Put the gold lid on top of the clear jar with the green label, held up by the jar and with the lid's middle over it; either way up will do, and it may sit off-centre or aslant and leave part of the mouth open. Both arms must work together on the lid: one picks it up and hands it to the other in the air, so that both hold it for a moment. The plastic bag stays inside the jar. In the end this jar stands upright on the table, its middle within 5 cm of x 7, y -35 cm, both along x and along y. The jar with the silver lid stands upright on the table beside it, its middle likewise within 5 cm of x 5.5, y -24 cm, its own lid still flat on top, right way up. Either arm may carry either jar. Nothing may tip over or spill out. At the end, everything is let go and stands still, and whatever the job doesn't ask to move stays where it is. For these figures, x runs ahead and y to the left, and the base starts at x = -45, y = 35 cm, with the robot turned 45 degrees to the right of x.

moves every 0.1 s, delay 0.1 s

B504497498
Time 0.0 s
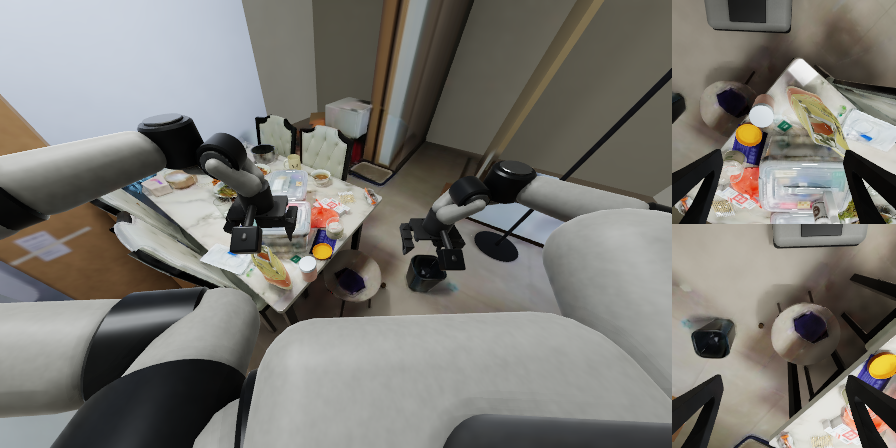C546 R559602327500600500400500498089e622539271 L464583320499600497400499492089e409531258

R500501498 B509495500
R500501499 B513492500
B515490501
B516490501
B516490501
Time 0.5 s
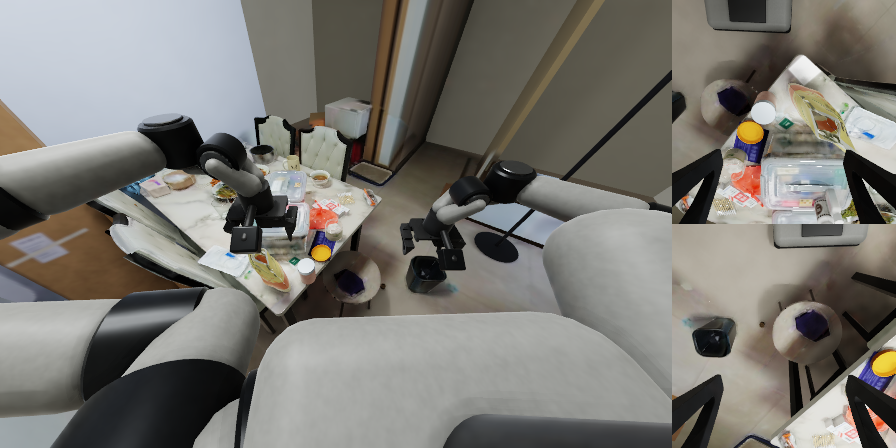C546 R561605327500600500400500499089e622541270 L465585321499600497400499493089e409533259

B516490501
B516490501
B516489501
B516489501
B516489502
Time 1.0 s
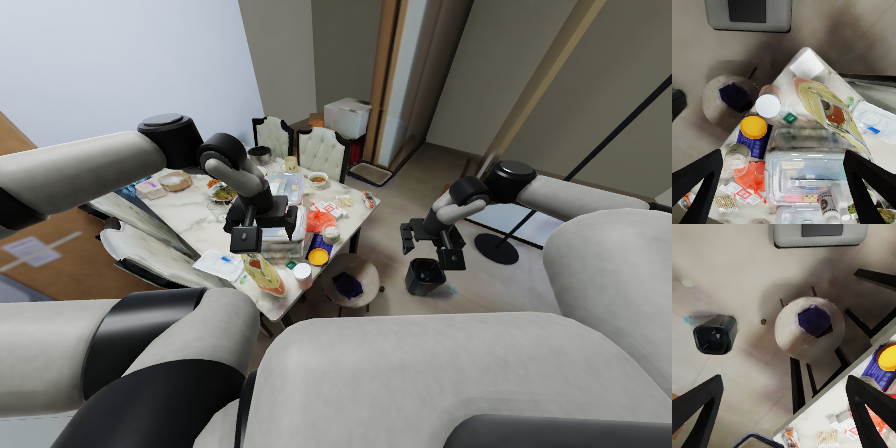C546 R561603324500600500400500499089e622540267 L465583318499600497400499493089e409532256

B516490502
B516490502
B516490501
B516490501
B516489502
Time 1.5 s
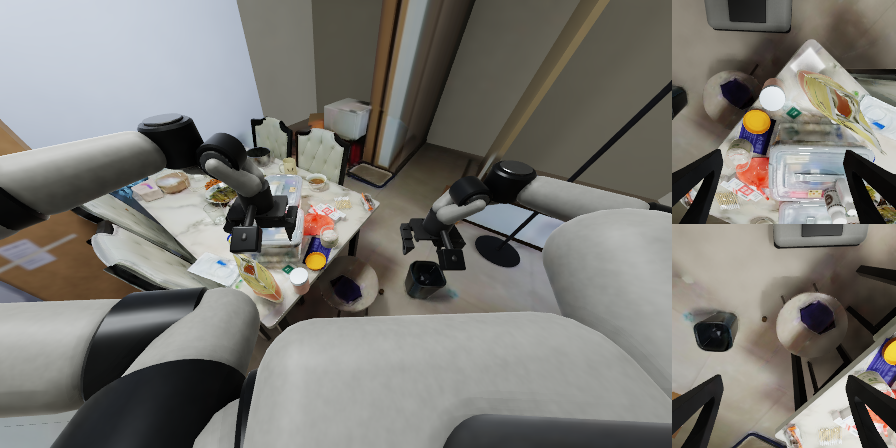C546 R560606325500600500400500500089e621542268 L464586320499600497400499493089e408534258

B516489502
B516489501
B516490501
B516490501
B516490502
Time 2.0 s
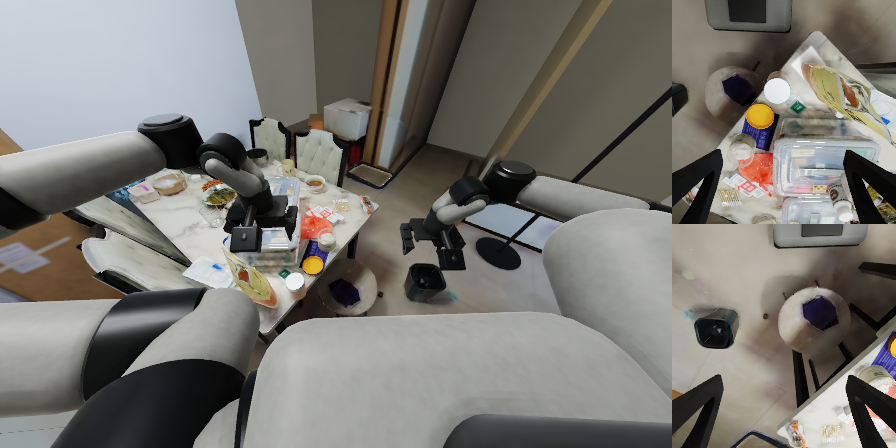C545 R557604325500600500400500500089e618541267 L461584320499600497400499494089e405532258

B516489502
B516489502
B516489501
B516490501
B516490501
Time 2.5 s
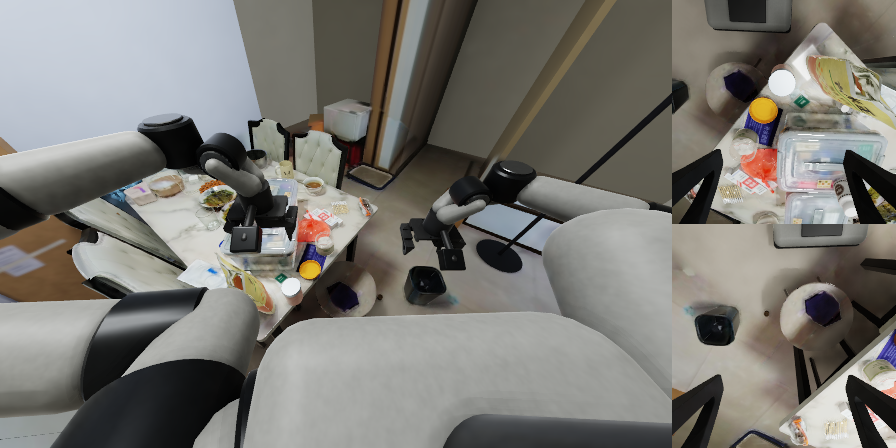C546 R560604323500600500400500500089e621541265 L465584317499600497400499494089e408533256

B516490501
B516490502
B516489502
B516489502
B516489501
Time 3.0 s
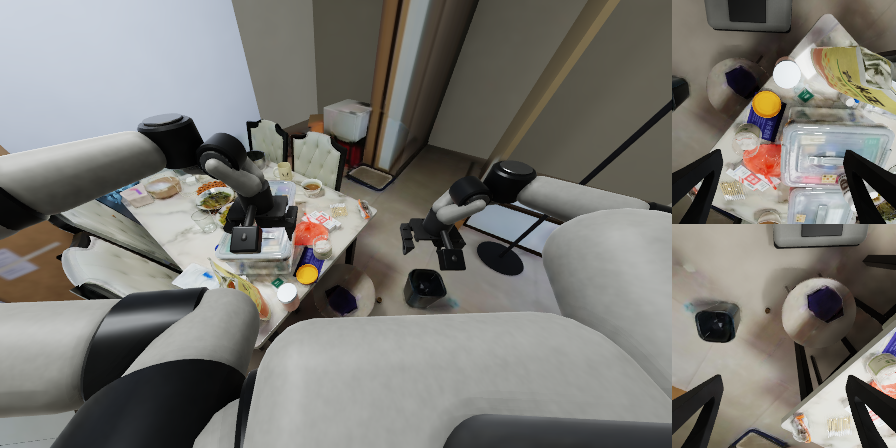C546 R558604323500600500400500500089e619541265 L463584317499600497400499494089e406533256

B516490501
B516490501
B516490501
B516490502
B516489502
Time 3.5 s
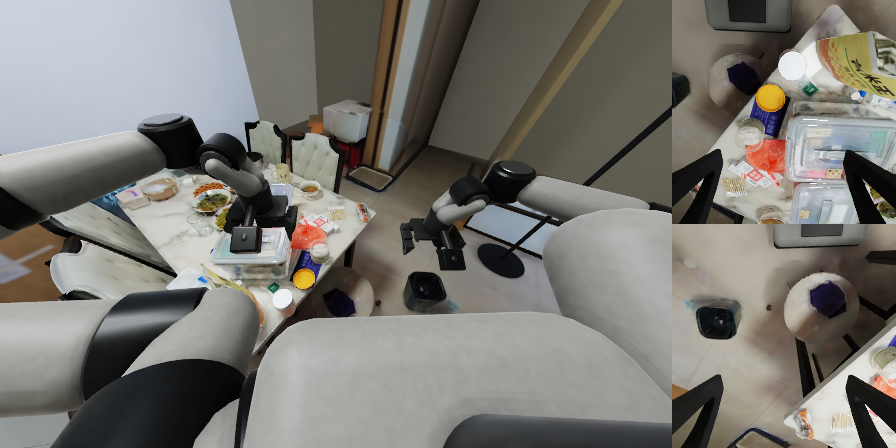C546 R558605324500600500400500500089e619542266 L462585318499600497400499493089e406534256

B516489502
B516489501
B516490501
B516490501
B516490502
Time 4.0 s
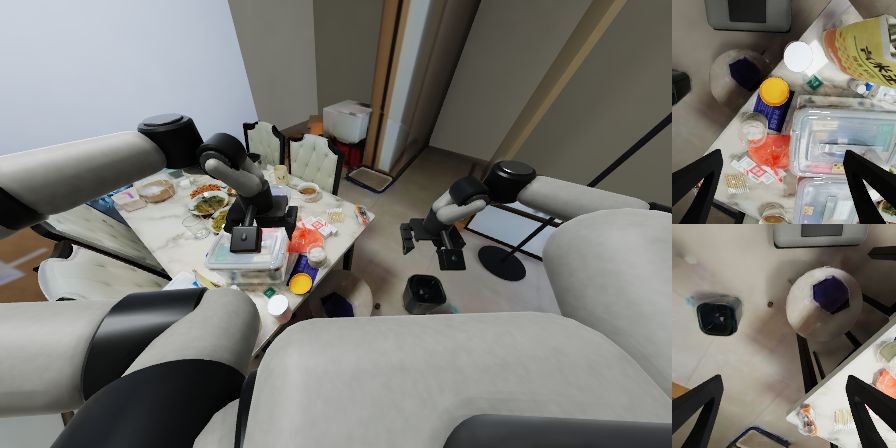C546 R562605324500600500400500499089e623542267 L466585318499600497400499493089e411534256

B515490502
B515489501
B516489501
B516489502
B516490502
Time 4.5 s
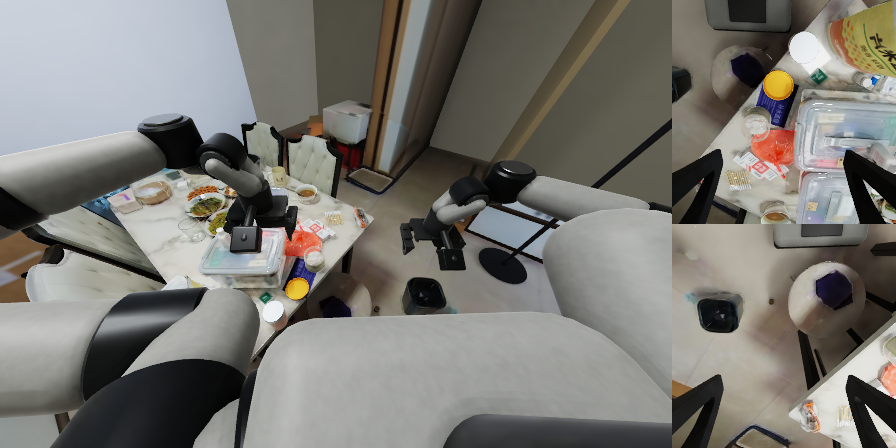C546 R561606325500600500400500499089e622543268 L465586319499600497400499493089e409534257

B516490502
B516490501
B516490501
B512492501
B507494501
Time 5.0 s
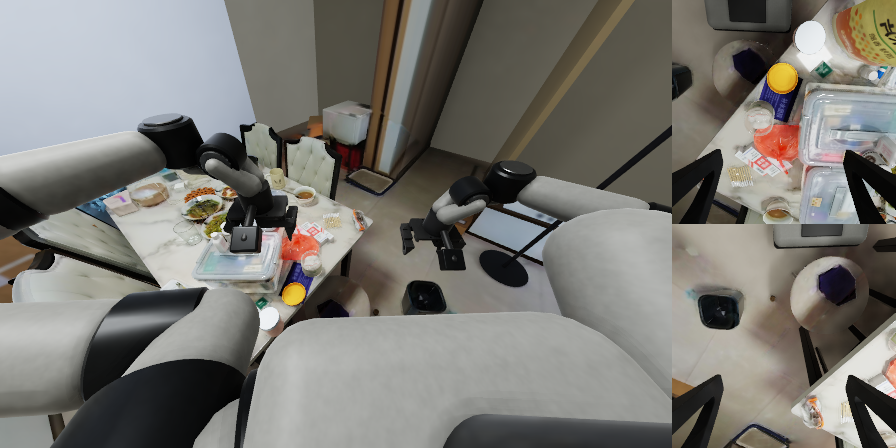C547 R559608326500600500400500500089e620545269 L463588320499600497400499493089e407537258

hold
hold
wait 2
R496502500499501502500e500502500
R485505501498504507500e499509501
R471508503496510515500e498517503
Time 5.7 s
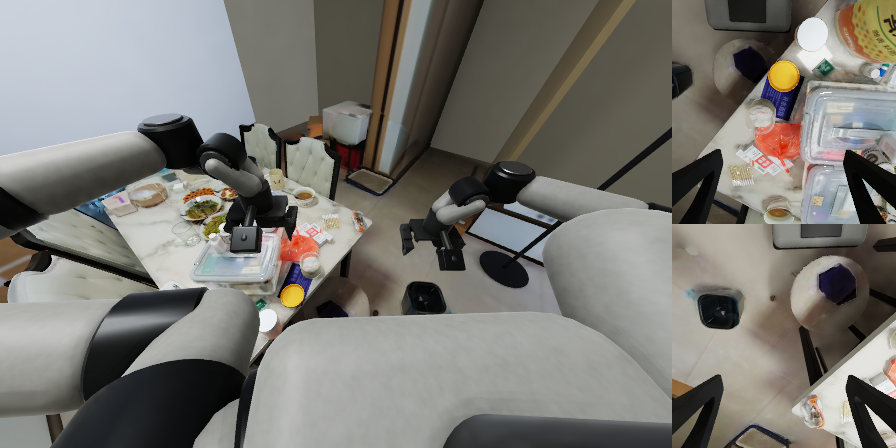C547 R557609326499600499400499500089e620546269 L463588320499600497400499493089e407537258

R456509507494516523500e496526503
R446511509491520529500e493534504
R438510514489523533500e490541505
R435507522487527536500e486545505
R436505529486531537500e481549503
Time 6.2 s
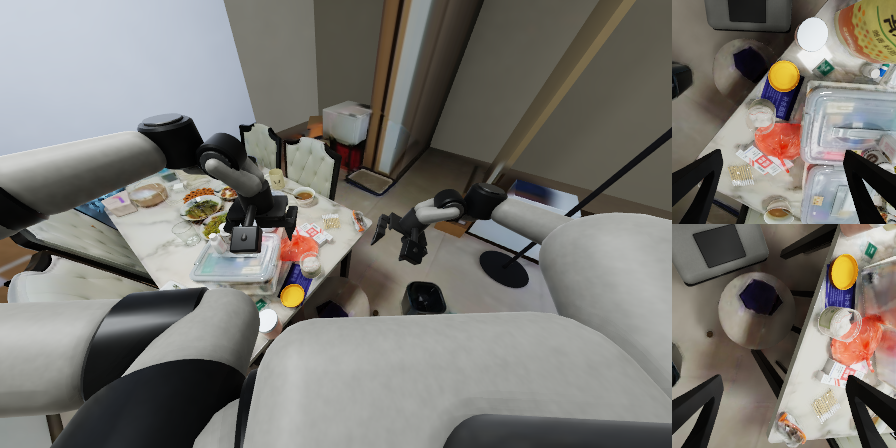C547 R532612331452588493416457534089e616561271 L463588320499600497400499493089e407537258

R441506535484534536500e477551501
R447510539483536534500e472551499
R455518540481538530500e468550498
R462525538480538527500e464548496
R467535532479537522500e461544495
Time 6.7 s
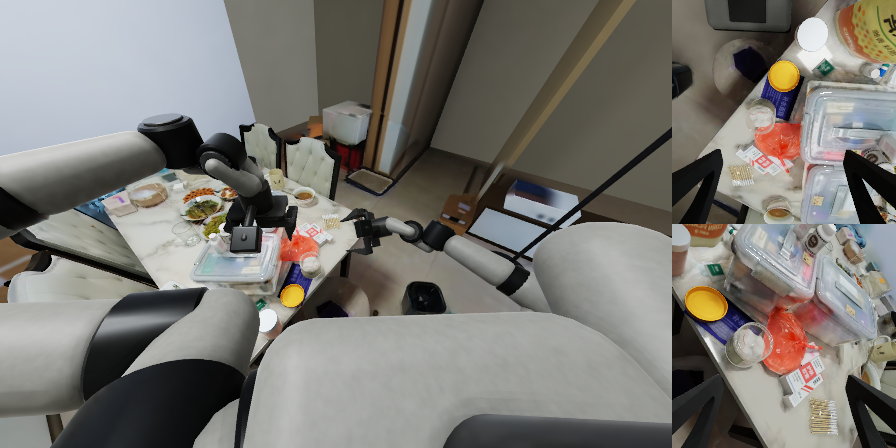C547 R505618349414547519488445583089e604585271 L463588320499600497400499493089e407537258

R471543523478535516500e458540494
R472546513478532511500e458535493
R474547504479528507500e458530493
R475545495480524504500e460525493
R477541489481520501500e463519493
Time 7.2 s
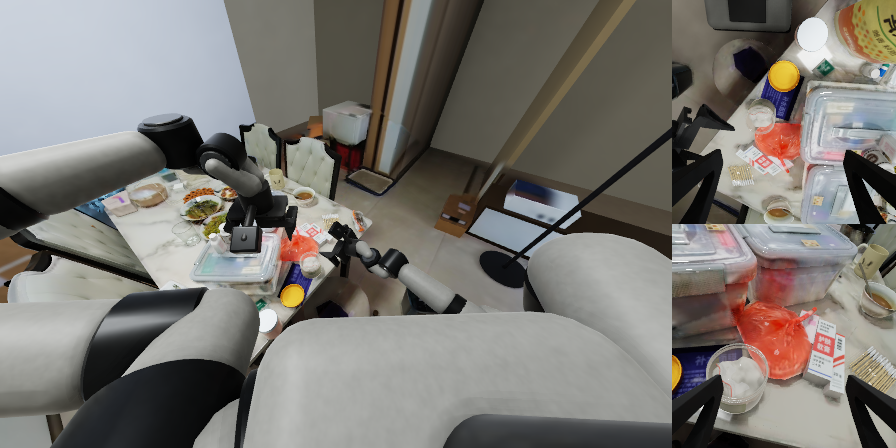C547 R492640357426543552548481585089e584603267 L463588320499600497400499493089e407537258

R478534485484515499500e468515494
R481526485488511498500e474511495
R486519487491508498500e481507496
R492512491494505499500e489504498
R498506496497502499500e495502499
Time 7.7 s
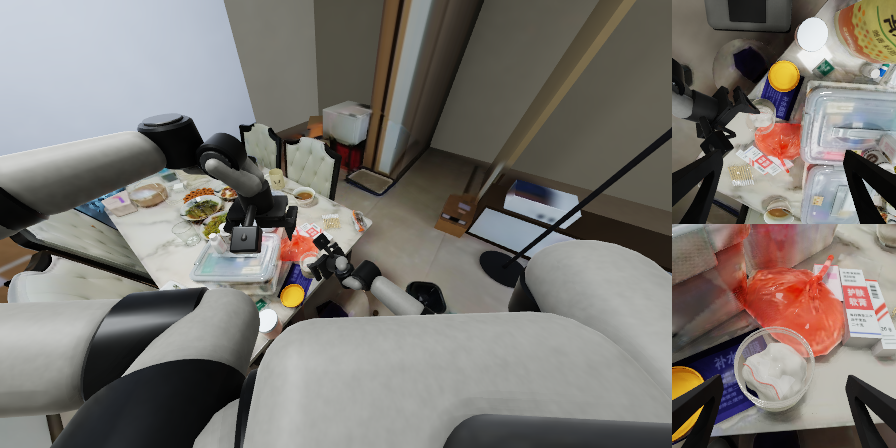C547 R483653351438555556566498575089e571609264 L463588320499600497400499493089e407537258

R501504498
R501504498
R501503498
R501503498
R501503499
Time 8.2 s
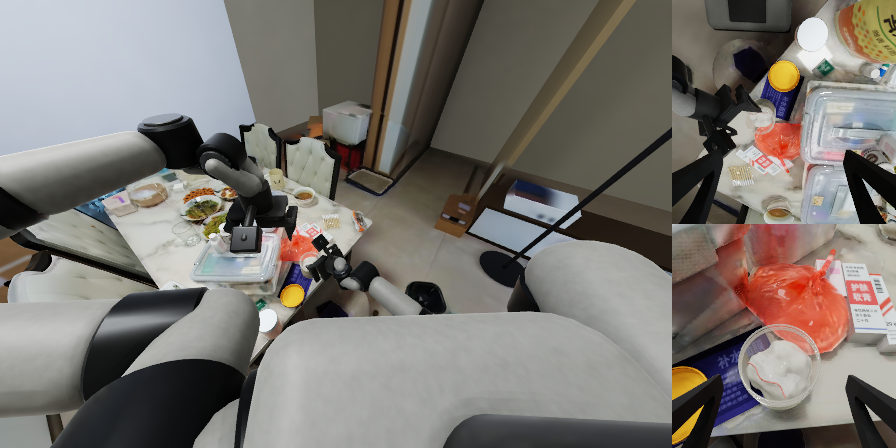C547 R482654350439557556567499574089e570609264 L463588320499600497400499493089e407537258

hold
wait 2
R498504501
R496507503
R494507505
R493505506
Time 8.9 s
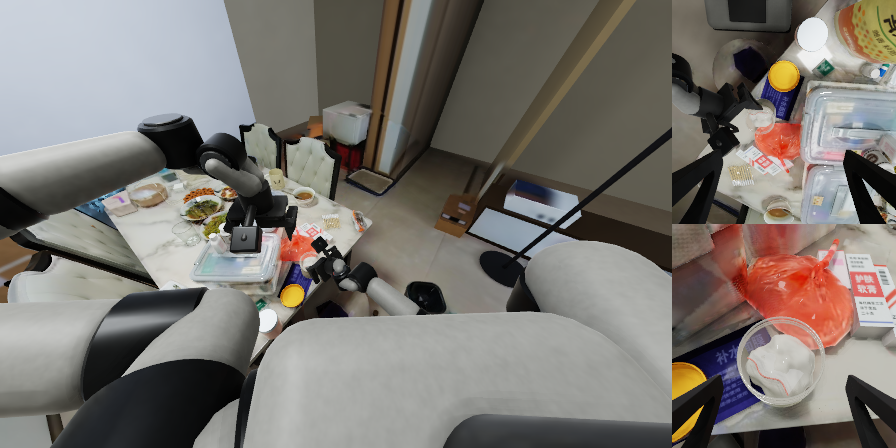C547 R482657350440559555567499574089e569610264 L463588320499600497400499493089e407537258

R494500505
R495500505
R495502505
R495503504
R494501505
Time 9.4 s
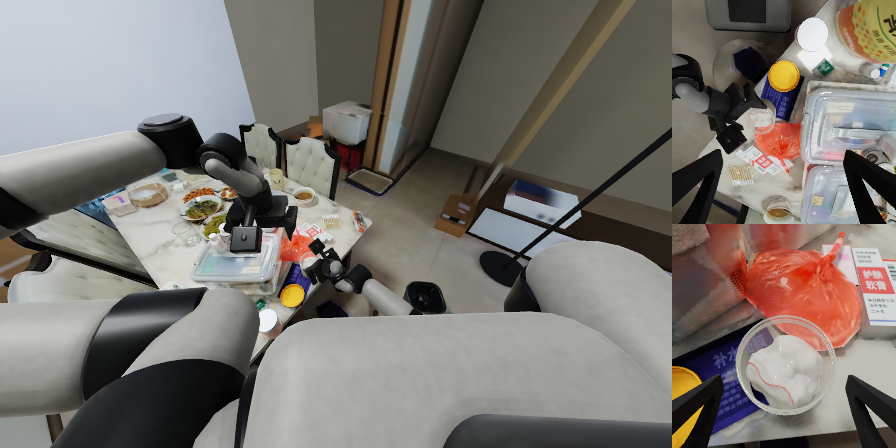C547 R480661351441559555568500574089e566610265 L463588320499600497400499493089e407537258

R494500506
R496500507
R497499507
R498499507
R497499506
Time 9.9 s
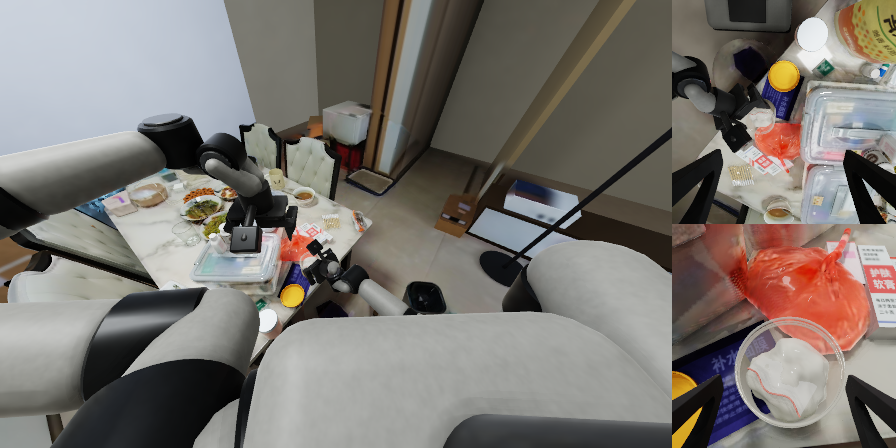C547 R477663352440559555567500574089e563610266 L463588320499600497400499493089e407537258

R497500506
R497500506
R497499507
R497498507
R497498507
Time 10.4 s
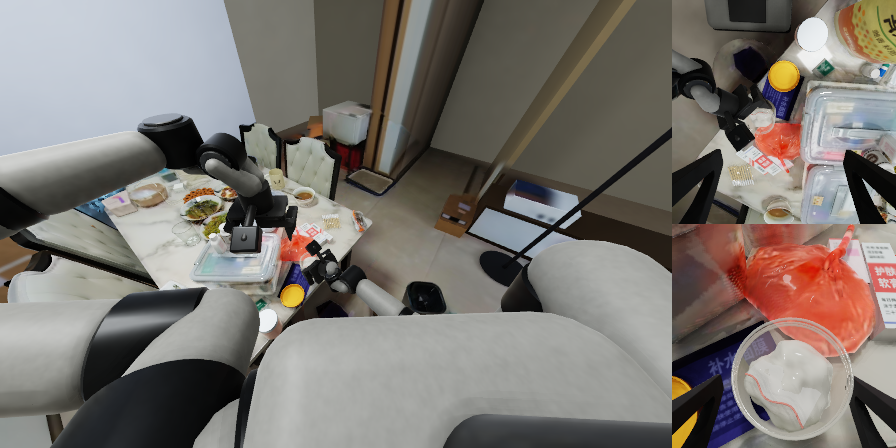C547 R476665353440559555567500574089e561610267 L463588320499600497400499493089e407537258

R498499507
R498500506
R497499506
R498497505501500501495
R499496505501499501495
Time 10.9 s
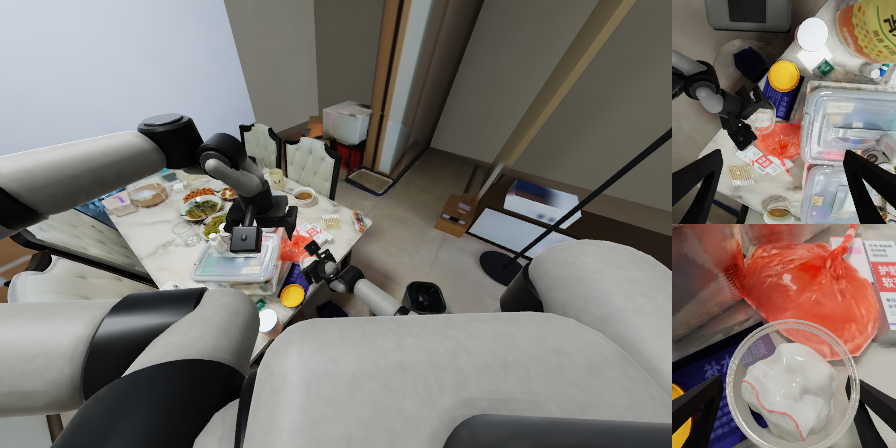C547 R475666354440559555567500574088e560610268 L463588320499600497400499493089e407537258

R500496505501499501491
R500496504501500501491
R500497503501500501491
R500497503501500501491
R499497503501500501491
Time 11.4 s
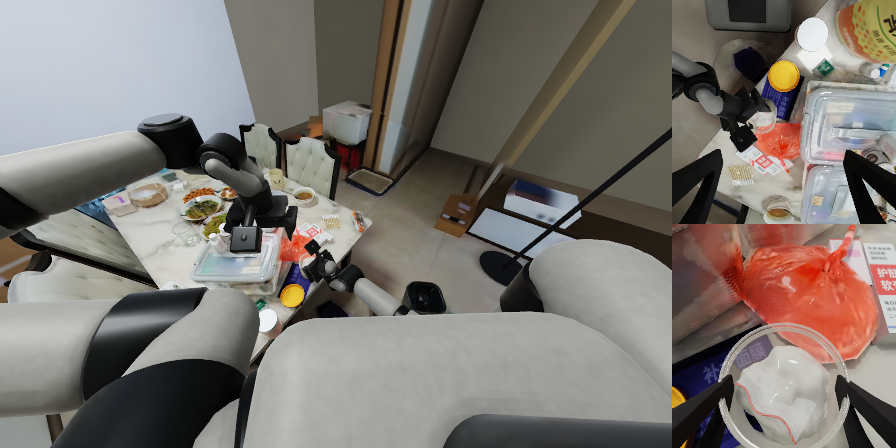C547 R475666354440559555567500574074e560610268 L463588320499600497400499493089e407537258

R499498502500500500495
R499498501500500500495
R499498501500500500495
R500500500500500500505
hold
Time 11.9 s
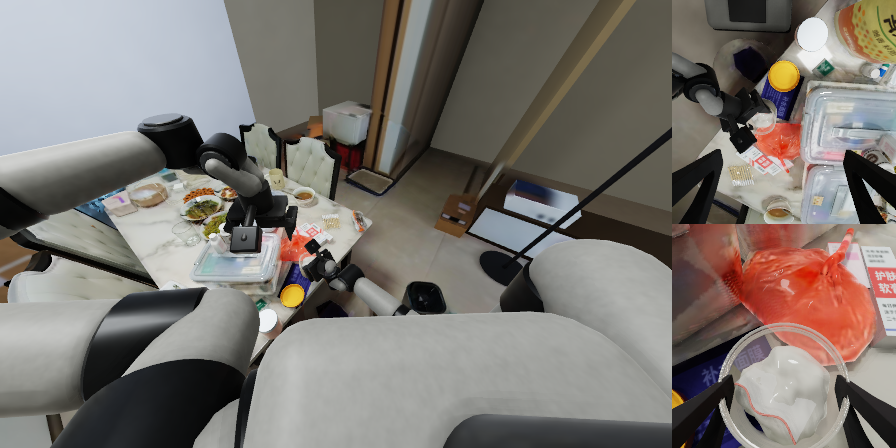C547 R475666355440558555567500574073e560610269 L463588320499600497400499493089e407537258

hold
R502496500e503500500
R506485501e509499498
R510471500e515499497
R512464498e519498496
R511468494e519498496
R506480492e513498497
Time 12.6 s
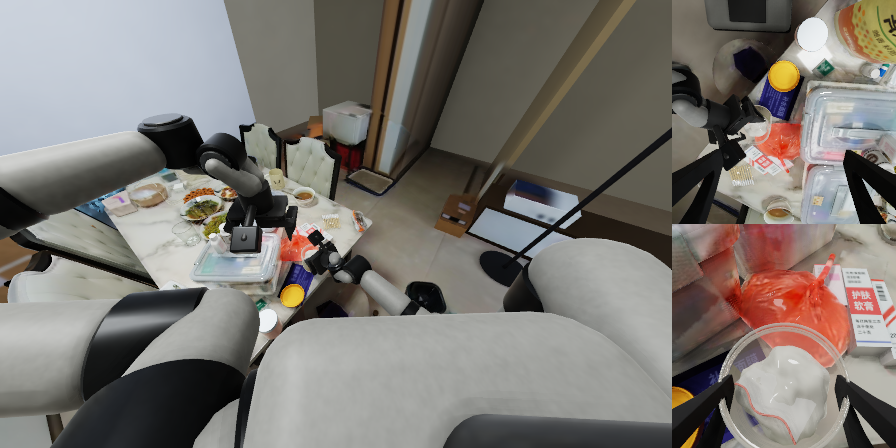C547 R479651355439557555567500574073e565609268 L463588320499600497400499493089e407537258

R503494495e506499498
R502501497
R501501498
hold
hold
hold
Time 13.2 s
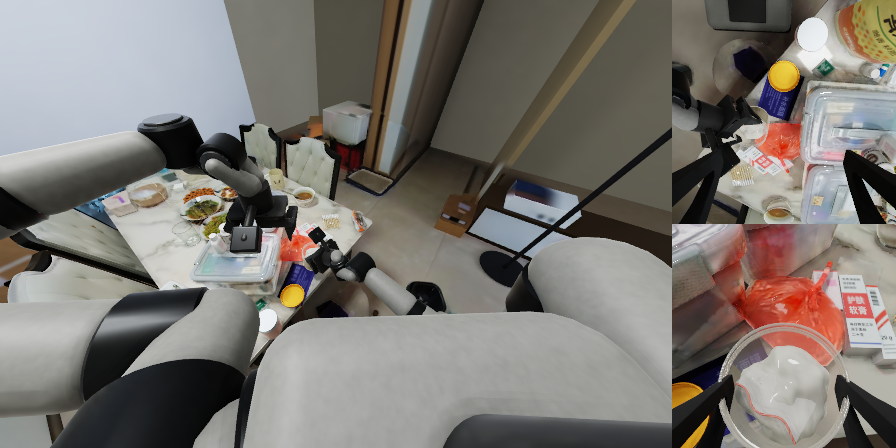C547 R480650354440558555567500574073e567609268 L463588320499600497400499493089e407537258

hold
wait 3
R504499508501501500500e499500501
R513496528503503500500e493501505
R528493553505506500500e485502509
R543490571506510500500e478501513
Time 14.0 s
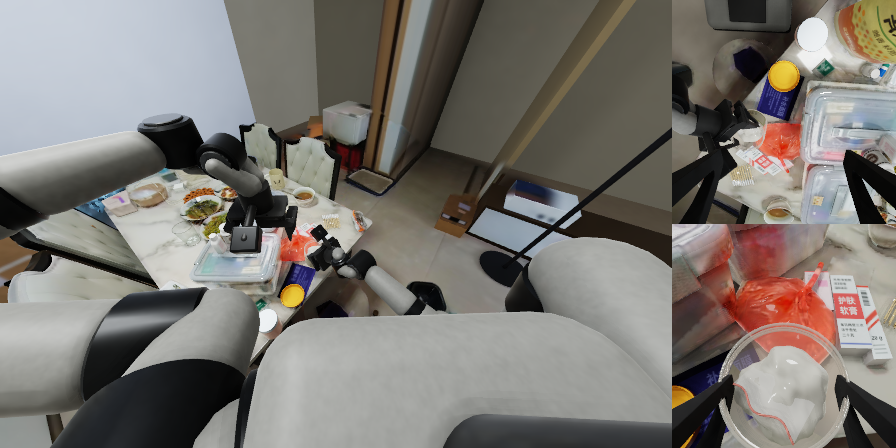C547 R484649361442557558570498572073e565609269 L463588320499600497400499493089e407537258

R549491571505510500500e474500515
R551497561501509501500e472499516
R552504548498509501500e473497515
R545508533497508502500e476497513
R531511519496505503500e481497510
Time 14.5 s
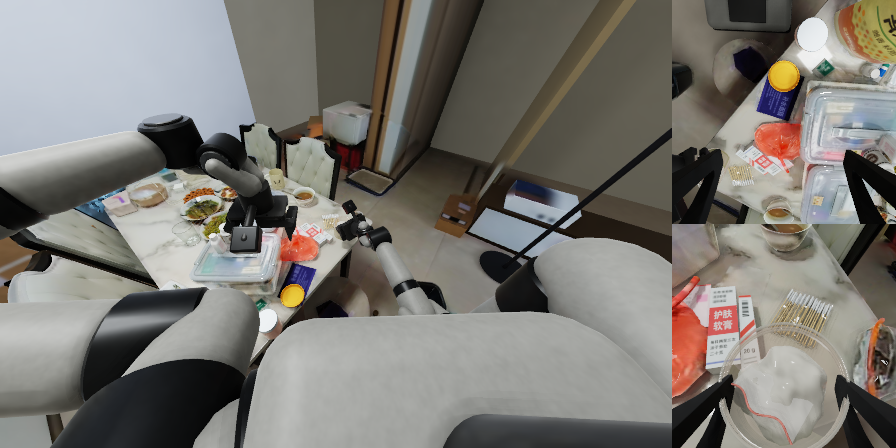C547 R512649392455556569582496557073e554609275 L463588320499600497400499493089e407537258

R516509509497502502500e488497506
R503504503e495499503
R498499502
R498498502
R498498502
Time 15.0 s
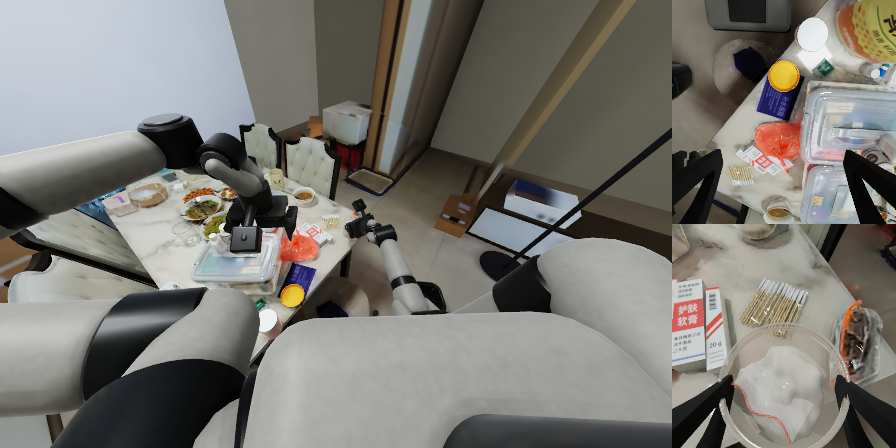C547 R519653396458558569585499553073e549608277 L463588320499600497400499493089e407537258

R498498502
R499499501
hold
hold
hold
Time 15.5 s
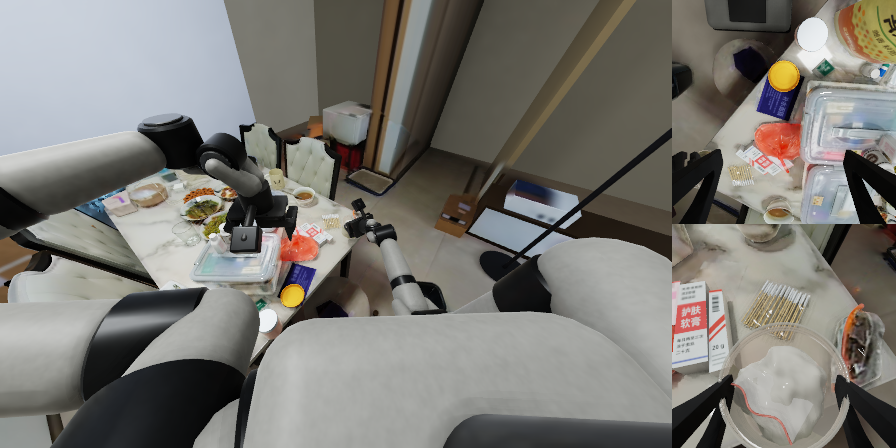C547 R518652396456558569584499554073e549608277 L463588320499600497400499493089e407537258

R499504502e499499502
R498514506e497496508
R496524508e494492514
R494528508e493490516
R491523506e493490515
R492512505e495493511
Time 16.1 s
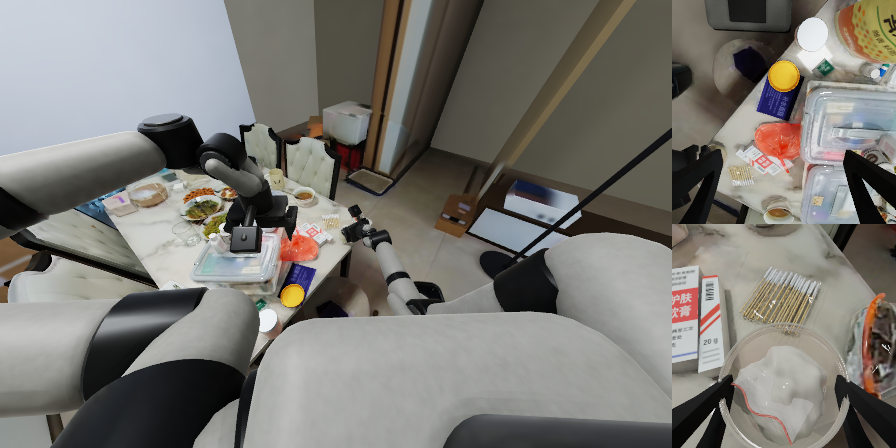C547 R515663398455559567583500555073e547605282 L463588320499600497400499493089e407537258

R498502504e498497505
R503497504
R504498503
R504498502
R504498502
R503499502
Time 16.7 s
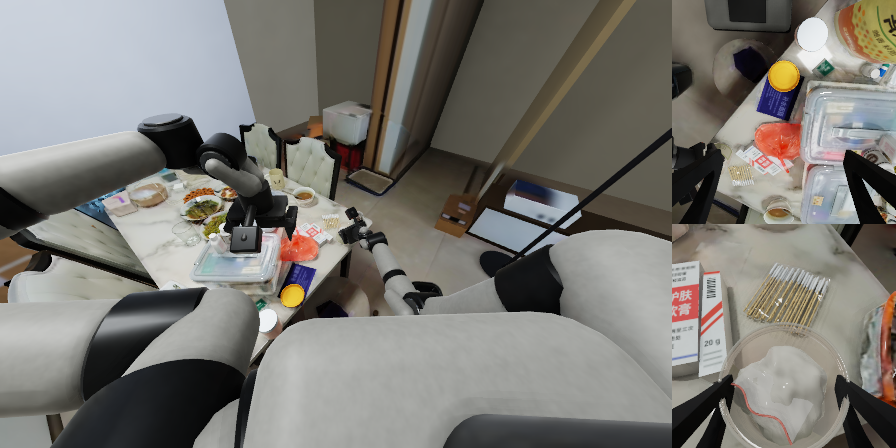C547 R513665398455558568583500555073e546603284 L463588320499600497400499493089e407537258

R503500501
hold
hold
hold
R501500500500500500517
R500500500500500500517
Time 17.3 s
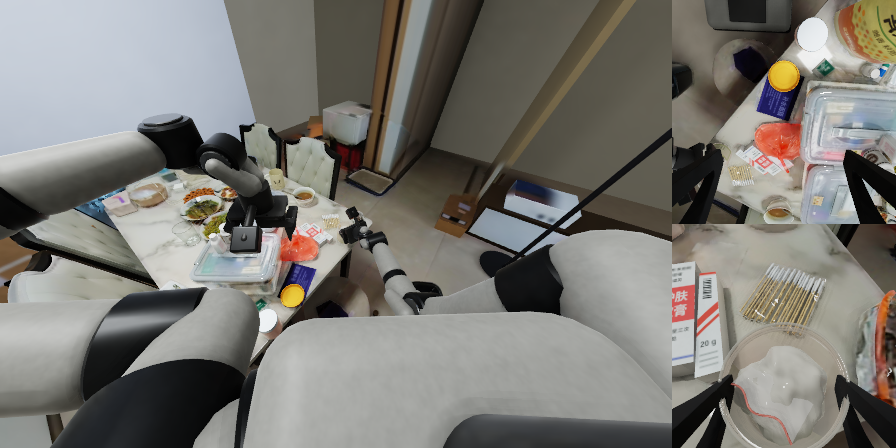C547 R513665399456558568584500555076e546603284 L463588320499600497400499493089e407537258

R500500500500500500511
hold
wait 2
R501498497
R502495495
R503494493
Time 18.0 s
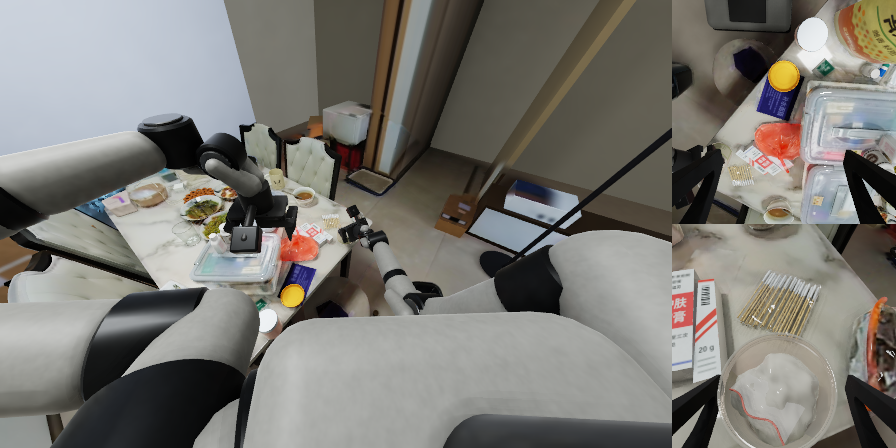C547 R514662400457556570584498554089e546604284 L463588320499600497400499493089e407537258

R501500487
R501500486
R500499488
R499497489
R499497488
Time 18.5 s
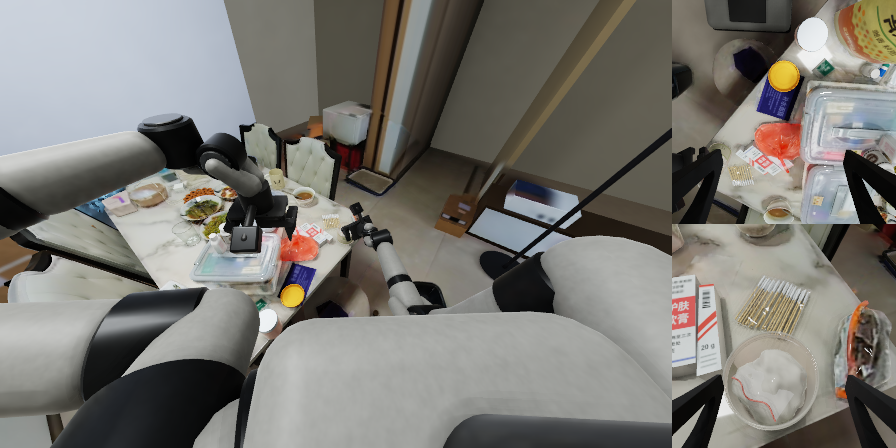C547 R517657398458557571585497553089e548607279 L463588320499600497400499493089e407537258

R499497488
R500498488
R499497488
R499497489
R497501491
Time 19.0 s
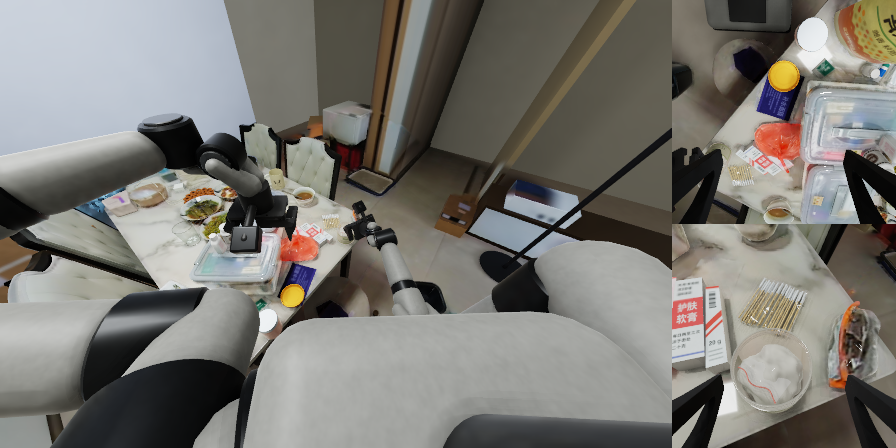C547 R519653394458556571585497553089e550609274 L463588320499600497400499493089e407537258

R496505493
R495506494
R495505495
R495504495
R495504495
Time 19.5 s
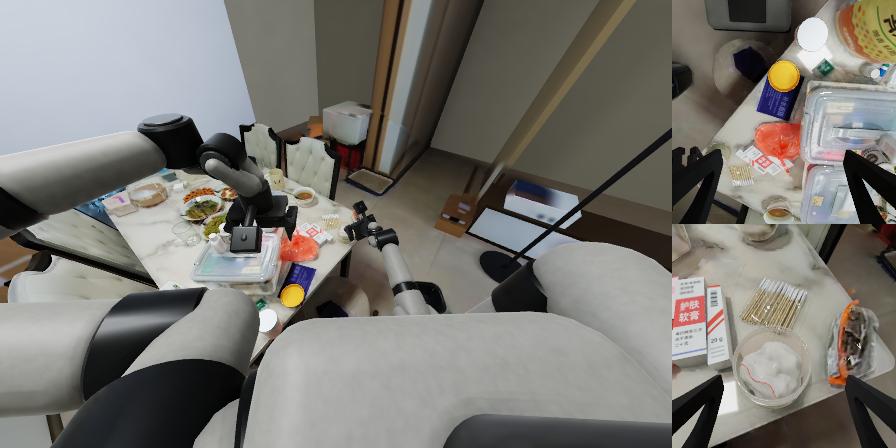C547 R520652393458557571585497553089e550610273 L463588320499600497400499493089e407537258

R497503497
R499502498
R499501499
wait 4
R496498500501499500500e501500500
R484492500503496500500e503500500
R469485498506491499500e507499501
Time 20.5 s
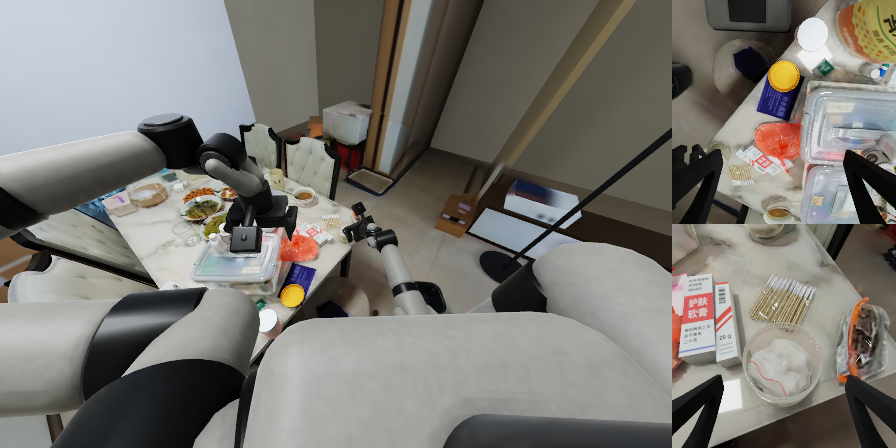C547 R517653392455557568583499555089e551610273 L463588320499600497400499493089e407537258

R455477495509487499500e511498502
R447472490511485499500e515497504
R439473480511483499500e518496504
R435479465510480499500e520495503
R436487451508479499500e522494502
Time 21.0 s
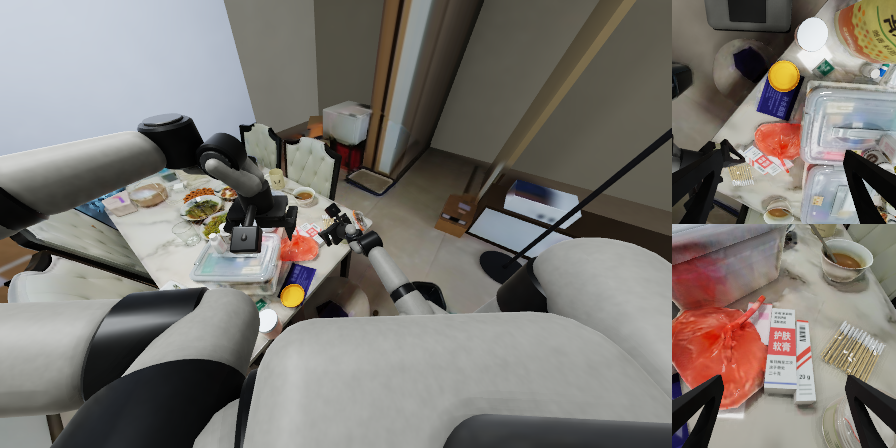C547 R487644380436549559564492576089e557609273 L463588320499600497400499493089e407537258

R442494439506479500500e524493502
R449501429504479501500e525491502
R460508421502480501500e526490501
R472513418500482500500e525490501
R484515419498484500500e524489500
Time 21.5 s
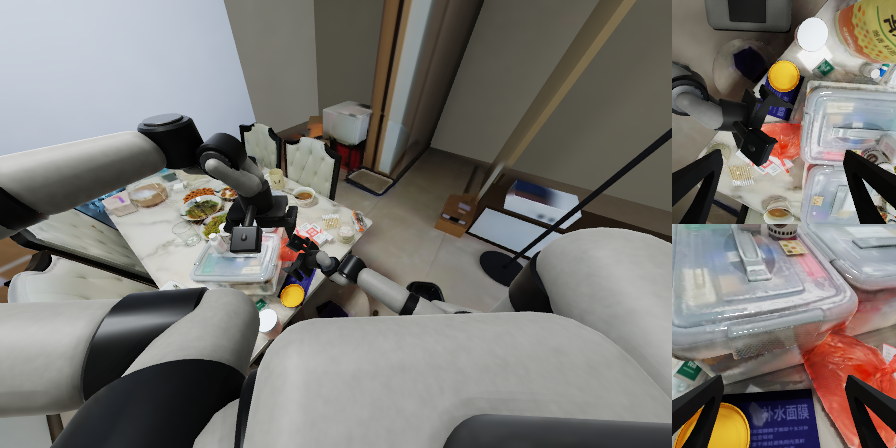C547 R459645340416545530529490595089e568605274 L463588320499600497400499493089e407537258

R494515425496486500500e522489500
R501514435496489500500e520489500
R505510447497492500500e516491501
R506506462497494500500e512493501
R505502483e508495501
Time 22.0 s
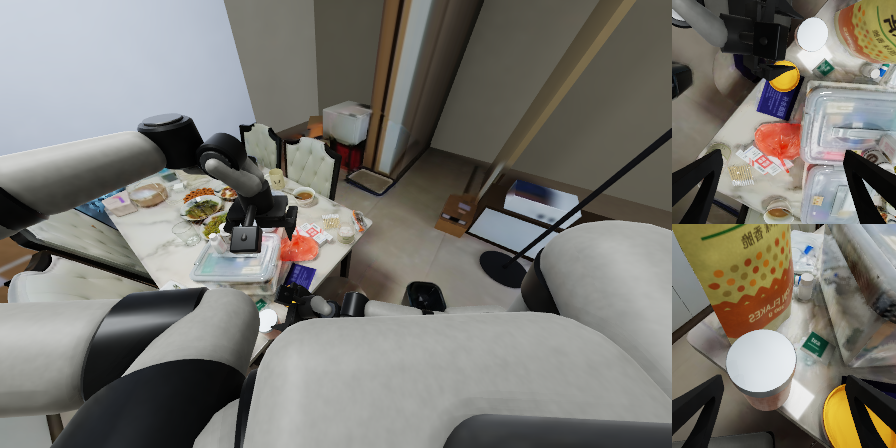C547 R457653301412548504505500600089e577601273 L463588320499600497400499493089e407537258

R502498499e503497502
R501496506
R500496507
R500496505
R500496505
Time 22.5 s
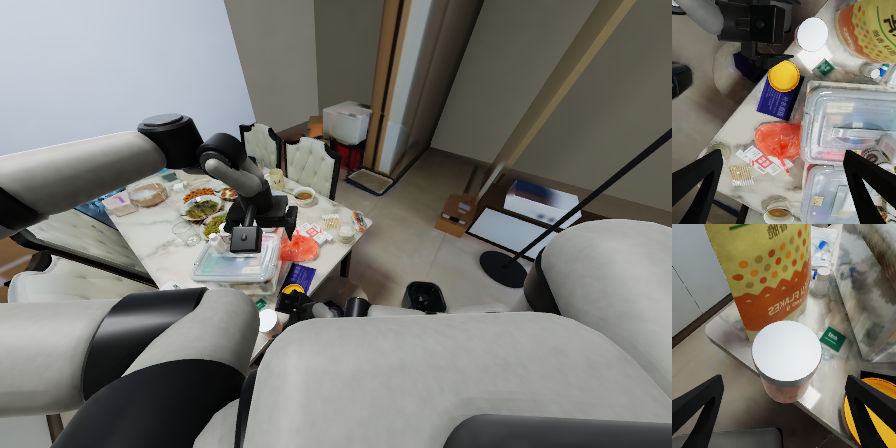C547 R458654297412548502503501600089e579600274 L463588320499600497400499493089e407537258

R500496505
R500498504
R500499502
R500500502
hold
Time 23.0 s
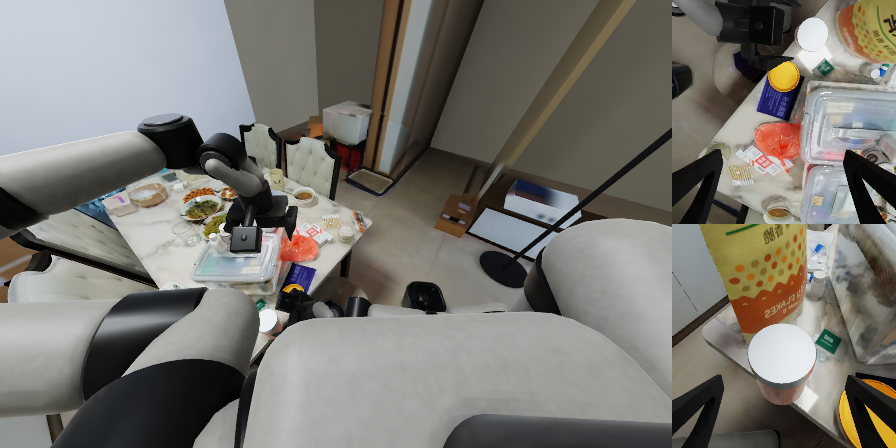C547 R458653298412547504504500600089e579600274 L463588320499600497400499493089e407537258

R497504501
R494508500
R492512499500499499495
R490511498500499500495
R490511498
R491511498
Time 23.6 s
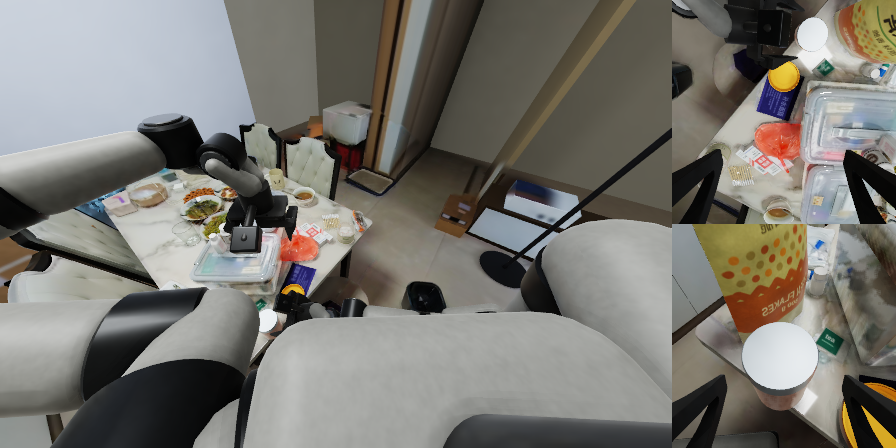C547 R455657299412547504504499600084e576601274 L463588320499600497400499493089e407537258

R493507499
R494507499
R493508499
R494509498
R494508497
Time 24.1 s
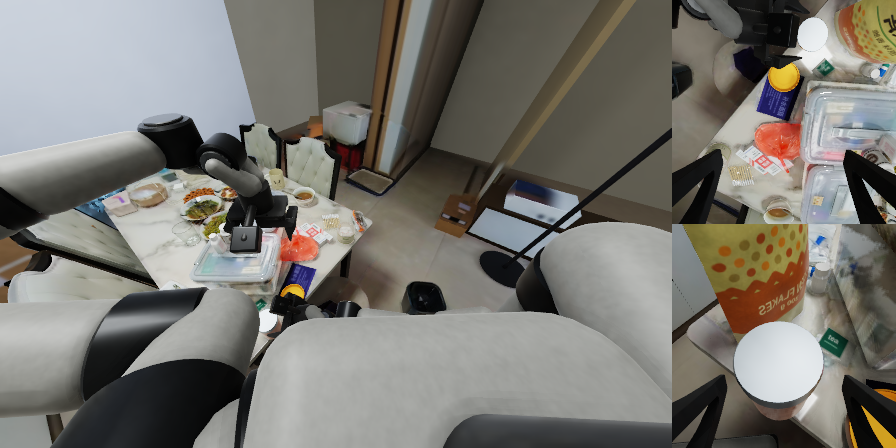C547 R452661299412547504504499600084e572603273 L463588320499600497400499493089e407537258

R494508498
R494508498
R495506498
R495505499
R496506499
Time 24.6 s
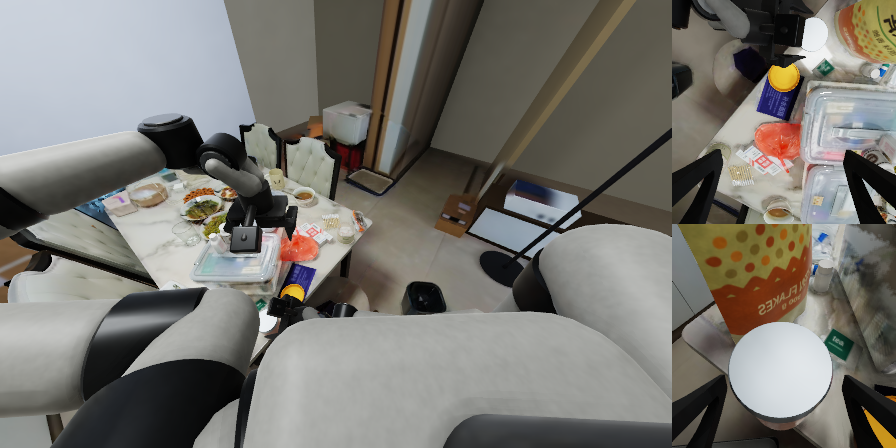C547 R450663299412547504504499600084e568604273 L463588320499600497400499493089e407537258

R496506498
R496505497
R496505498
R496505498
R497505498
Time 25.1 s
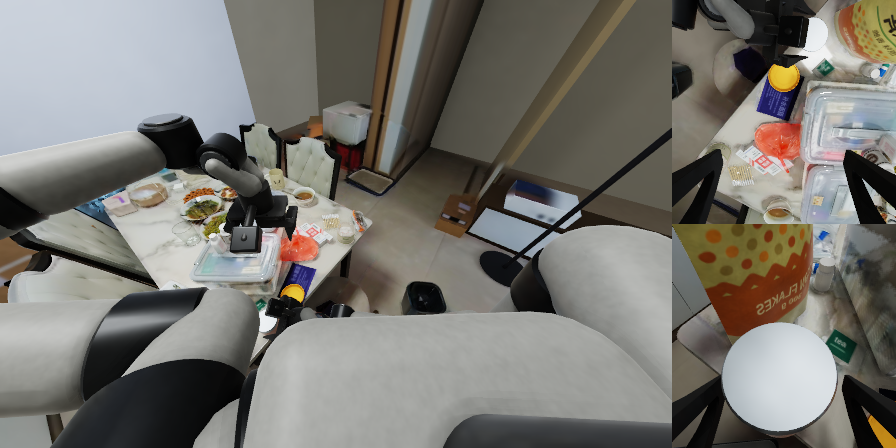C547 R448665299412547504504499600084e566605273 L463588320499600497400499493089e407537258

R497506497
R496506498
R496506498
R496505498
R496505498
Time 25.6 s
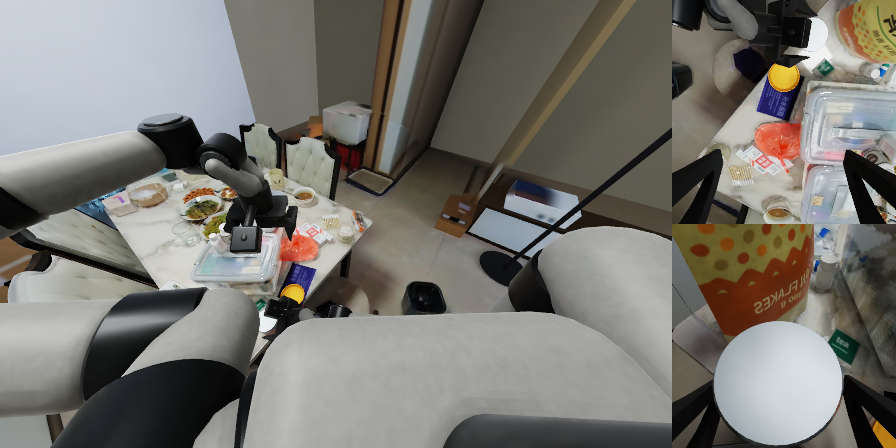C547 R447667299412547504504499600084e564605272 L463588320499600497400499493089e407537258

R497504497500499500495
R499502497500499500495
R500502497499499499491
R500502498499499499491
R500502498499499499491
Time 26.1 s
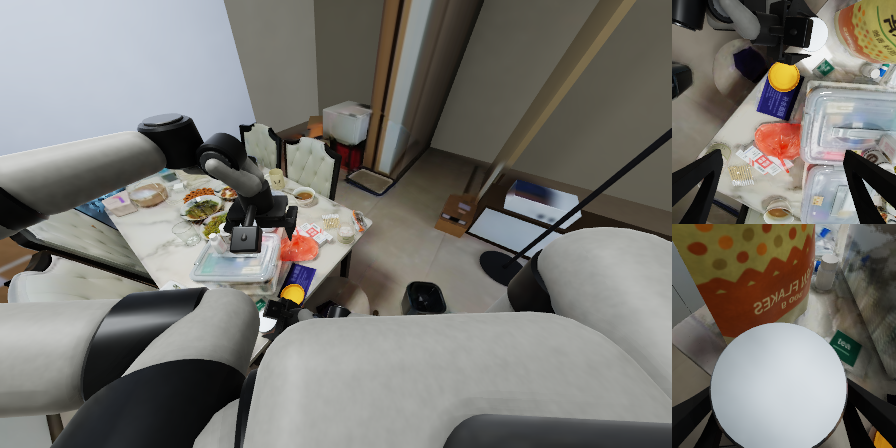C547 R446668299412547504504499600071e563606272 L463588320499600497400499493089e407537258

R500502499500500499491
R500502499500500499491
R500501500500500500491
R500501500500500500495
R500500500500500500495
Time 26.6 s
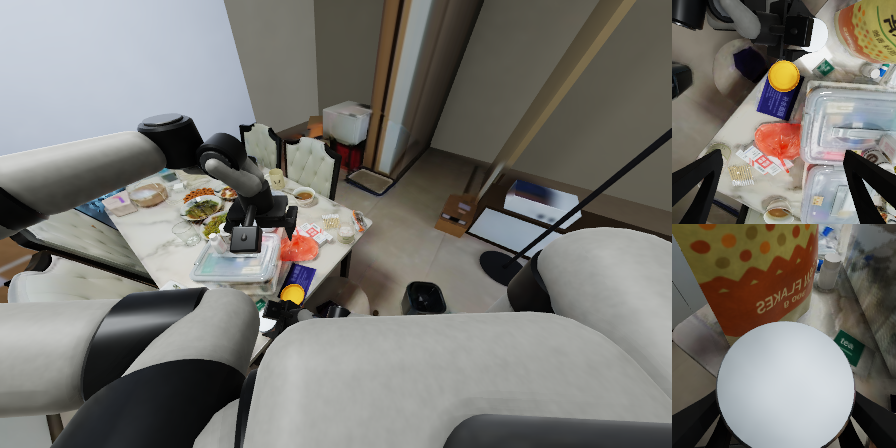C547 R446668298412547504504499600064e563606272 L463588320499600497400499493089e407537258

R500500500500500500495
R500501500500500500506
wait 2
R502496501e503499501
R505484503e511496503
R509469504e520492506
R511459504e525489509
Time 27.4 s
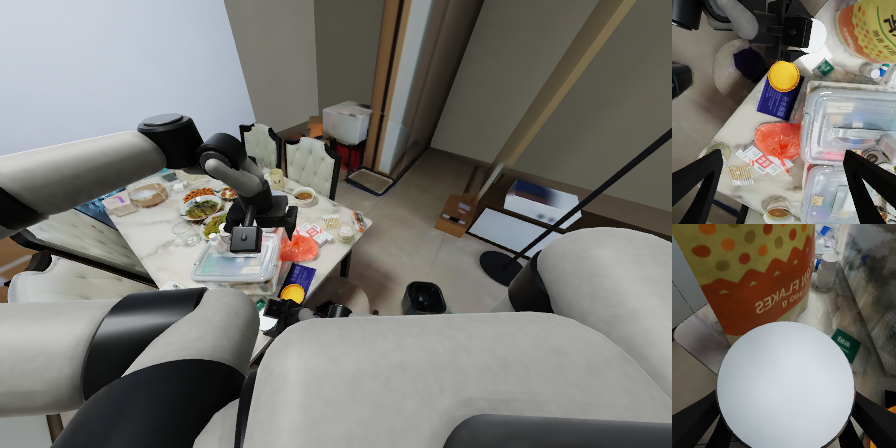C547 R448665299413548504504500600064e566605272 L463588320499600497400499493089e407537258

R510460501e523488508
R508473500e516491506
R504489500e507496503
R501497500
R499497500
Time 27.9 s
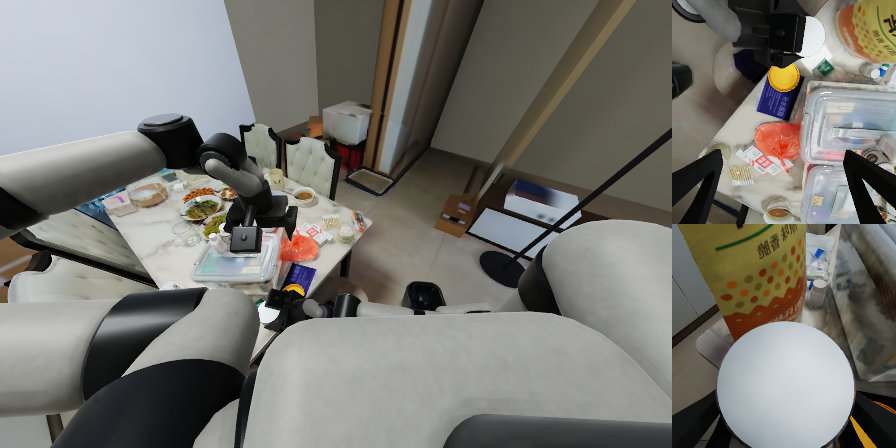C547 R452653300412548503503500600064e573601275 L463588320499600497400499493089e407537258

R499496500
R499496500
R499496500
R499497500
hold
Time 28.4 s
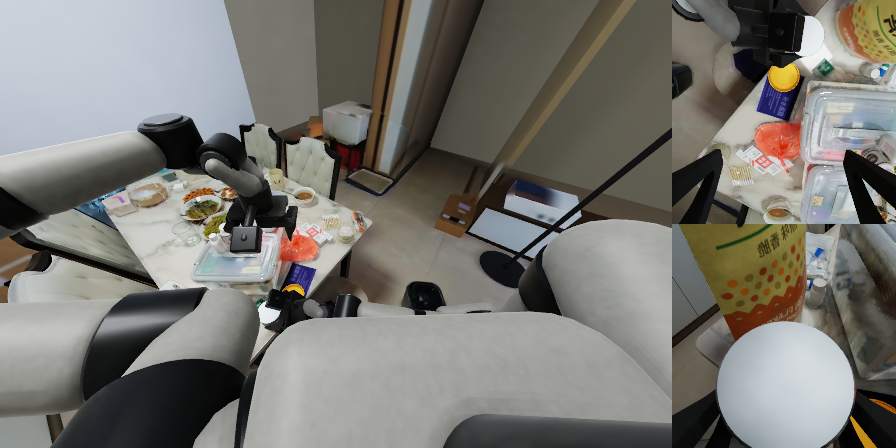C547 R452652299412548504504499600064e574601275 L463588320499600497400499493089e407537258

hold
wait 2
R503501509500502500500e500500500
R511504534500508500500e501501501
R525509566500516499500e502501502
R542512594500524499500e503501503
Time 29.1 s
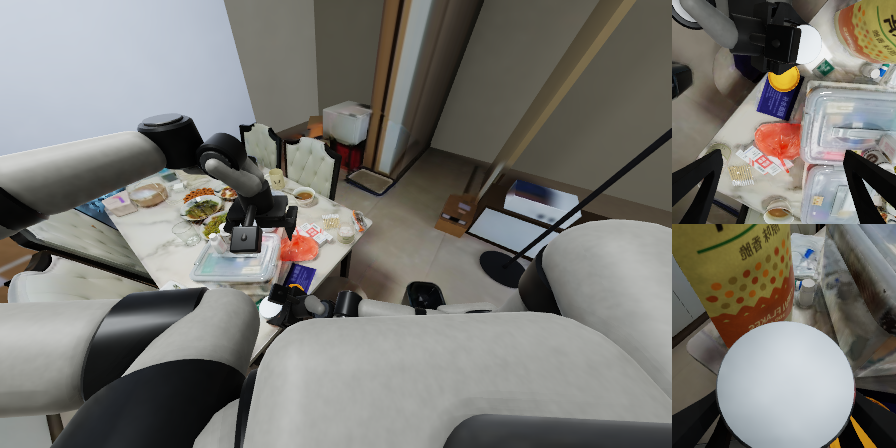C547 R454653308413548509511500599064e574601275 L463588320499600497400499493089e407537258

R556511600500527499500e505501502
R567509597500528500500e505501501
R574507588500527501500e506501500
R574507572500524501500e506501500
R562505552500519501500e504501499
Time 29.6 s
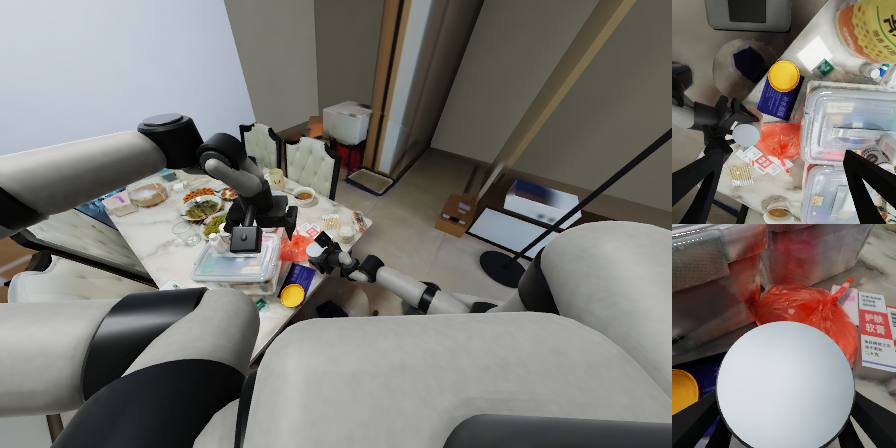C547 R484654360427547550556498583064e576601277 L463588320499600497400499493089e407537258

R538504529499511501500e502501499
R514503509499504501500e500501499
R501503499
R499503498
R499502499
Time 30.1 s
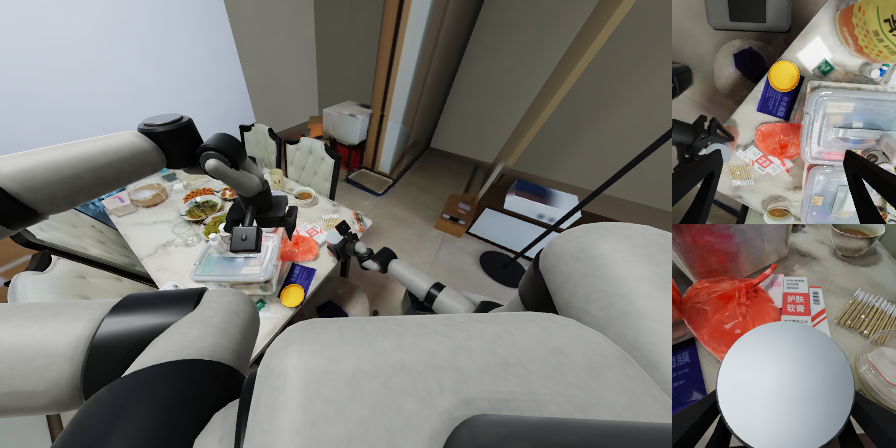C547 R498655372435547560567499574064e577601277 L463588320499600497400499493089e407537258

R499502499
R499502499
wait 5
R500504502e497501501
R498512506501501500500e490503504
R496521509e481504507
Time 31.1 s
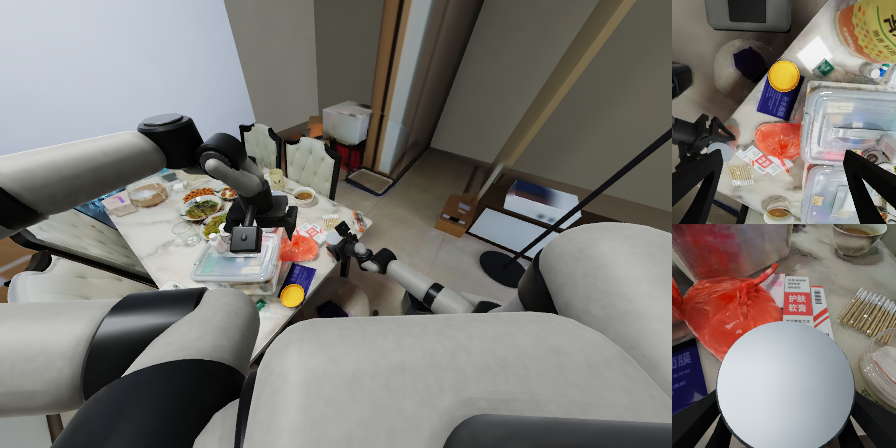C547 R498657372435547560567500574064e576601277 L463588320499600497400499493089e407537258

R494524510e477504509
R491521508500499500500e478502509
R490513503e484501507
R495503502e493500503
R500500502
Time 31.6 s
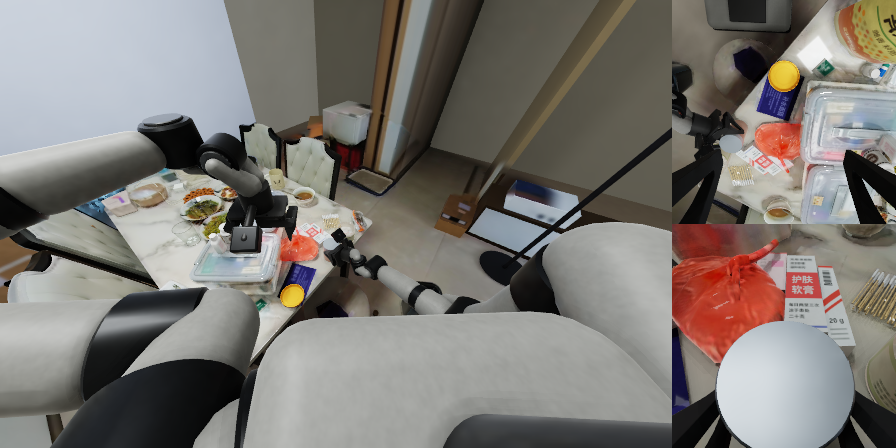C547 R494668373435547559568501574063e567603280 L463588320499600497400499493089e407537258

R502500502
R501499502
R501499502
R501499502
R501499502
R501499502
hold
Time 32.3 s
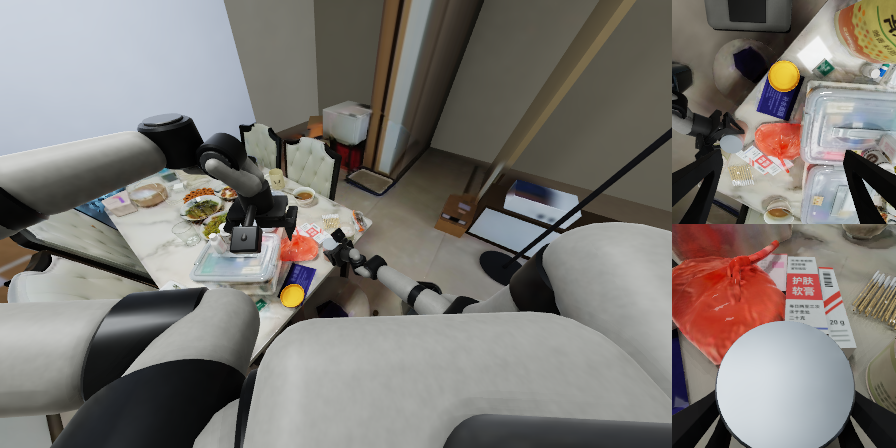C547 R494668374435547559567500574063e567603280 L463588320499600497400499493089e407537258

hold
hold
hold
R500501500500500500520
R500501500500500500520
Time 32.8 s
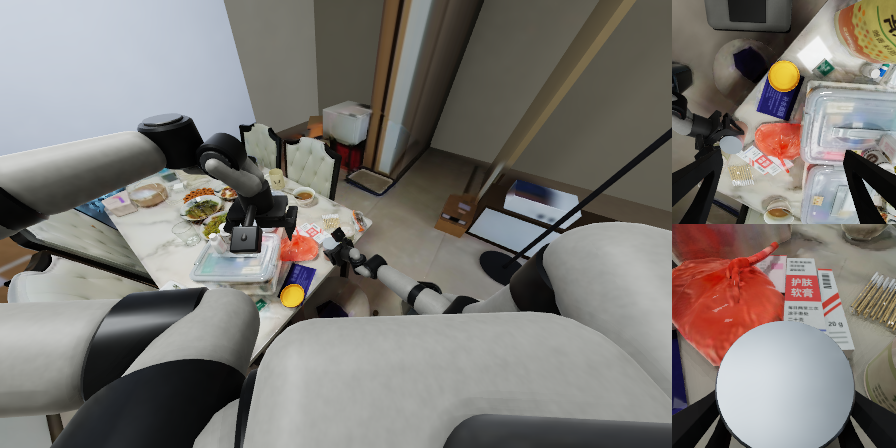C547 R494667374435547560567500574067e567603280 L463588320499600497400499493089e407537258

R500501499499500500512
R501503498
R501502498
R500502498
R503499496
R505496493
R508495492
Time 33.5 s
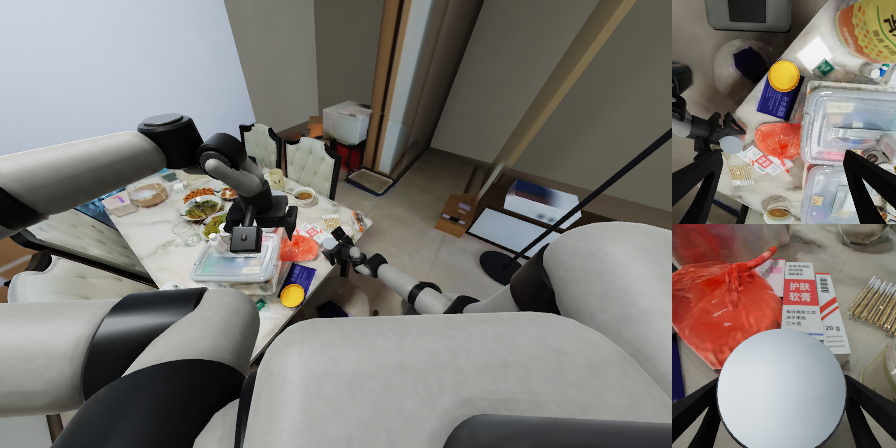C547 R495665375434546560567499574082e568603280 L463588320499600497400499493089e407537258

R508496490
R510497489
R510497490
R510497489
R509496489
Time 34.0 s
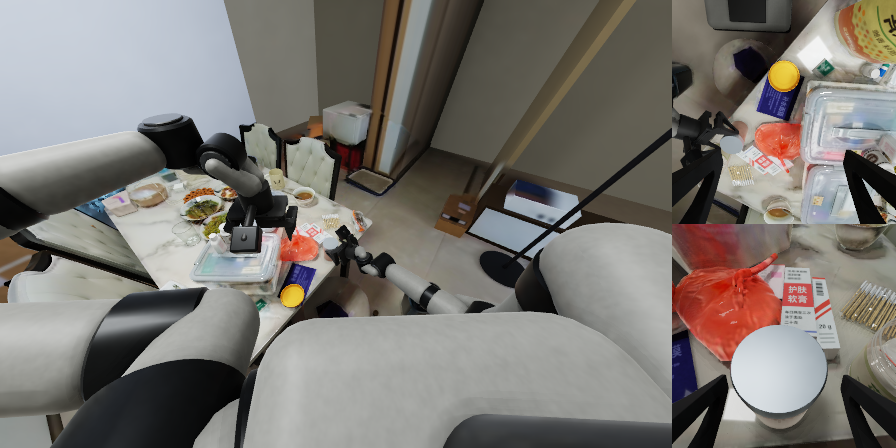C547 R499661371434546559567499575082e575602277 L463588320499600497400499493089e407537258

R509496489
R509497490
R509497490499501499467
R509496489499501499467
R509496489499501500460
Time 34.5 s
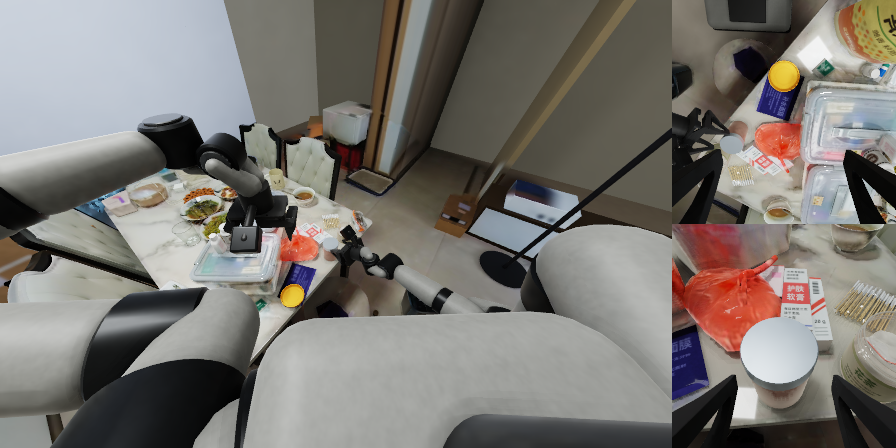C547 R503657368434546560567499575059e581601274 L463588320499600497400499493089e407537258

R509497489499501500479
R509497489499501499492
R509496489
R506499493
R503503495
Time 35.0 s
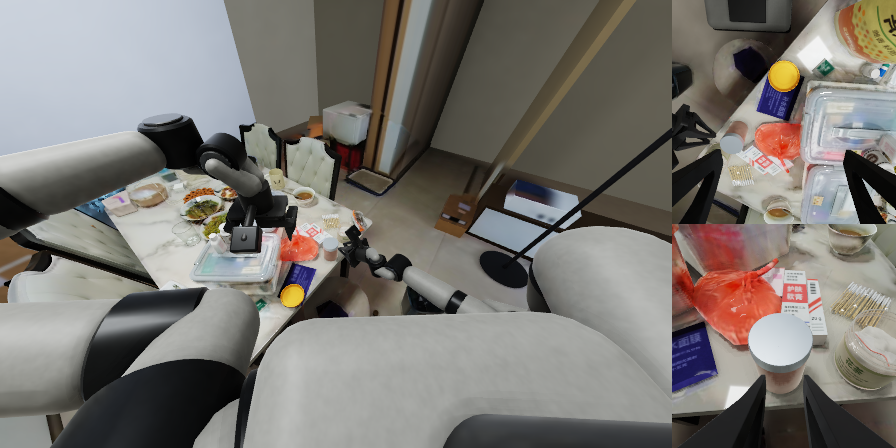C547 R507653365434546560567498575027e587599272 L463588320499600497400499493089e407537258

R500504497
R500503497
R500503497
R500503497
R500502498
hold
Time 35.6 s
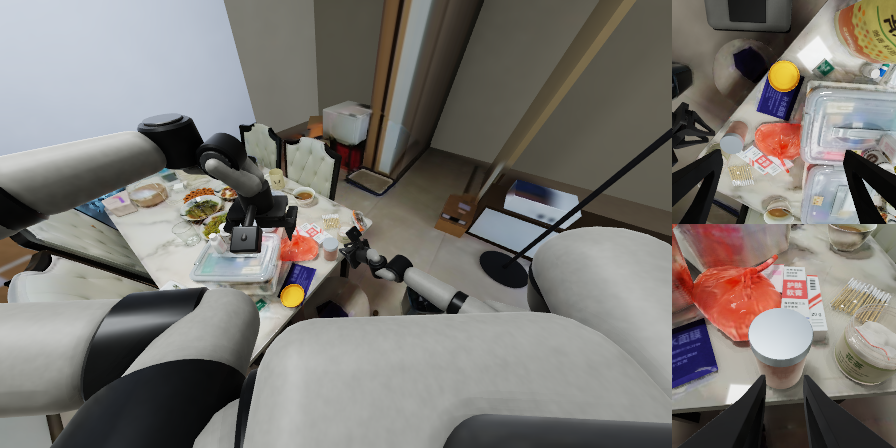C547 R507654364435547560567499574027e587599271 L463588320499600497400499493089e407537258

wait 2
R491506492498500499500e496503499
R469520473493498496500e485510496
R442532450488496492500e470518493
R425528436488495490500e459522491
R426514439491494490500e457520490
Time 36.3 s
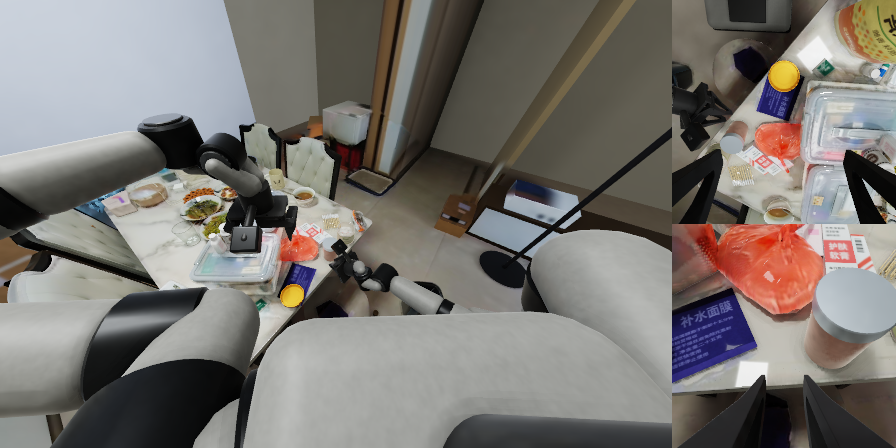C547 R494665348439561551565501576027e581603269 L463588320499600497400499493089e407537258

R443501454495495491500e462514492
R465494475499498494500e475508496
R486495495e489503499
R500498505
R503500505
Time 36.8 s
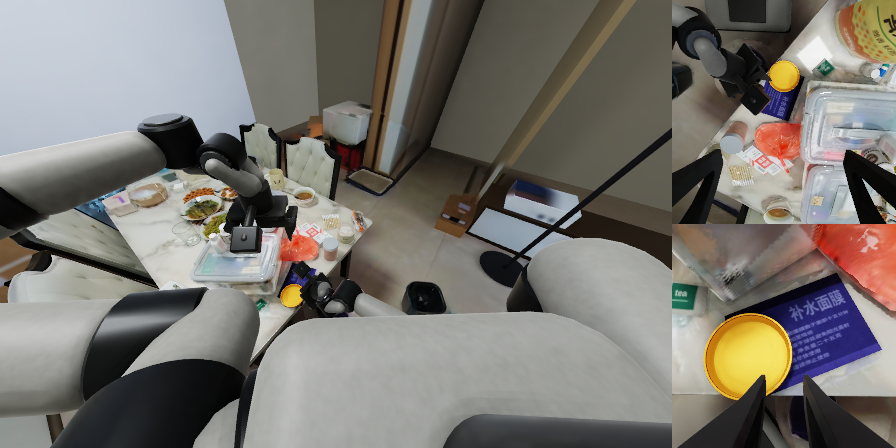C547 R472667328443571542560501580027e567609265 L463588320499600497400499493089e407537258

R503500505
R503500506
R503500505
R502500503
hold
hold
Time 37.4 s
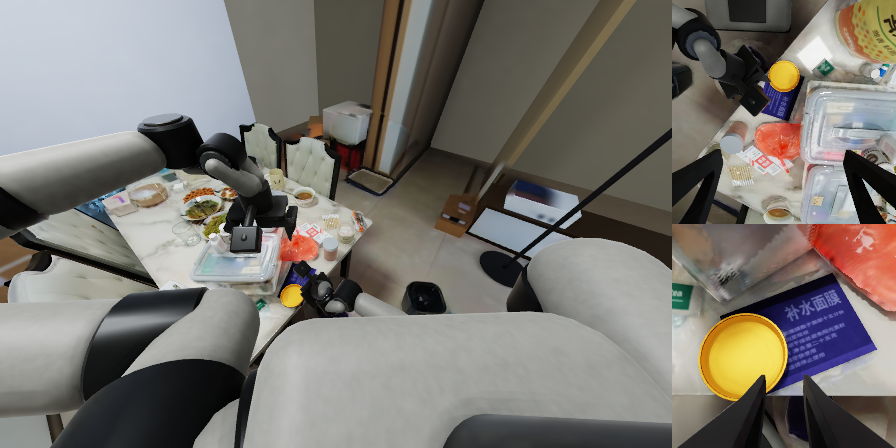C547 R473667329444571543560500580027e567609265 L463588320499600497400499493089e407537258

hold
R499503503
R496506505
R494508507
R491505507
R493502505e491504494
R493502503e491505493
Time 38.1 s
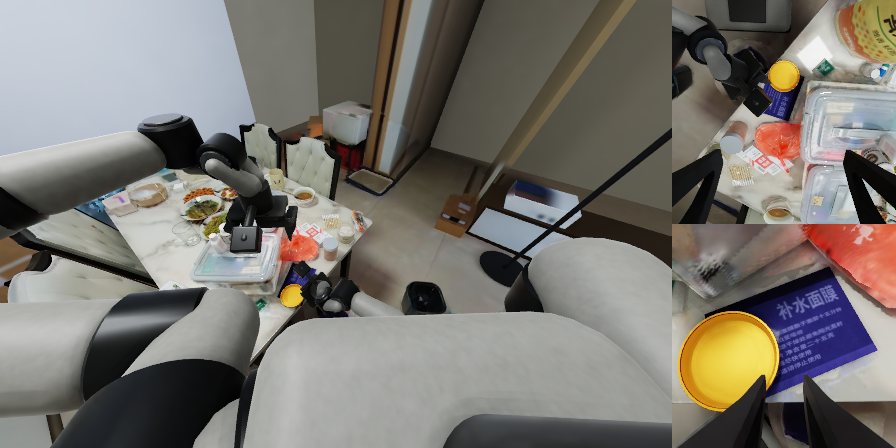C547 R473671332446572544561498579027e564609266 L463588320499600497400499493089e407537258

R492504500499499503500
R490505498498498502500
R492506498
R491504500
R492503501e492503496
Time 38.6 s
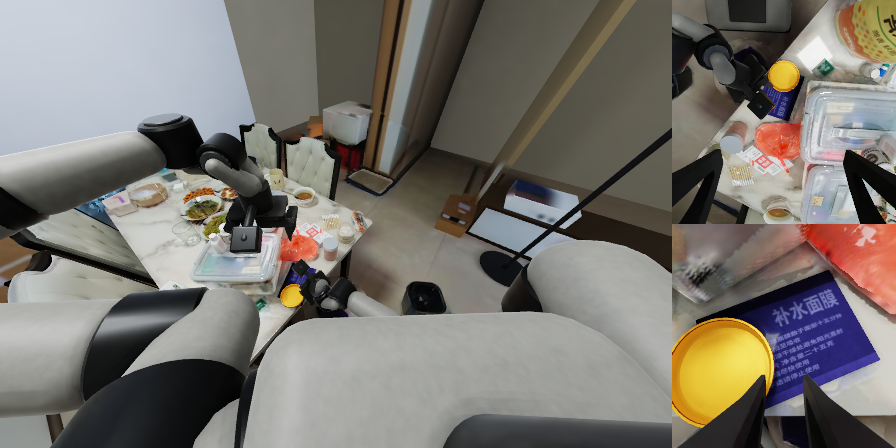C547 R471673334446572543561498579027e561610266 L463588320499600497400499493089e407537258

R493503501e492503495
R493503499
R492503498
R493503499
R493502501
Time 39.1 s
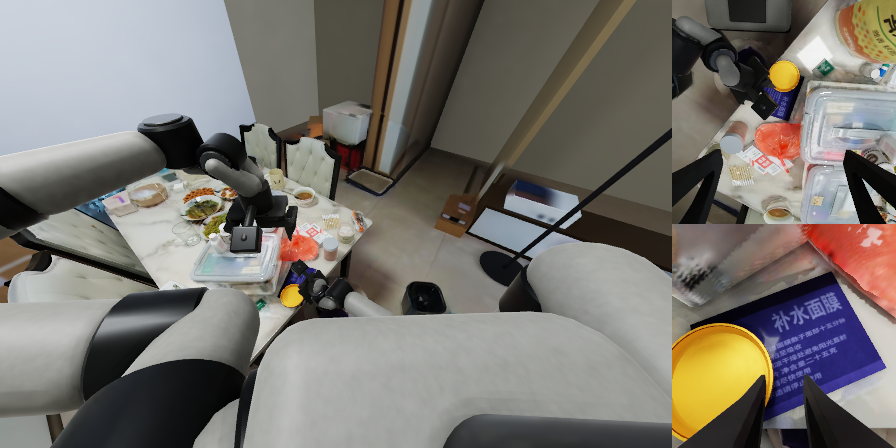C547 R470675335446572543561498579027e558611265 L463588320499600497400499493089e407537258

R493503500
R494502501
R494502501
R493502501
R493502501
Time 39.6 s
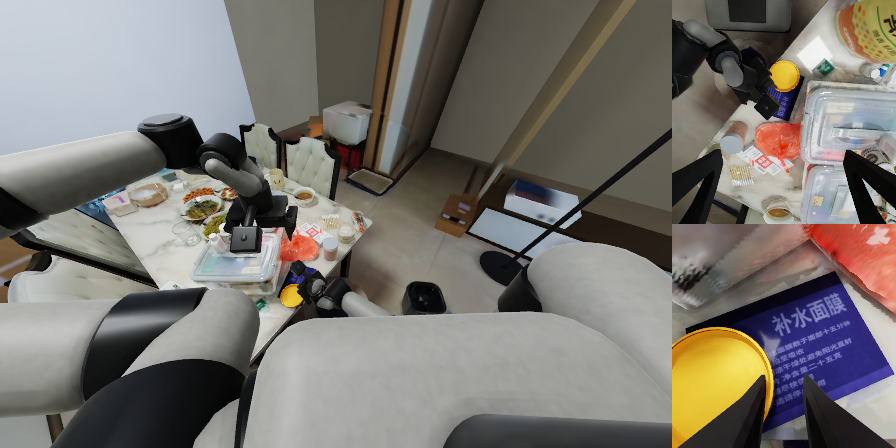C547 R468677336446572543561498579027e556611266 L463588320499600497400499493089e407537258

R494502501
R495501500500499502495
R496500499500499502495
R497500499500499502491
R497500499500499501491
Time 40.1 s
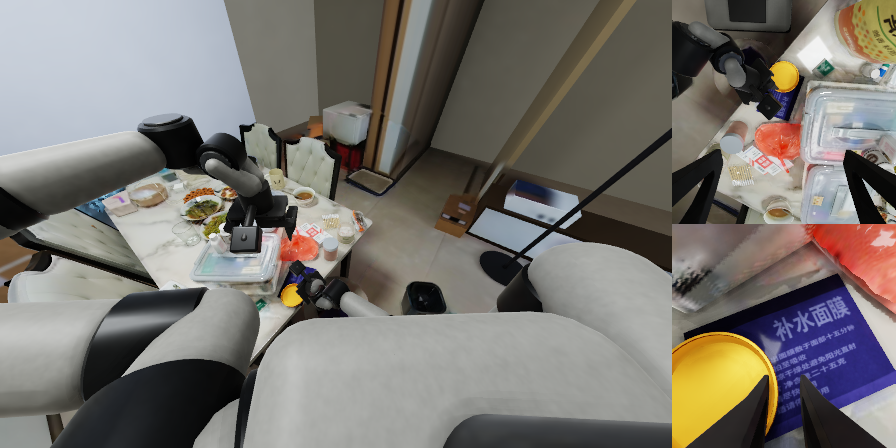C547 R467677336445571543561499579021e555610266 L463588320499600497400499493089e407537258

R497501498500499501491
R497501498499499501493
R498500498499499501495
R499500499500500501495
R499500499500500500495
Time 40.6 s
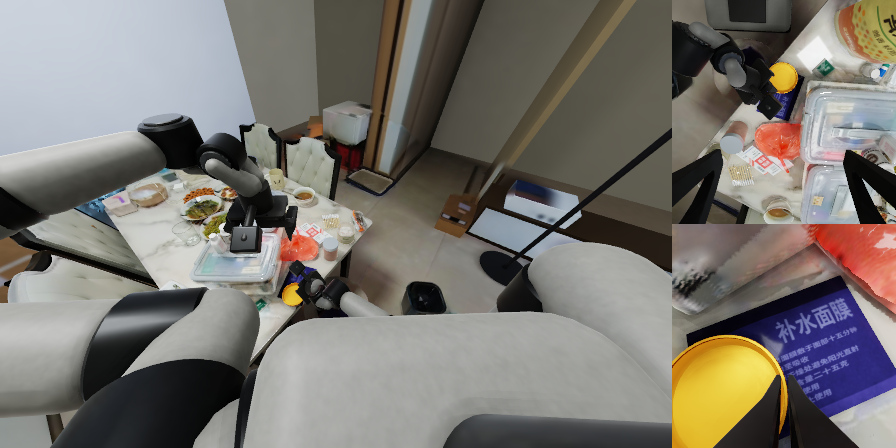C547 R467677336444571543560499580005e555610266 L463588320499600497400499493089e407537258

R499499500500500500496
hold
R500500499500500500506
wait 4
R501494503e502500501
R504478507e507499501
R507458509500501500500e514498502
R508448507e518497504
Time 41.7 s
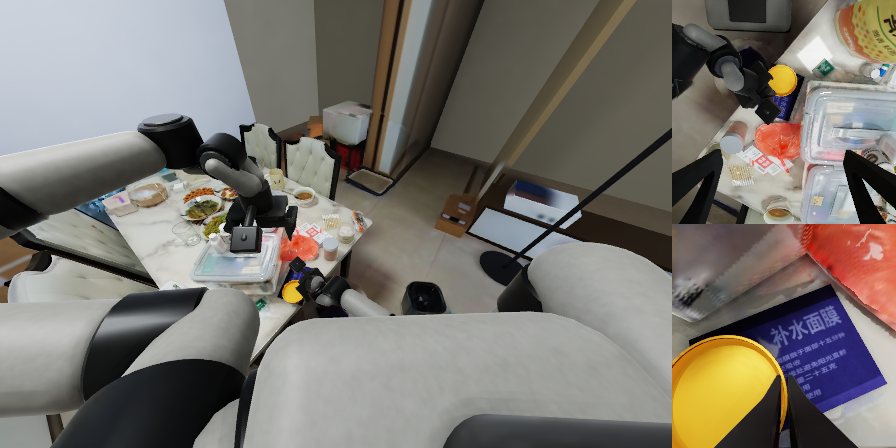C547 R468671338444571543561500579005e556610266 L463588320499600497400499493089e407537258

R508451502e517496504
R508468498e512497502
R505489497e506499500
R502500498
R501502498
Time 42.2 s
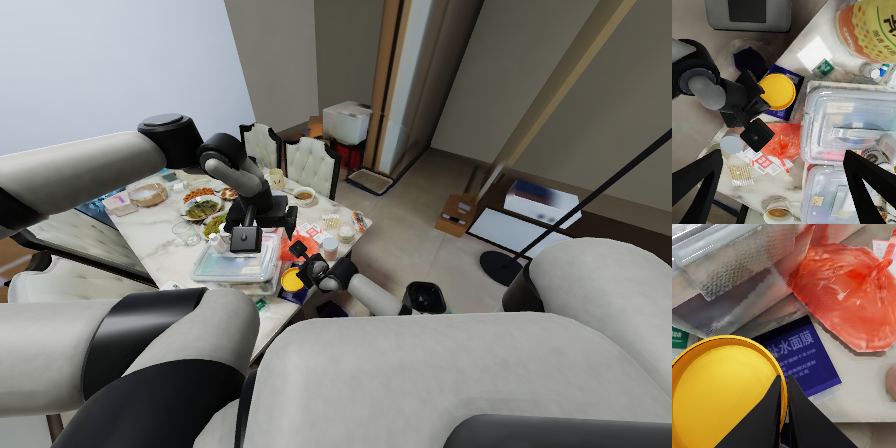C547 R470654339444570544561500579005e562609268 L463588320499600497400499493089e407537258

R501502498
R501502498
R500501499
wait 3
R502501504e501499503
R507500518501499500500e500498508
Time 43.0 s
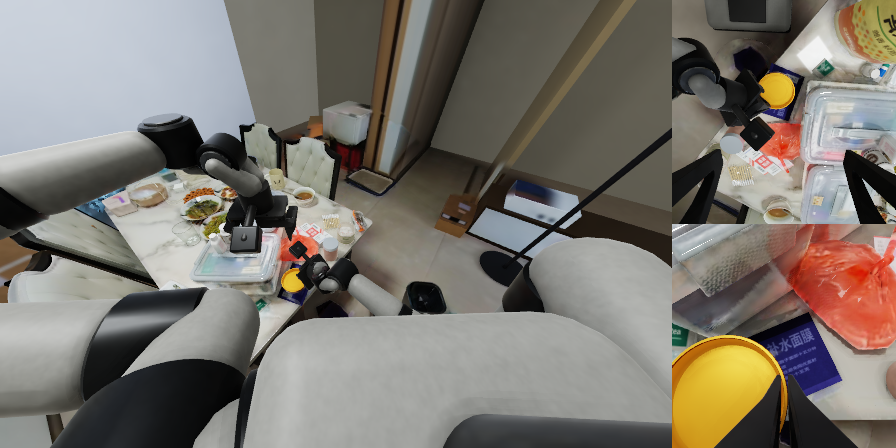C547 R470655339444571543561500579005e562609268 L463588320499600497400499493089e407537258

R513498538503499500500e499496514
R522495557505500499500e497493520
R525487568506500500500e495491526
R528483572506499500500e494488528
R533481572504498500500e493486530
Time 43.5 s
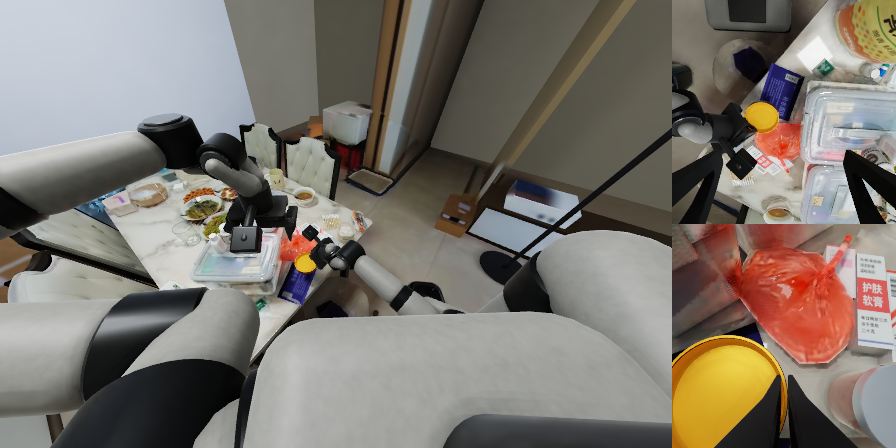C547 R480655361445570545560495580005e561606276 L463588320499600497400499493089e407537258

R535478568503498500500e493484531
R534475561502497500500e493482530
R531475551500496501500e492481528
R529477542498496501500e493482525
R523479532498495502500e493483522
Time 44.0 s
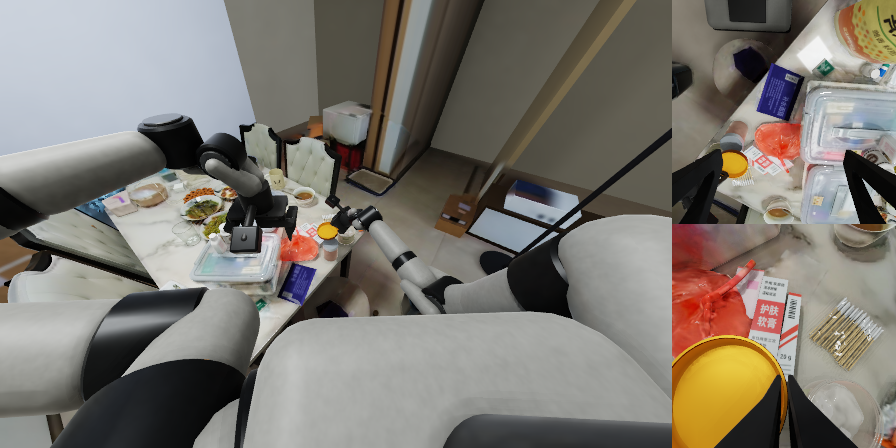C547 R498646392445571544558495581005e557598290 L463588320499600497400499493089e407537258

R516481523498495502500e494485517
R511486514498496502500e495489512
R505491508498497501500e497493507
R501496503e498497503
R499497501
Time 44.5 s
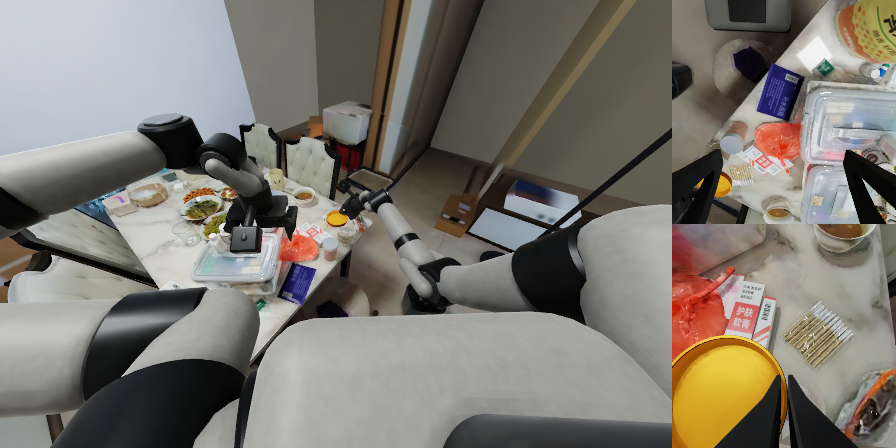C547 R506640401441572538554500584005e555592297 L463588320499600497400499493089e407537258

R500498501
R500498501
R500498501
R500498501
hold
hold
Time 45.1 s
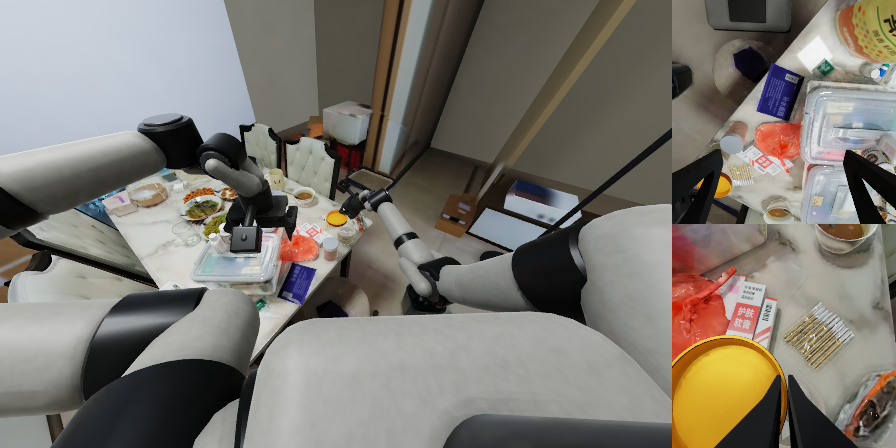C547 R506640401441571537553500585005e555592297 L463588320499600497400499493089e407537258

hold
L500500501500499499500e500501499
L500501504500495497500e498505497
L500502509501489493500e497510494
L499502515501484488500e495517490
L498501520502480485500e495522487
L497500526503475482500e496527485
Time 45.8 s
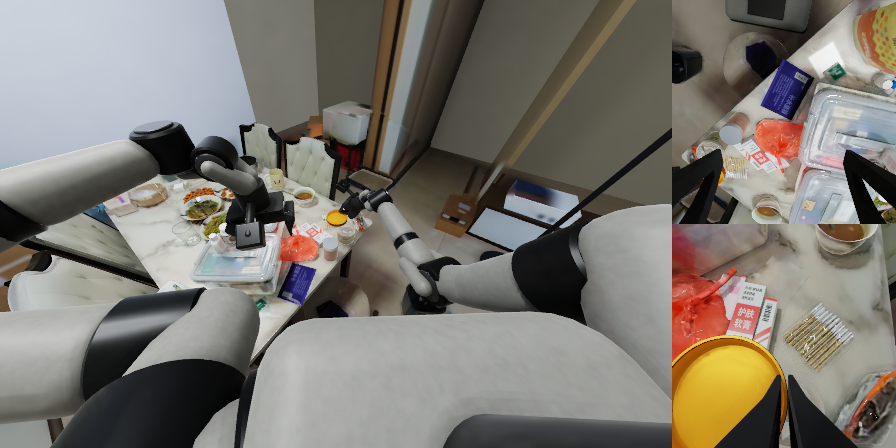C547 R505639401441571537553500585005e555592297 L463589324511599499403510477089e406542255

L495503529503472478500e496533483
L491505534502469476500e498538483
L487508538502466475500e501544485
L490500546505464472500e506549486
L484499549506464471500e511549489
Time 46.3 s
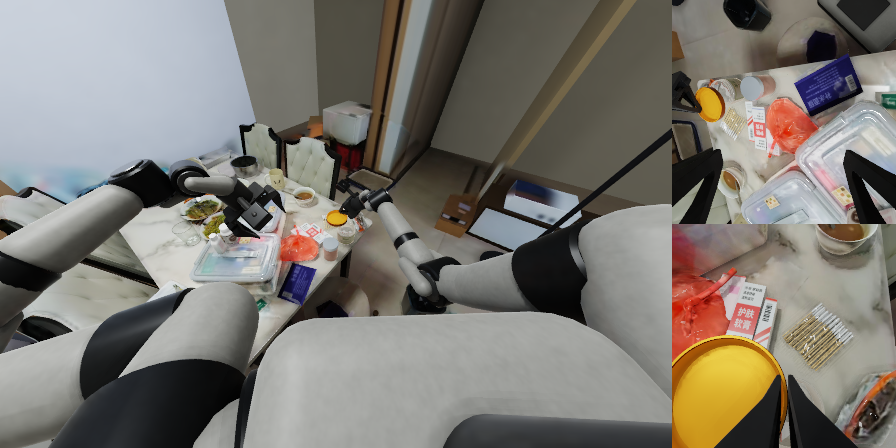C547 R505639401441571537553500585005e555592297 L458593340544588519441544433089e407560248

L480513546503464471500e516551490
L479520545501463471500e522552493
L482524543500463472500e527551497
L485528541499464474500e532550501
L492535537497466475500e538548505
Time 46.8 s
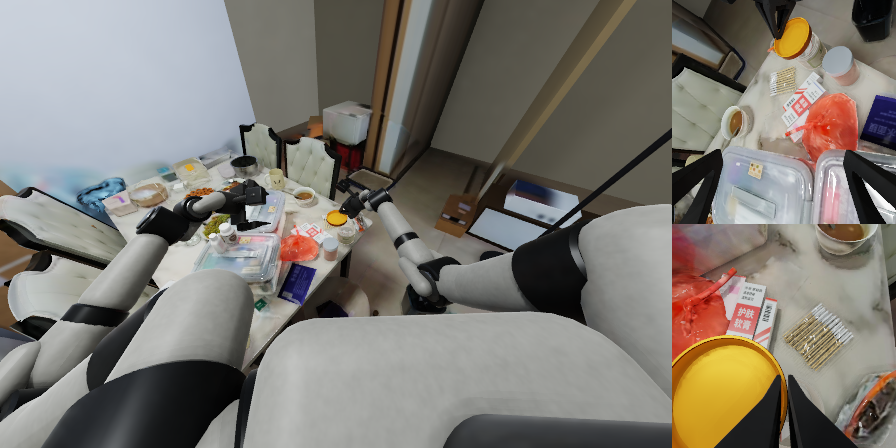C547 R506639401441571537553500585005e555592297 L448603363555560557520557420089e417584245

L501538533496468476500e542544509
L511537530495471478500e545539513
L521536526493474481500e547534516
L530531523492476483500e549528519
L539525520492479485500e549522521
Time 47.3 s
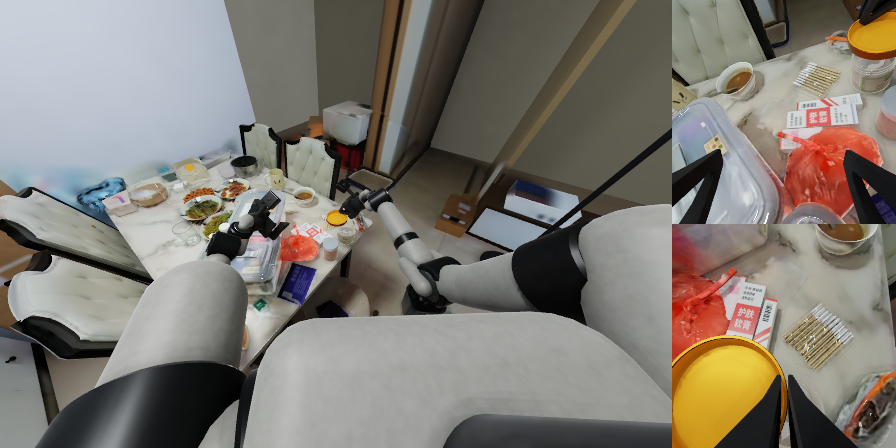C547 R506639401441571537553500585005e555592297 L452625378539550577576531442089e438604251

L545519517491483488500e548517522
L547511514491486490500e546511522
L547502512493488491500e543507521
L545498509494490493500e539503519
L541496506494492495500e535500517
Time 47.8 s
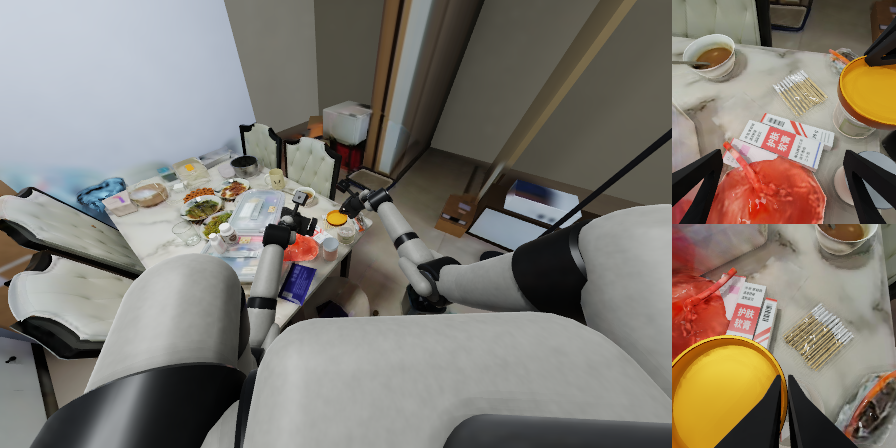C547 R506639401441571537553500585005e555592297 L475634385527556578592507463089e460611261

L535493505495494497500e529498515
L528490504496496498500e523497513
L521492503497497499500e517498509
L512495502e510498505
L505498501e504500502
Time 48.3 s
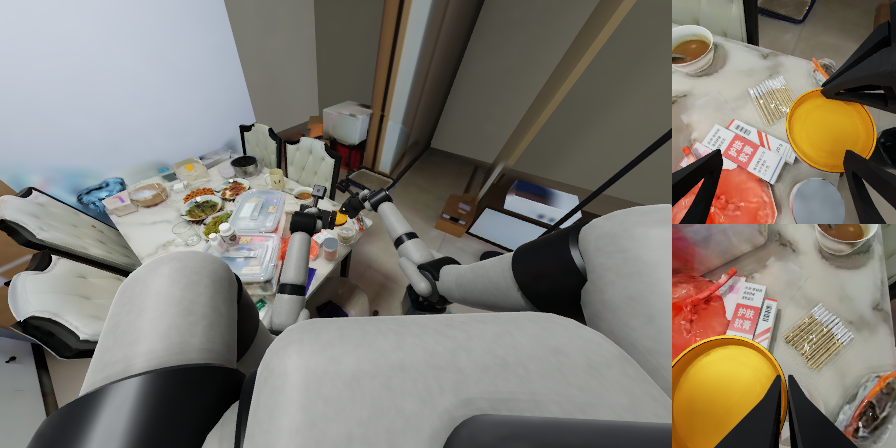C547 R506639401441571537553500585005e555592297 L489631387524561576595500470089e472611268

hold
hold
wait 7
L501503503500500499495
L502506506500500499495
L502507509500500500491
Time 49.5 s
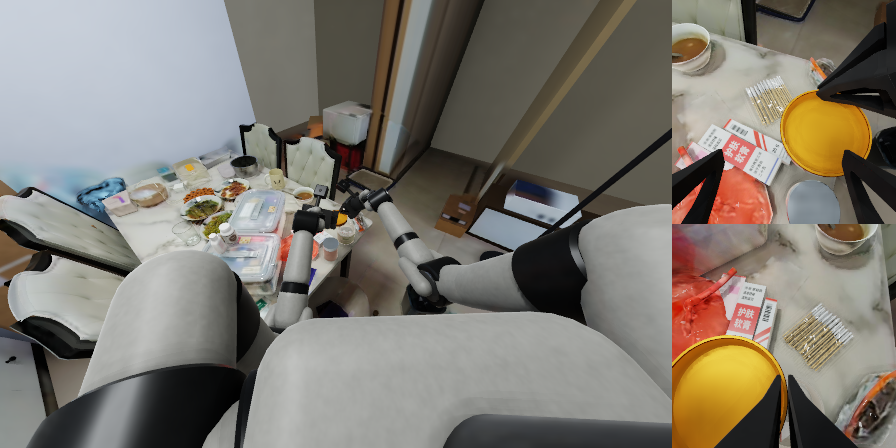C547 R506639401441571537553500585005e555592297 L491632387524562575595499470085e473610269

L501505511501500500491
L499504512501499500491
L498505511501499500491
L499505511501499499491
L499506510501499499491
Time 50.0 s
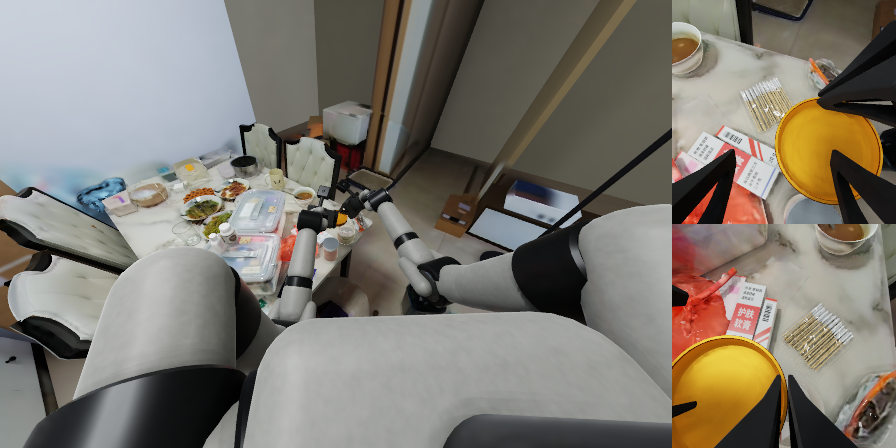C547 R506639401441571537553500585005e555592297 L493636392525562575595499469067e475609272

L498503507501499500491
L499502506501499500491
L498502507501499500491
L498503507500500500491
L496501505500499500491
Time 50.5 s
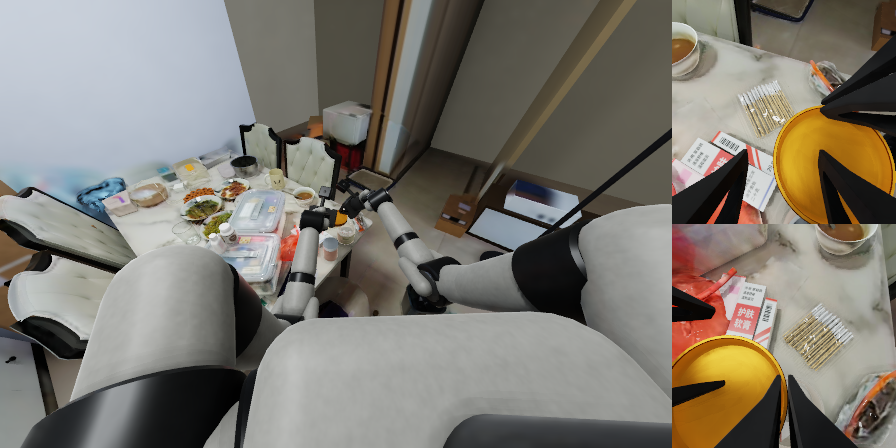C547 R506639401441571537553500585005e555592297 L494638395524562575595499470049e476608274

L497500505501499500491
L498501505501500500491
L497503505501499500491
L497502506501499500492
L498502505
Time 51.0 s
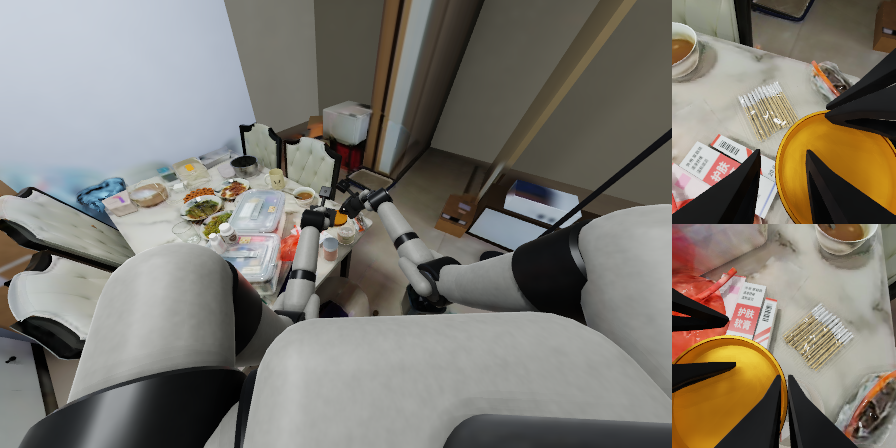C547 R506639401441571537553500585005e555592297 L494639397524562575595499470031e477607276

L497501503500499499491
L496500502500499500491
L496500501500499500491
L496500501501500500491
L496500501501500500492
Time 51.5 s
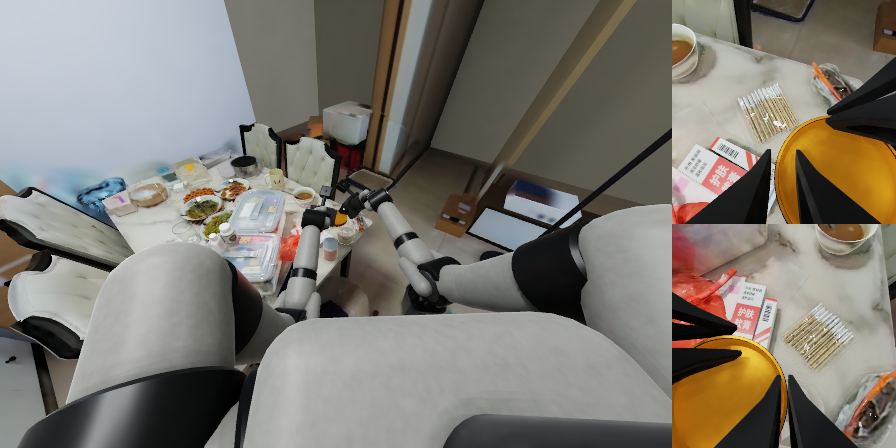C547 R506639401441571537553500585005e555592297 L494640398524561575595499470015e477607277

L496500500500499500494
L497500500500499499495
L498501500500500500495
L499501500500500500495
L500501500500500500495
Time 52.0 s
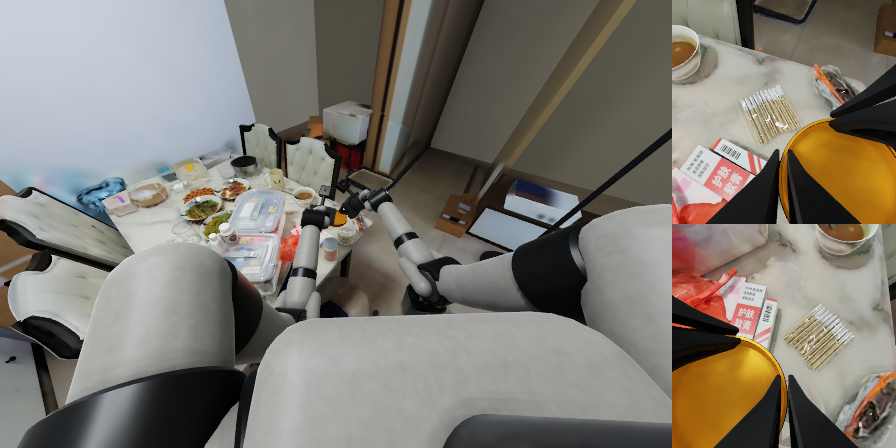C547 R505639401441571537553500585005e555592297 L494639398524561575596499470005e477606277

hold
hold
L499500500500500500506
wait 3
R500500500501500500519
R500500500501500500519
R499500500500500501512
L502500500
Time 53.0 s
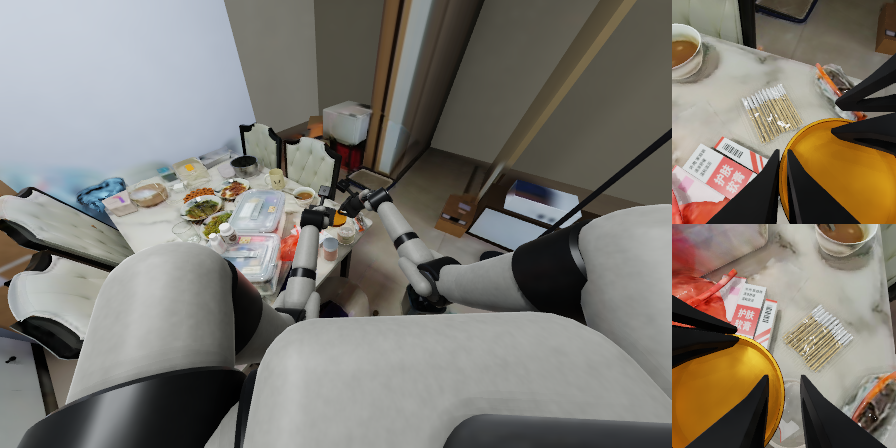C547 R505639401441571538553499585023e555592297 L493639398523561575596499471005e477606277

L502499500
L502499500
R503498498 L502500500
R506494496
R508491494
R509496491
R507497490498500500508
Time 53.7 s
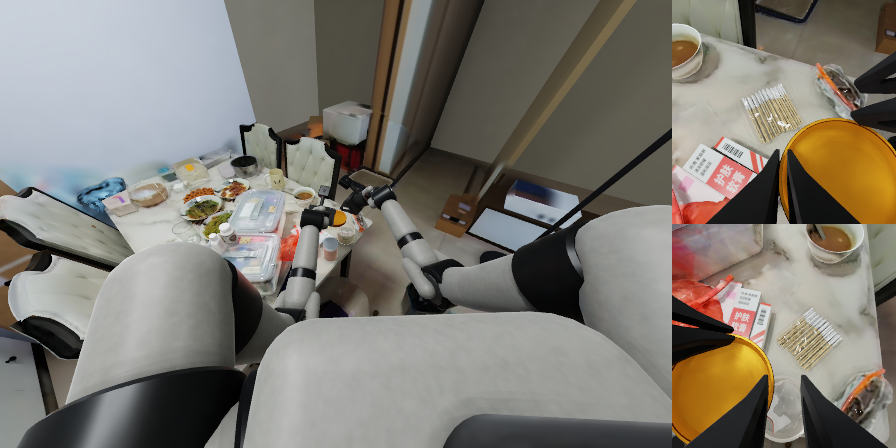C547 R508634402441570540554497584023e557593296 L493639398523561575596500471005e477607277

R506495490498500500508
R506494491498500500540
R506494491498500500540
R506495490498499501540
R506495490499499501525
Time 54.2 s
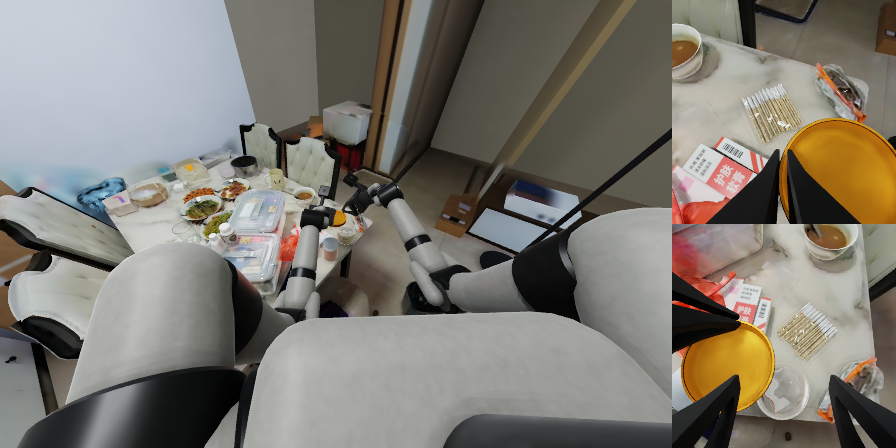C547 R513629399441570540553497584077e561595294 L493639398523561575596500471005e477607277

R507495491498500500513
R507495491
R502497493
R499501495
R497504496
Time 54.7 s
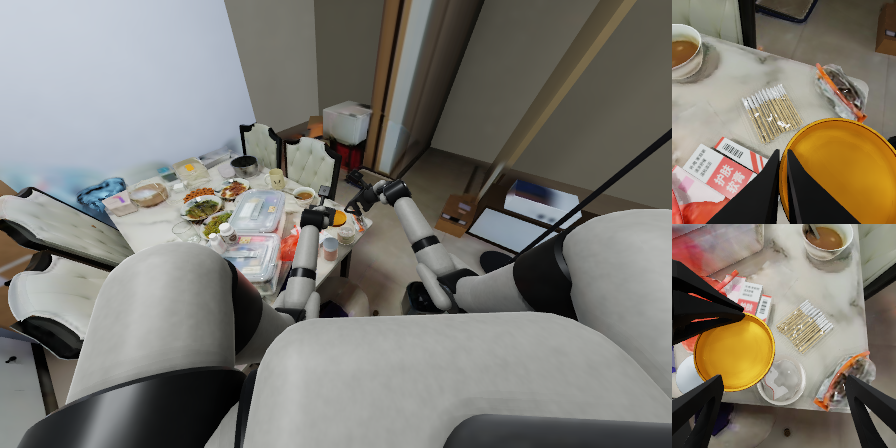C547 R516626397441570540554497584089e564596292 L493639398523561575596500471005e477607277

R498504496
R497504496
R499503497
R499502498
hold
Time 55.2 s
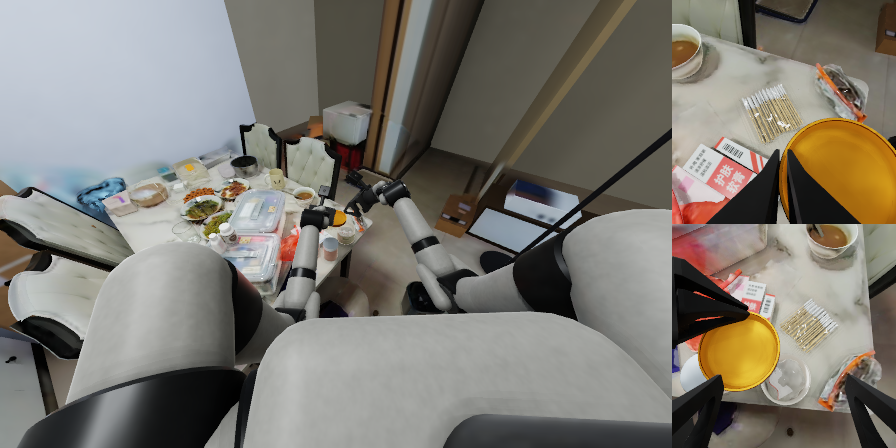C547 R515627396441571539553499584089e564596292 L493639398523561576596500471005e477606277

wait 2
L501503502e501499501
L502511507e504497506
L506522511500499501500e508493511
L509525515e511490516
L516527514e513487518
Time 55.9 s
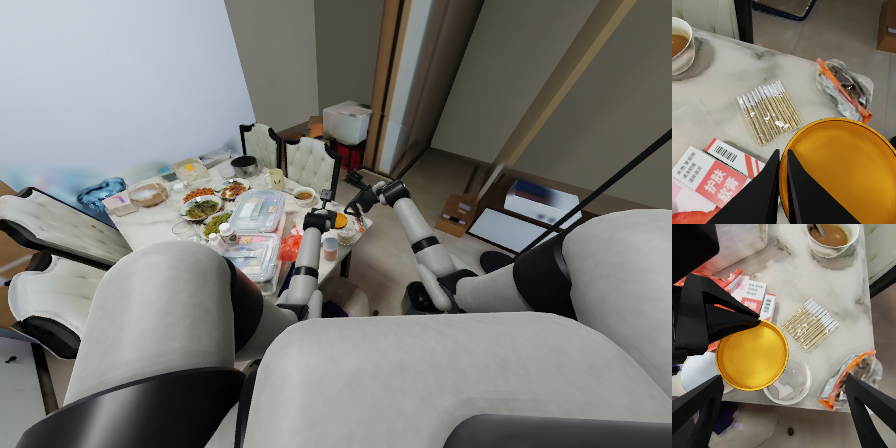C547 R515627396441571538553499584089e564596292 L495647400523562575596500471005e479605279

L519526512e513486519
L522522508e512486517
L521515504500501499500e510488514
L514507503e507492509
L504501503e503496505
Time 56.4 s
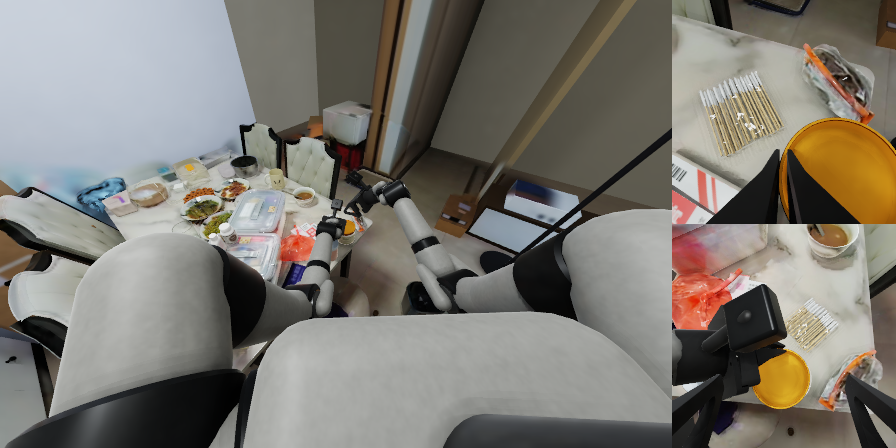C547 R515627396441571538553499584089e564596292 L505659404524562575595499470005e484600287

hold
hold
hold
hold
L499500501500499500520
L499500501500499500519
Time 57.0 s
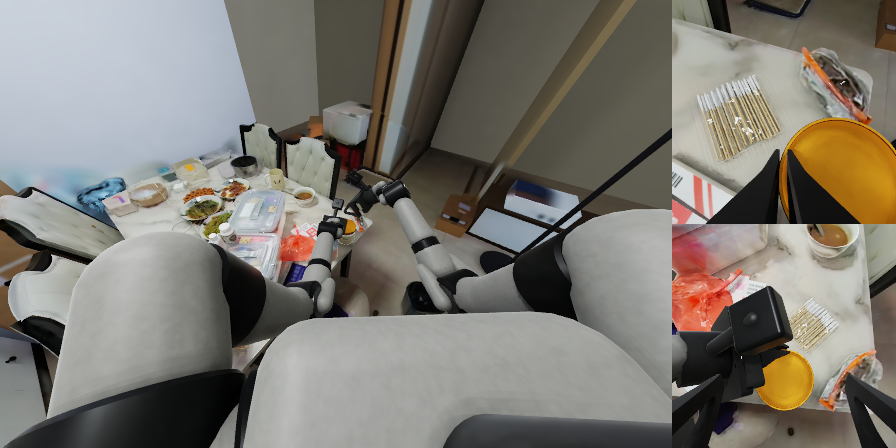C547 R515627396441571538553499584089e564596292 L505659405524561575595499470008e484599287

L500499500500500500512
hold
hold
hold
L499498496
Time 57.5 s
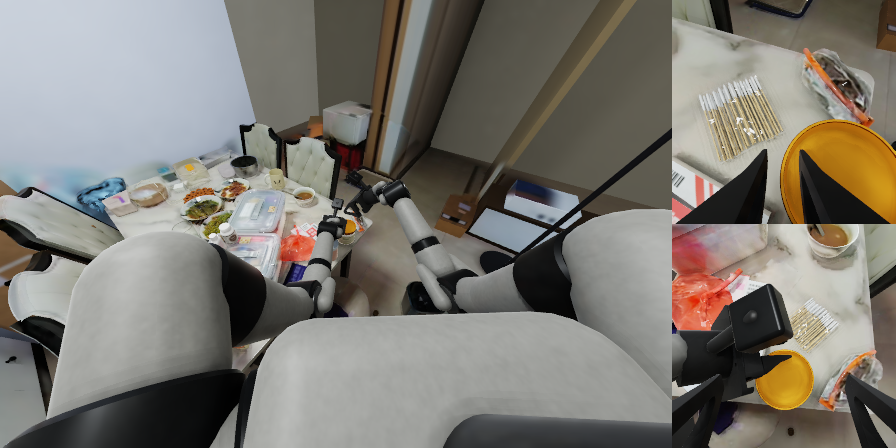C547 R515627396441571538553499584089e564596292 L505659405524561575596499471023e485599287

L498495493
L498494489
L497498485
L497499485498501500509
L498498486499501500509
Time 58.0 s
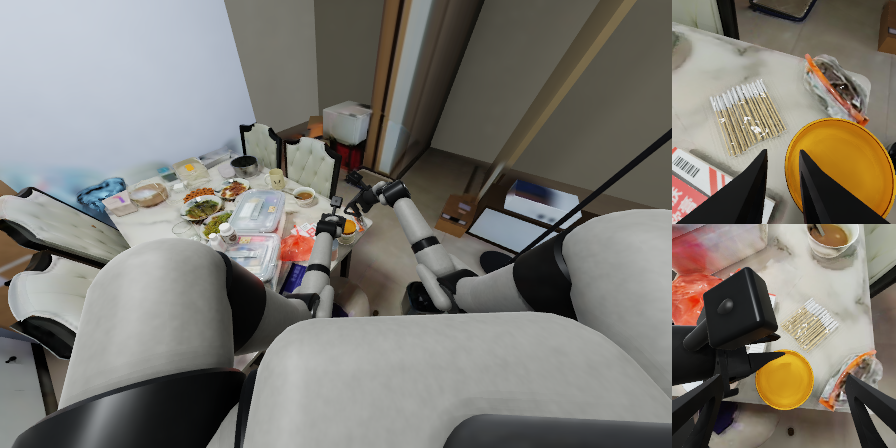C547 R515627396441571538553499584089e564596292 L503654402523560576596500471025e484603282

L498496487499501499540
L498496487499500499540
L498496487499500500540
L500496486499501500526
L499496487499501500514
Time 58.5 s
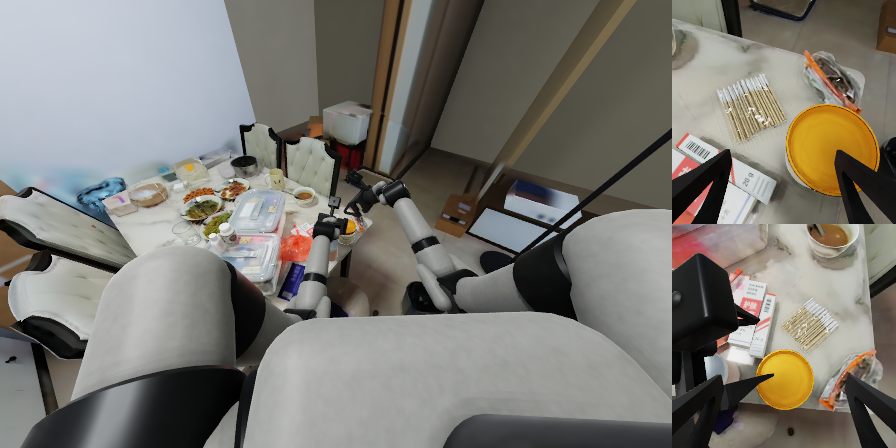C547 R515627396441571538553499584089e564596292 L502650397523561576596500471081e482607276

L498496487499501499505
L500499490
L502502495
L504504497
L504503497
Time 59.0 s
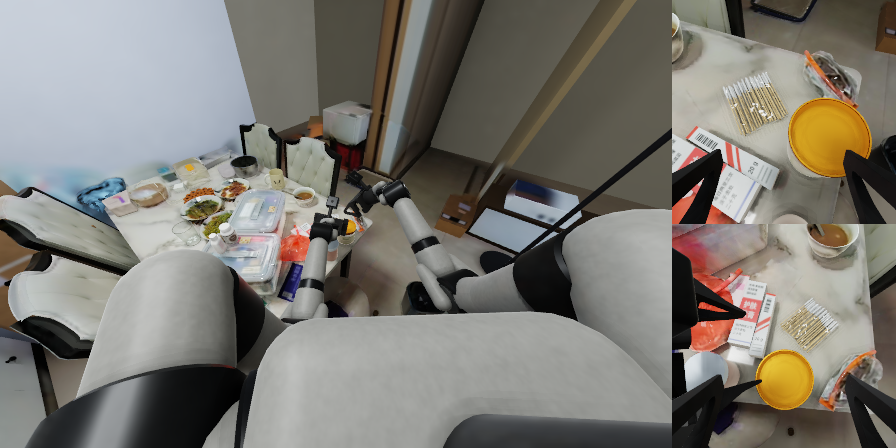C547 R515627396441571538553499584089e564596292 L500648394523560577596500471089e481609272

L504503497
L504503497
L502503498
L501502498
L501502499
hold
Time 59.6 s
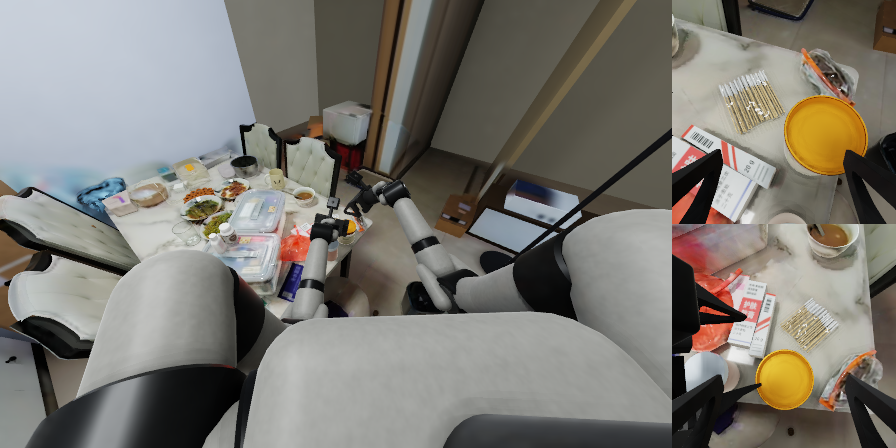C547 R515627396441571538553499584089e564596292 L501648393524561576596500471089e481609272

hold
hold
hold
hold
hold
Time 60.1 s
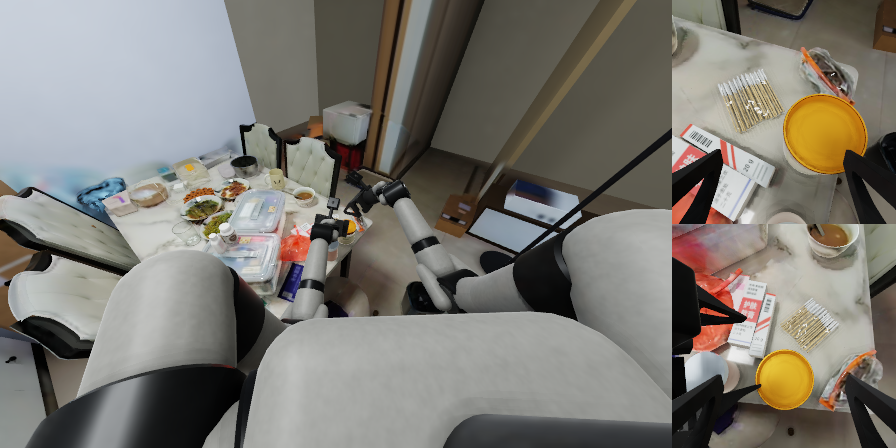C547 R515627396441571538553499584089e564596292 L501649393524561576596500471089e481609272

hold
hold
hold
hold
hold
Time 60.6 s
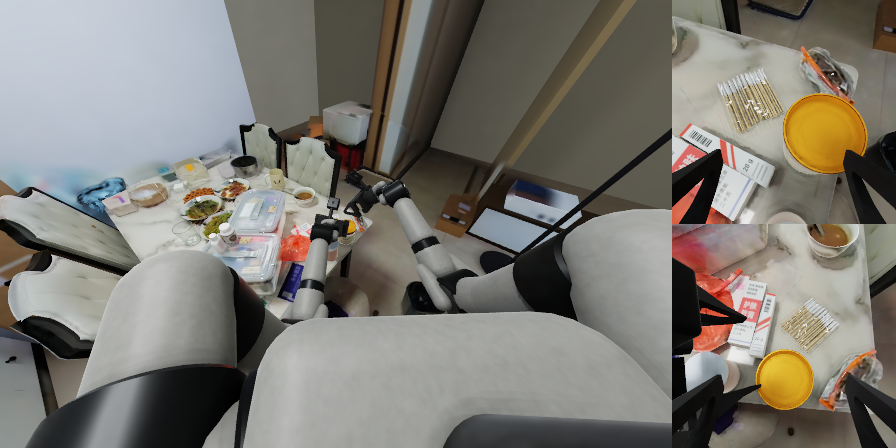C547 R515627396441571538553499584089e564596292 L501649393524561576596499471089e481609272

hold
hold
hold
hold
hold
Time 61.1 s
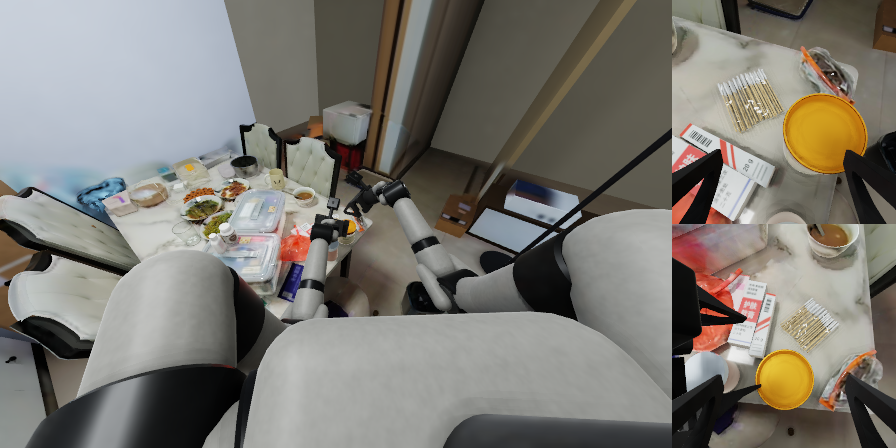C547 R515627396441571538553499585089e564596292 L501649393524561576596499471089e481609272

done
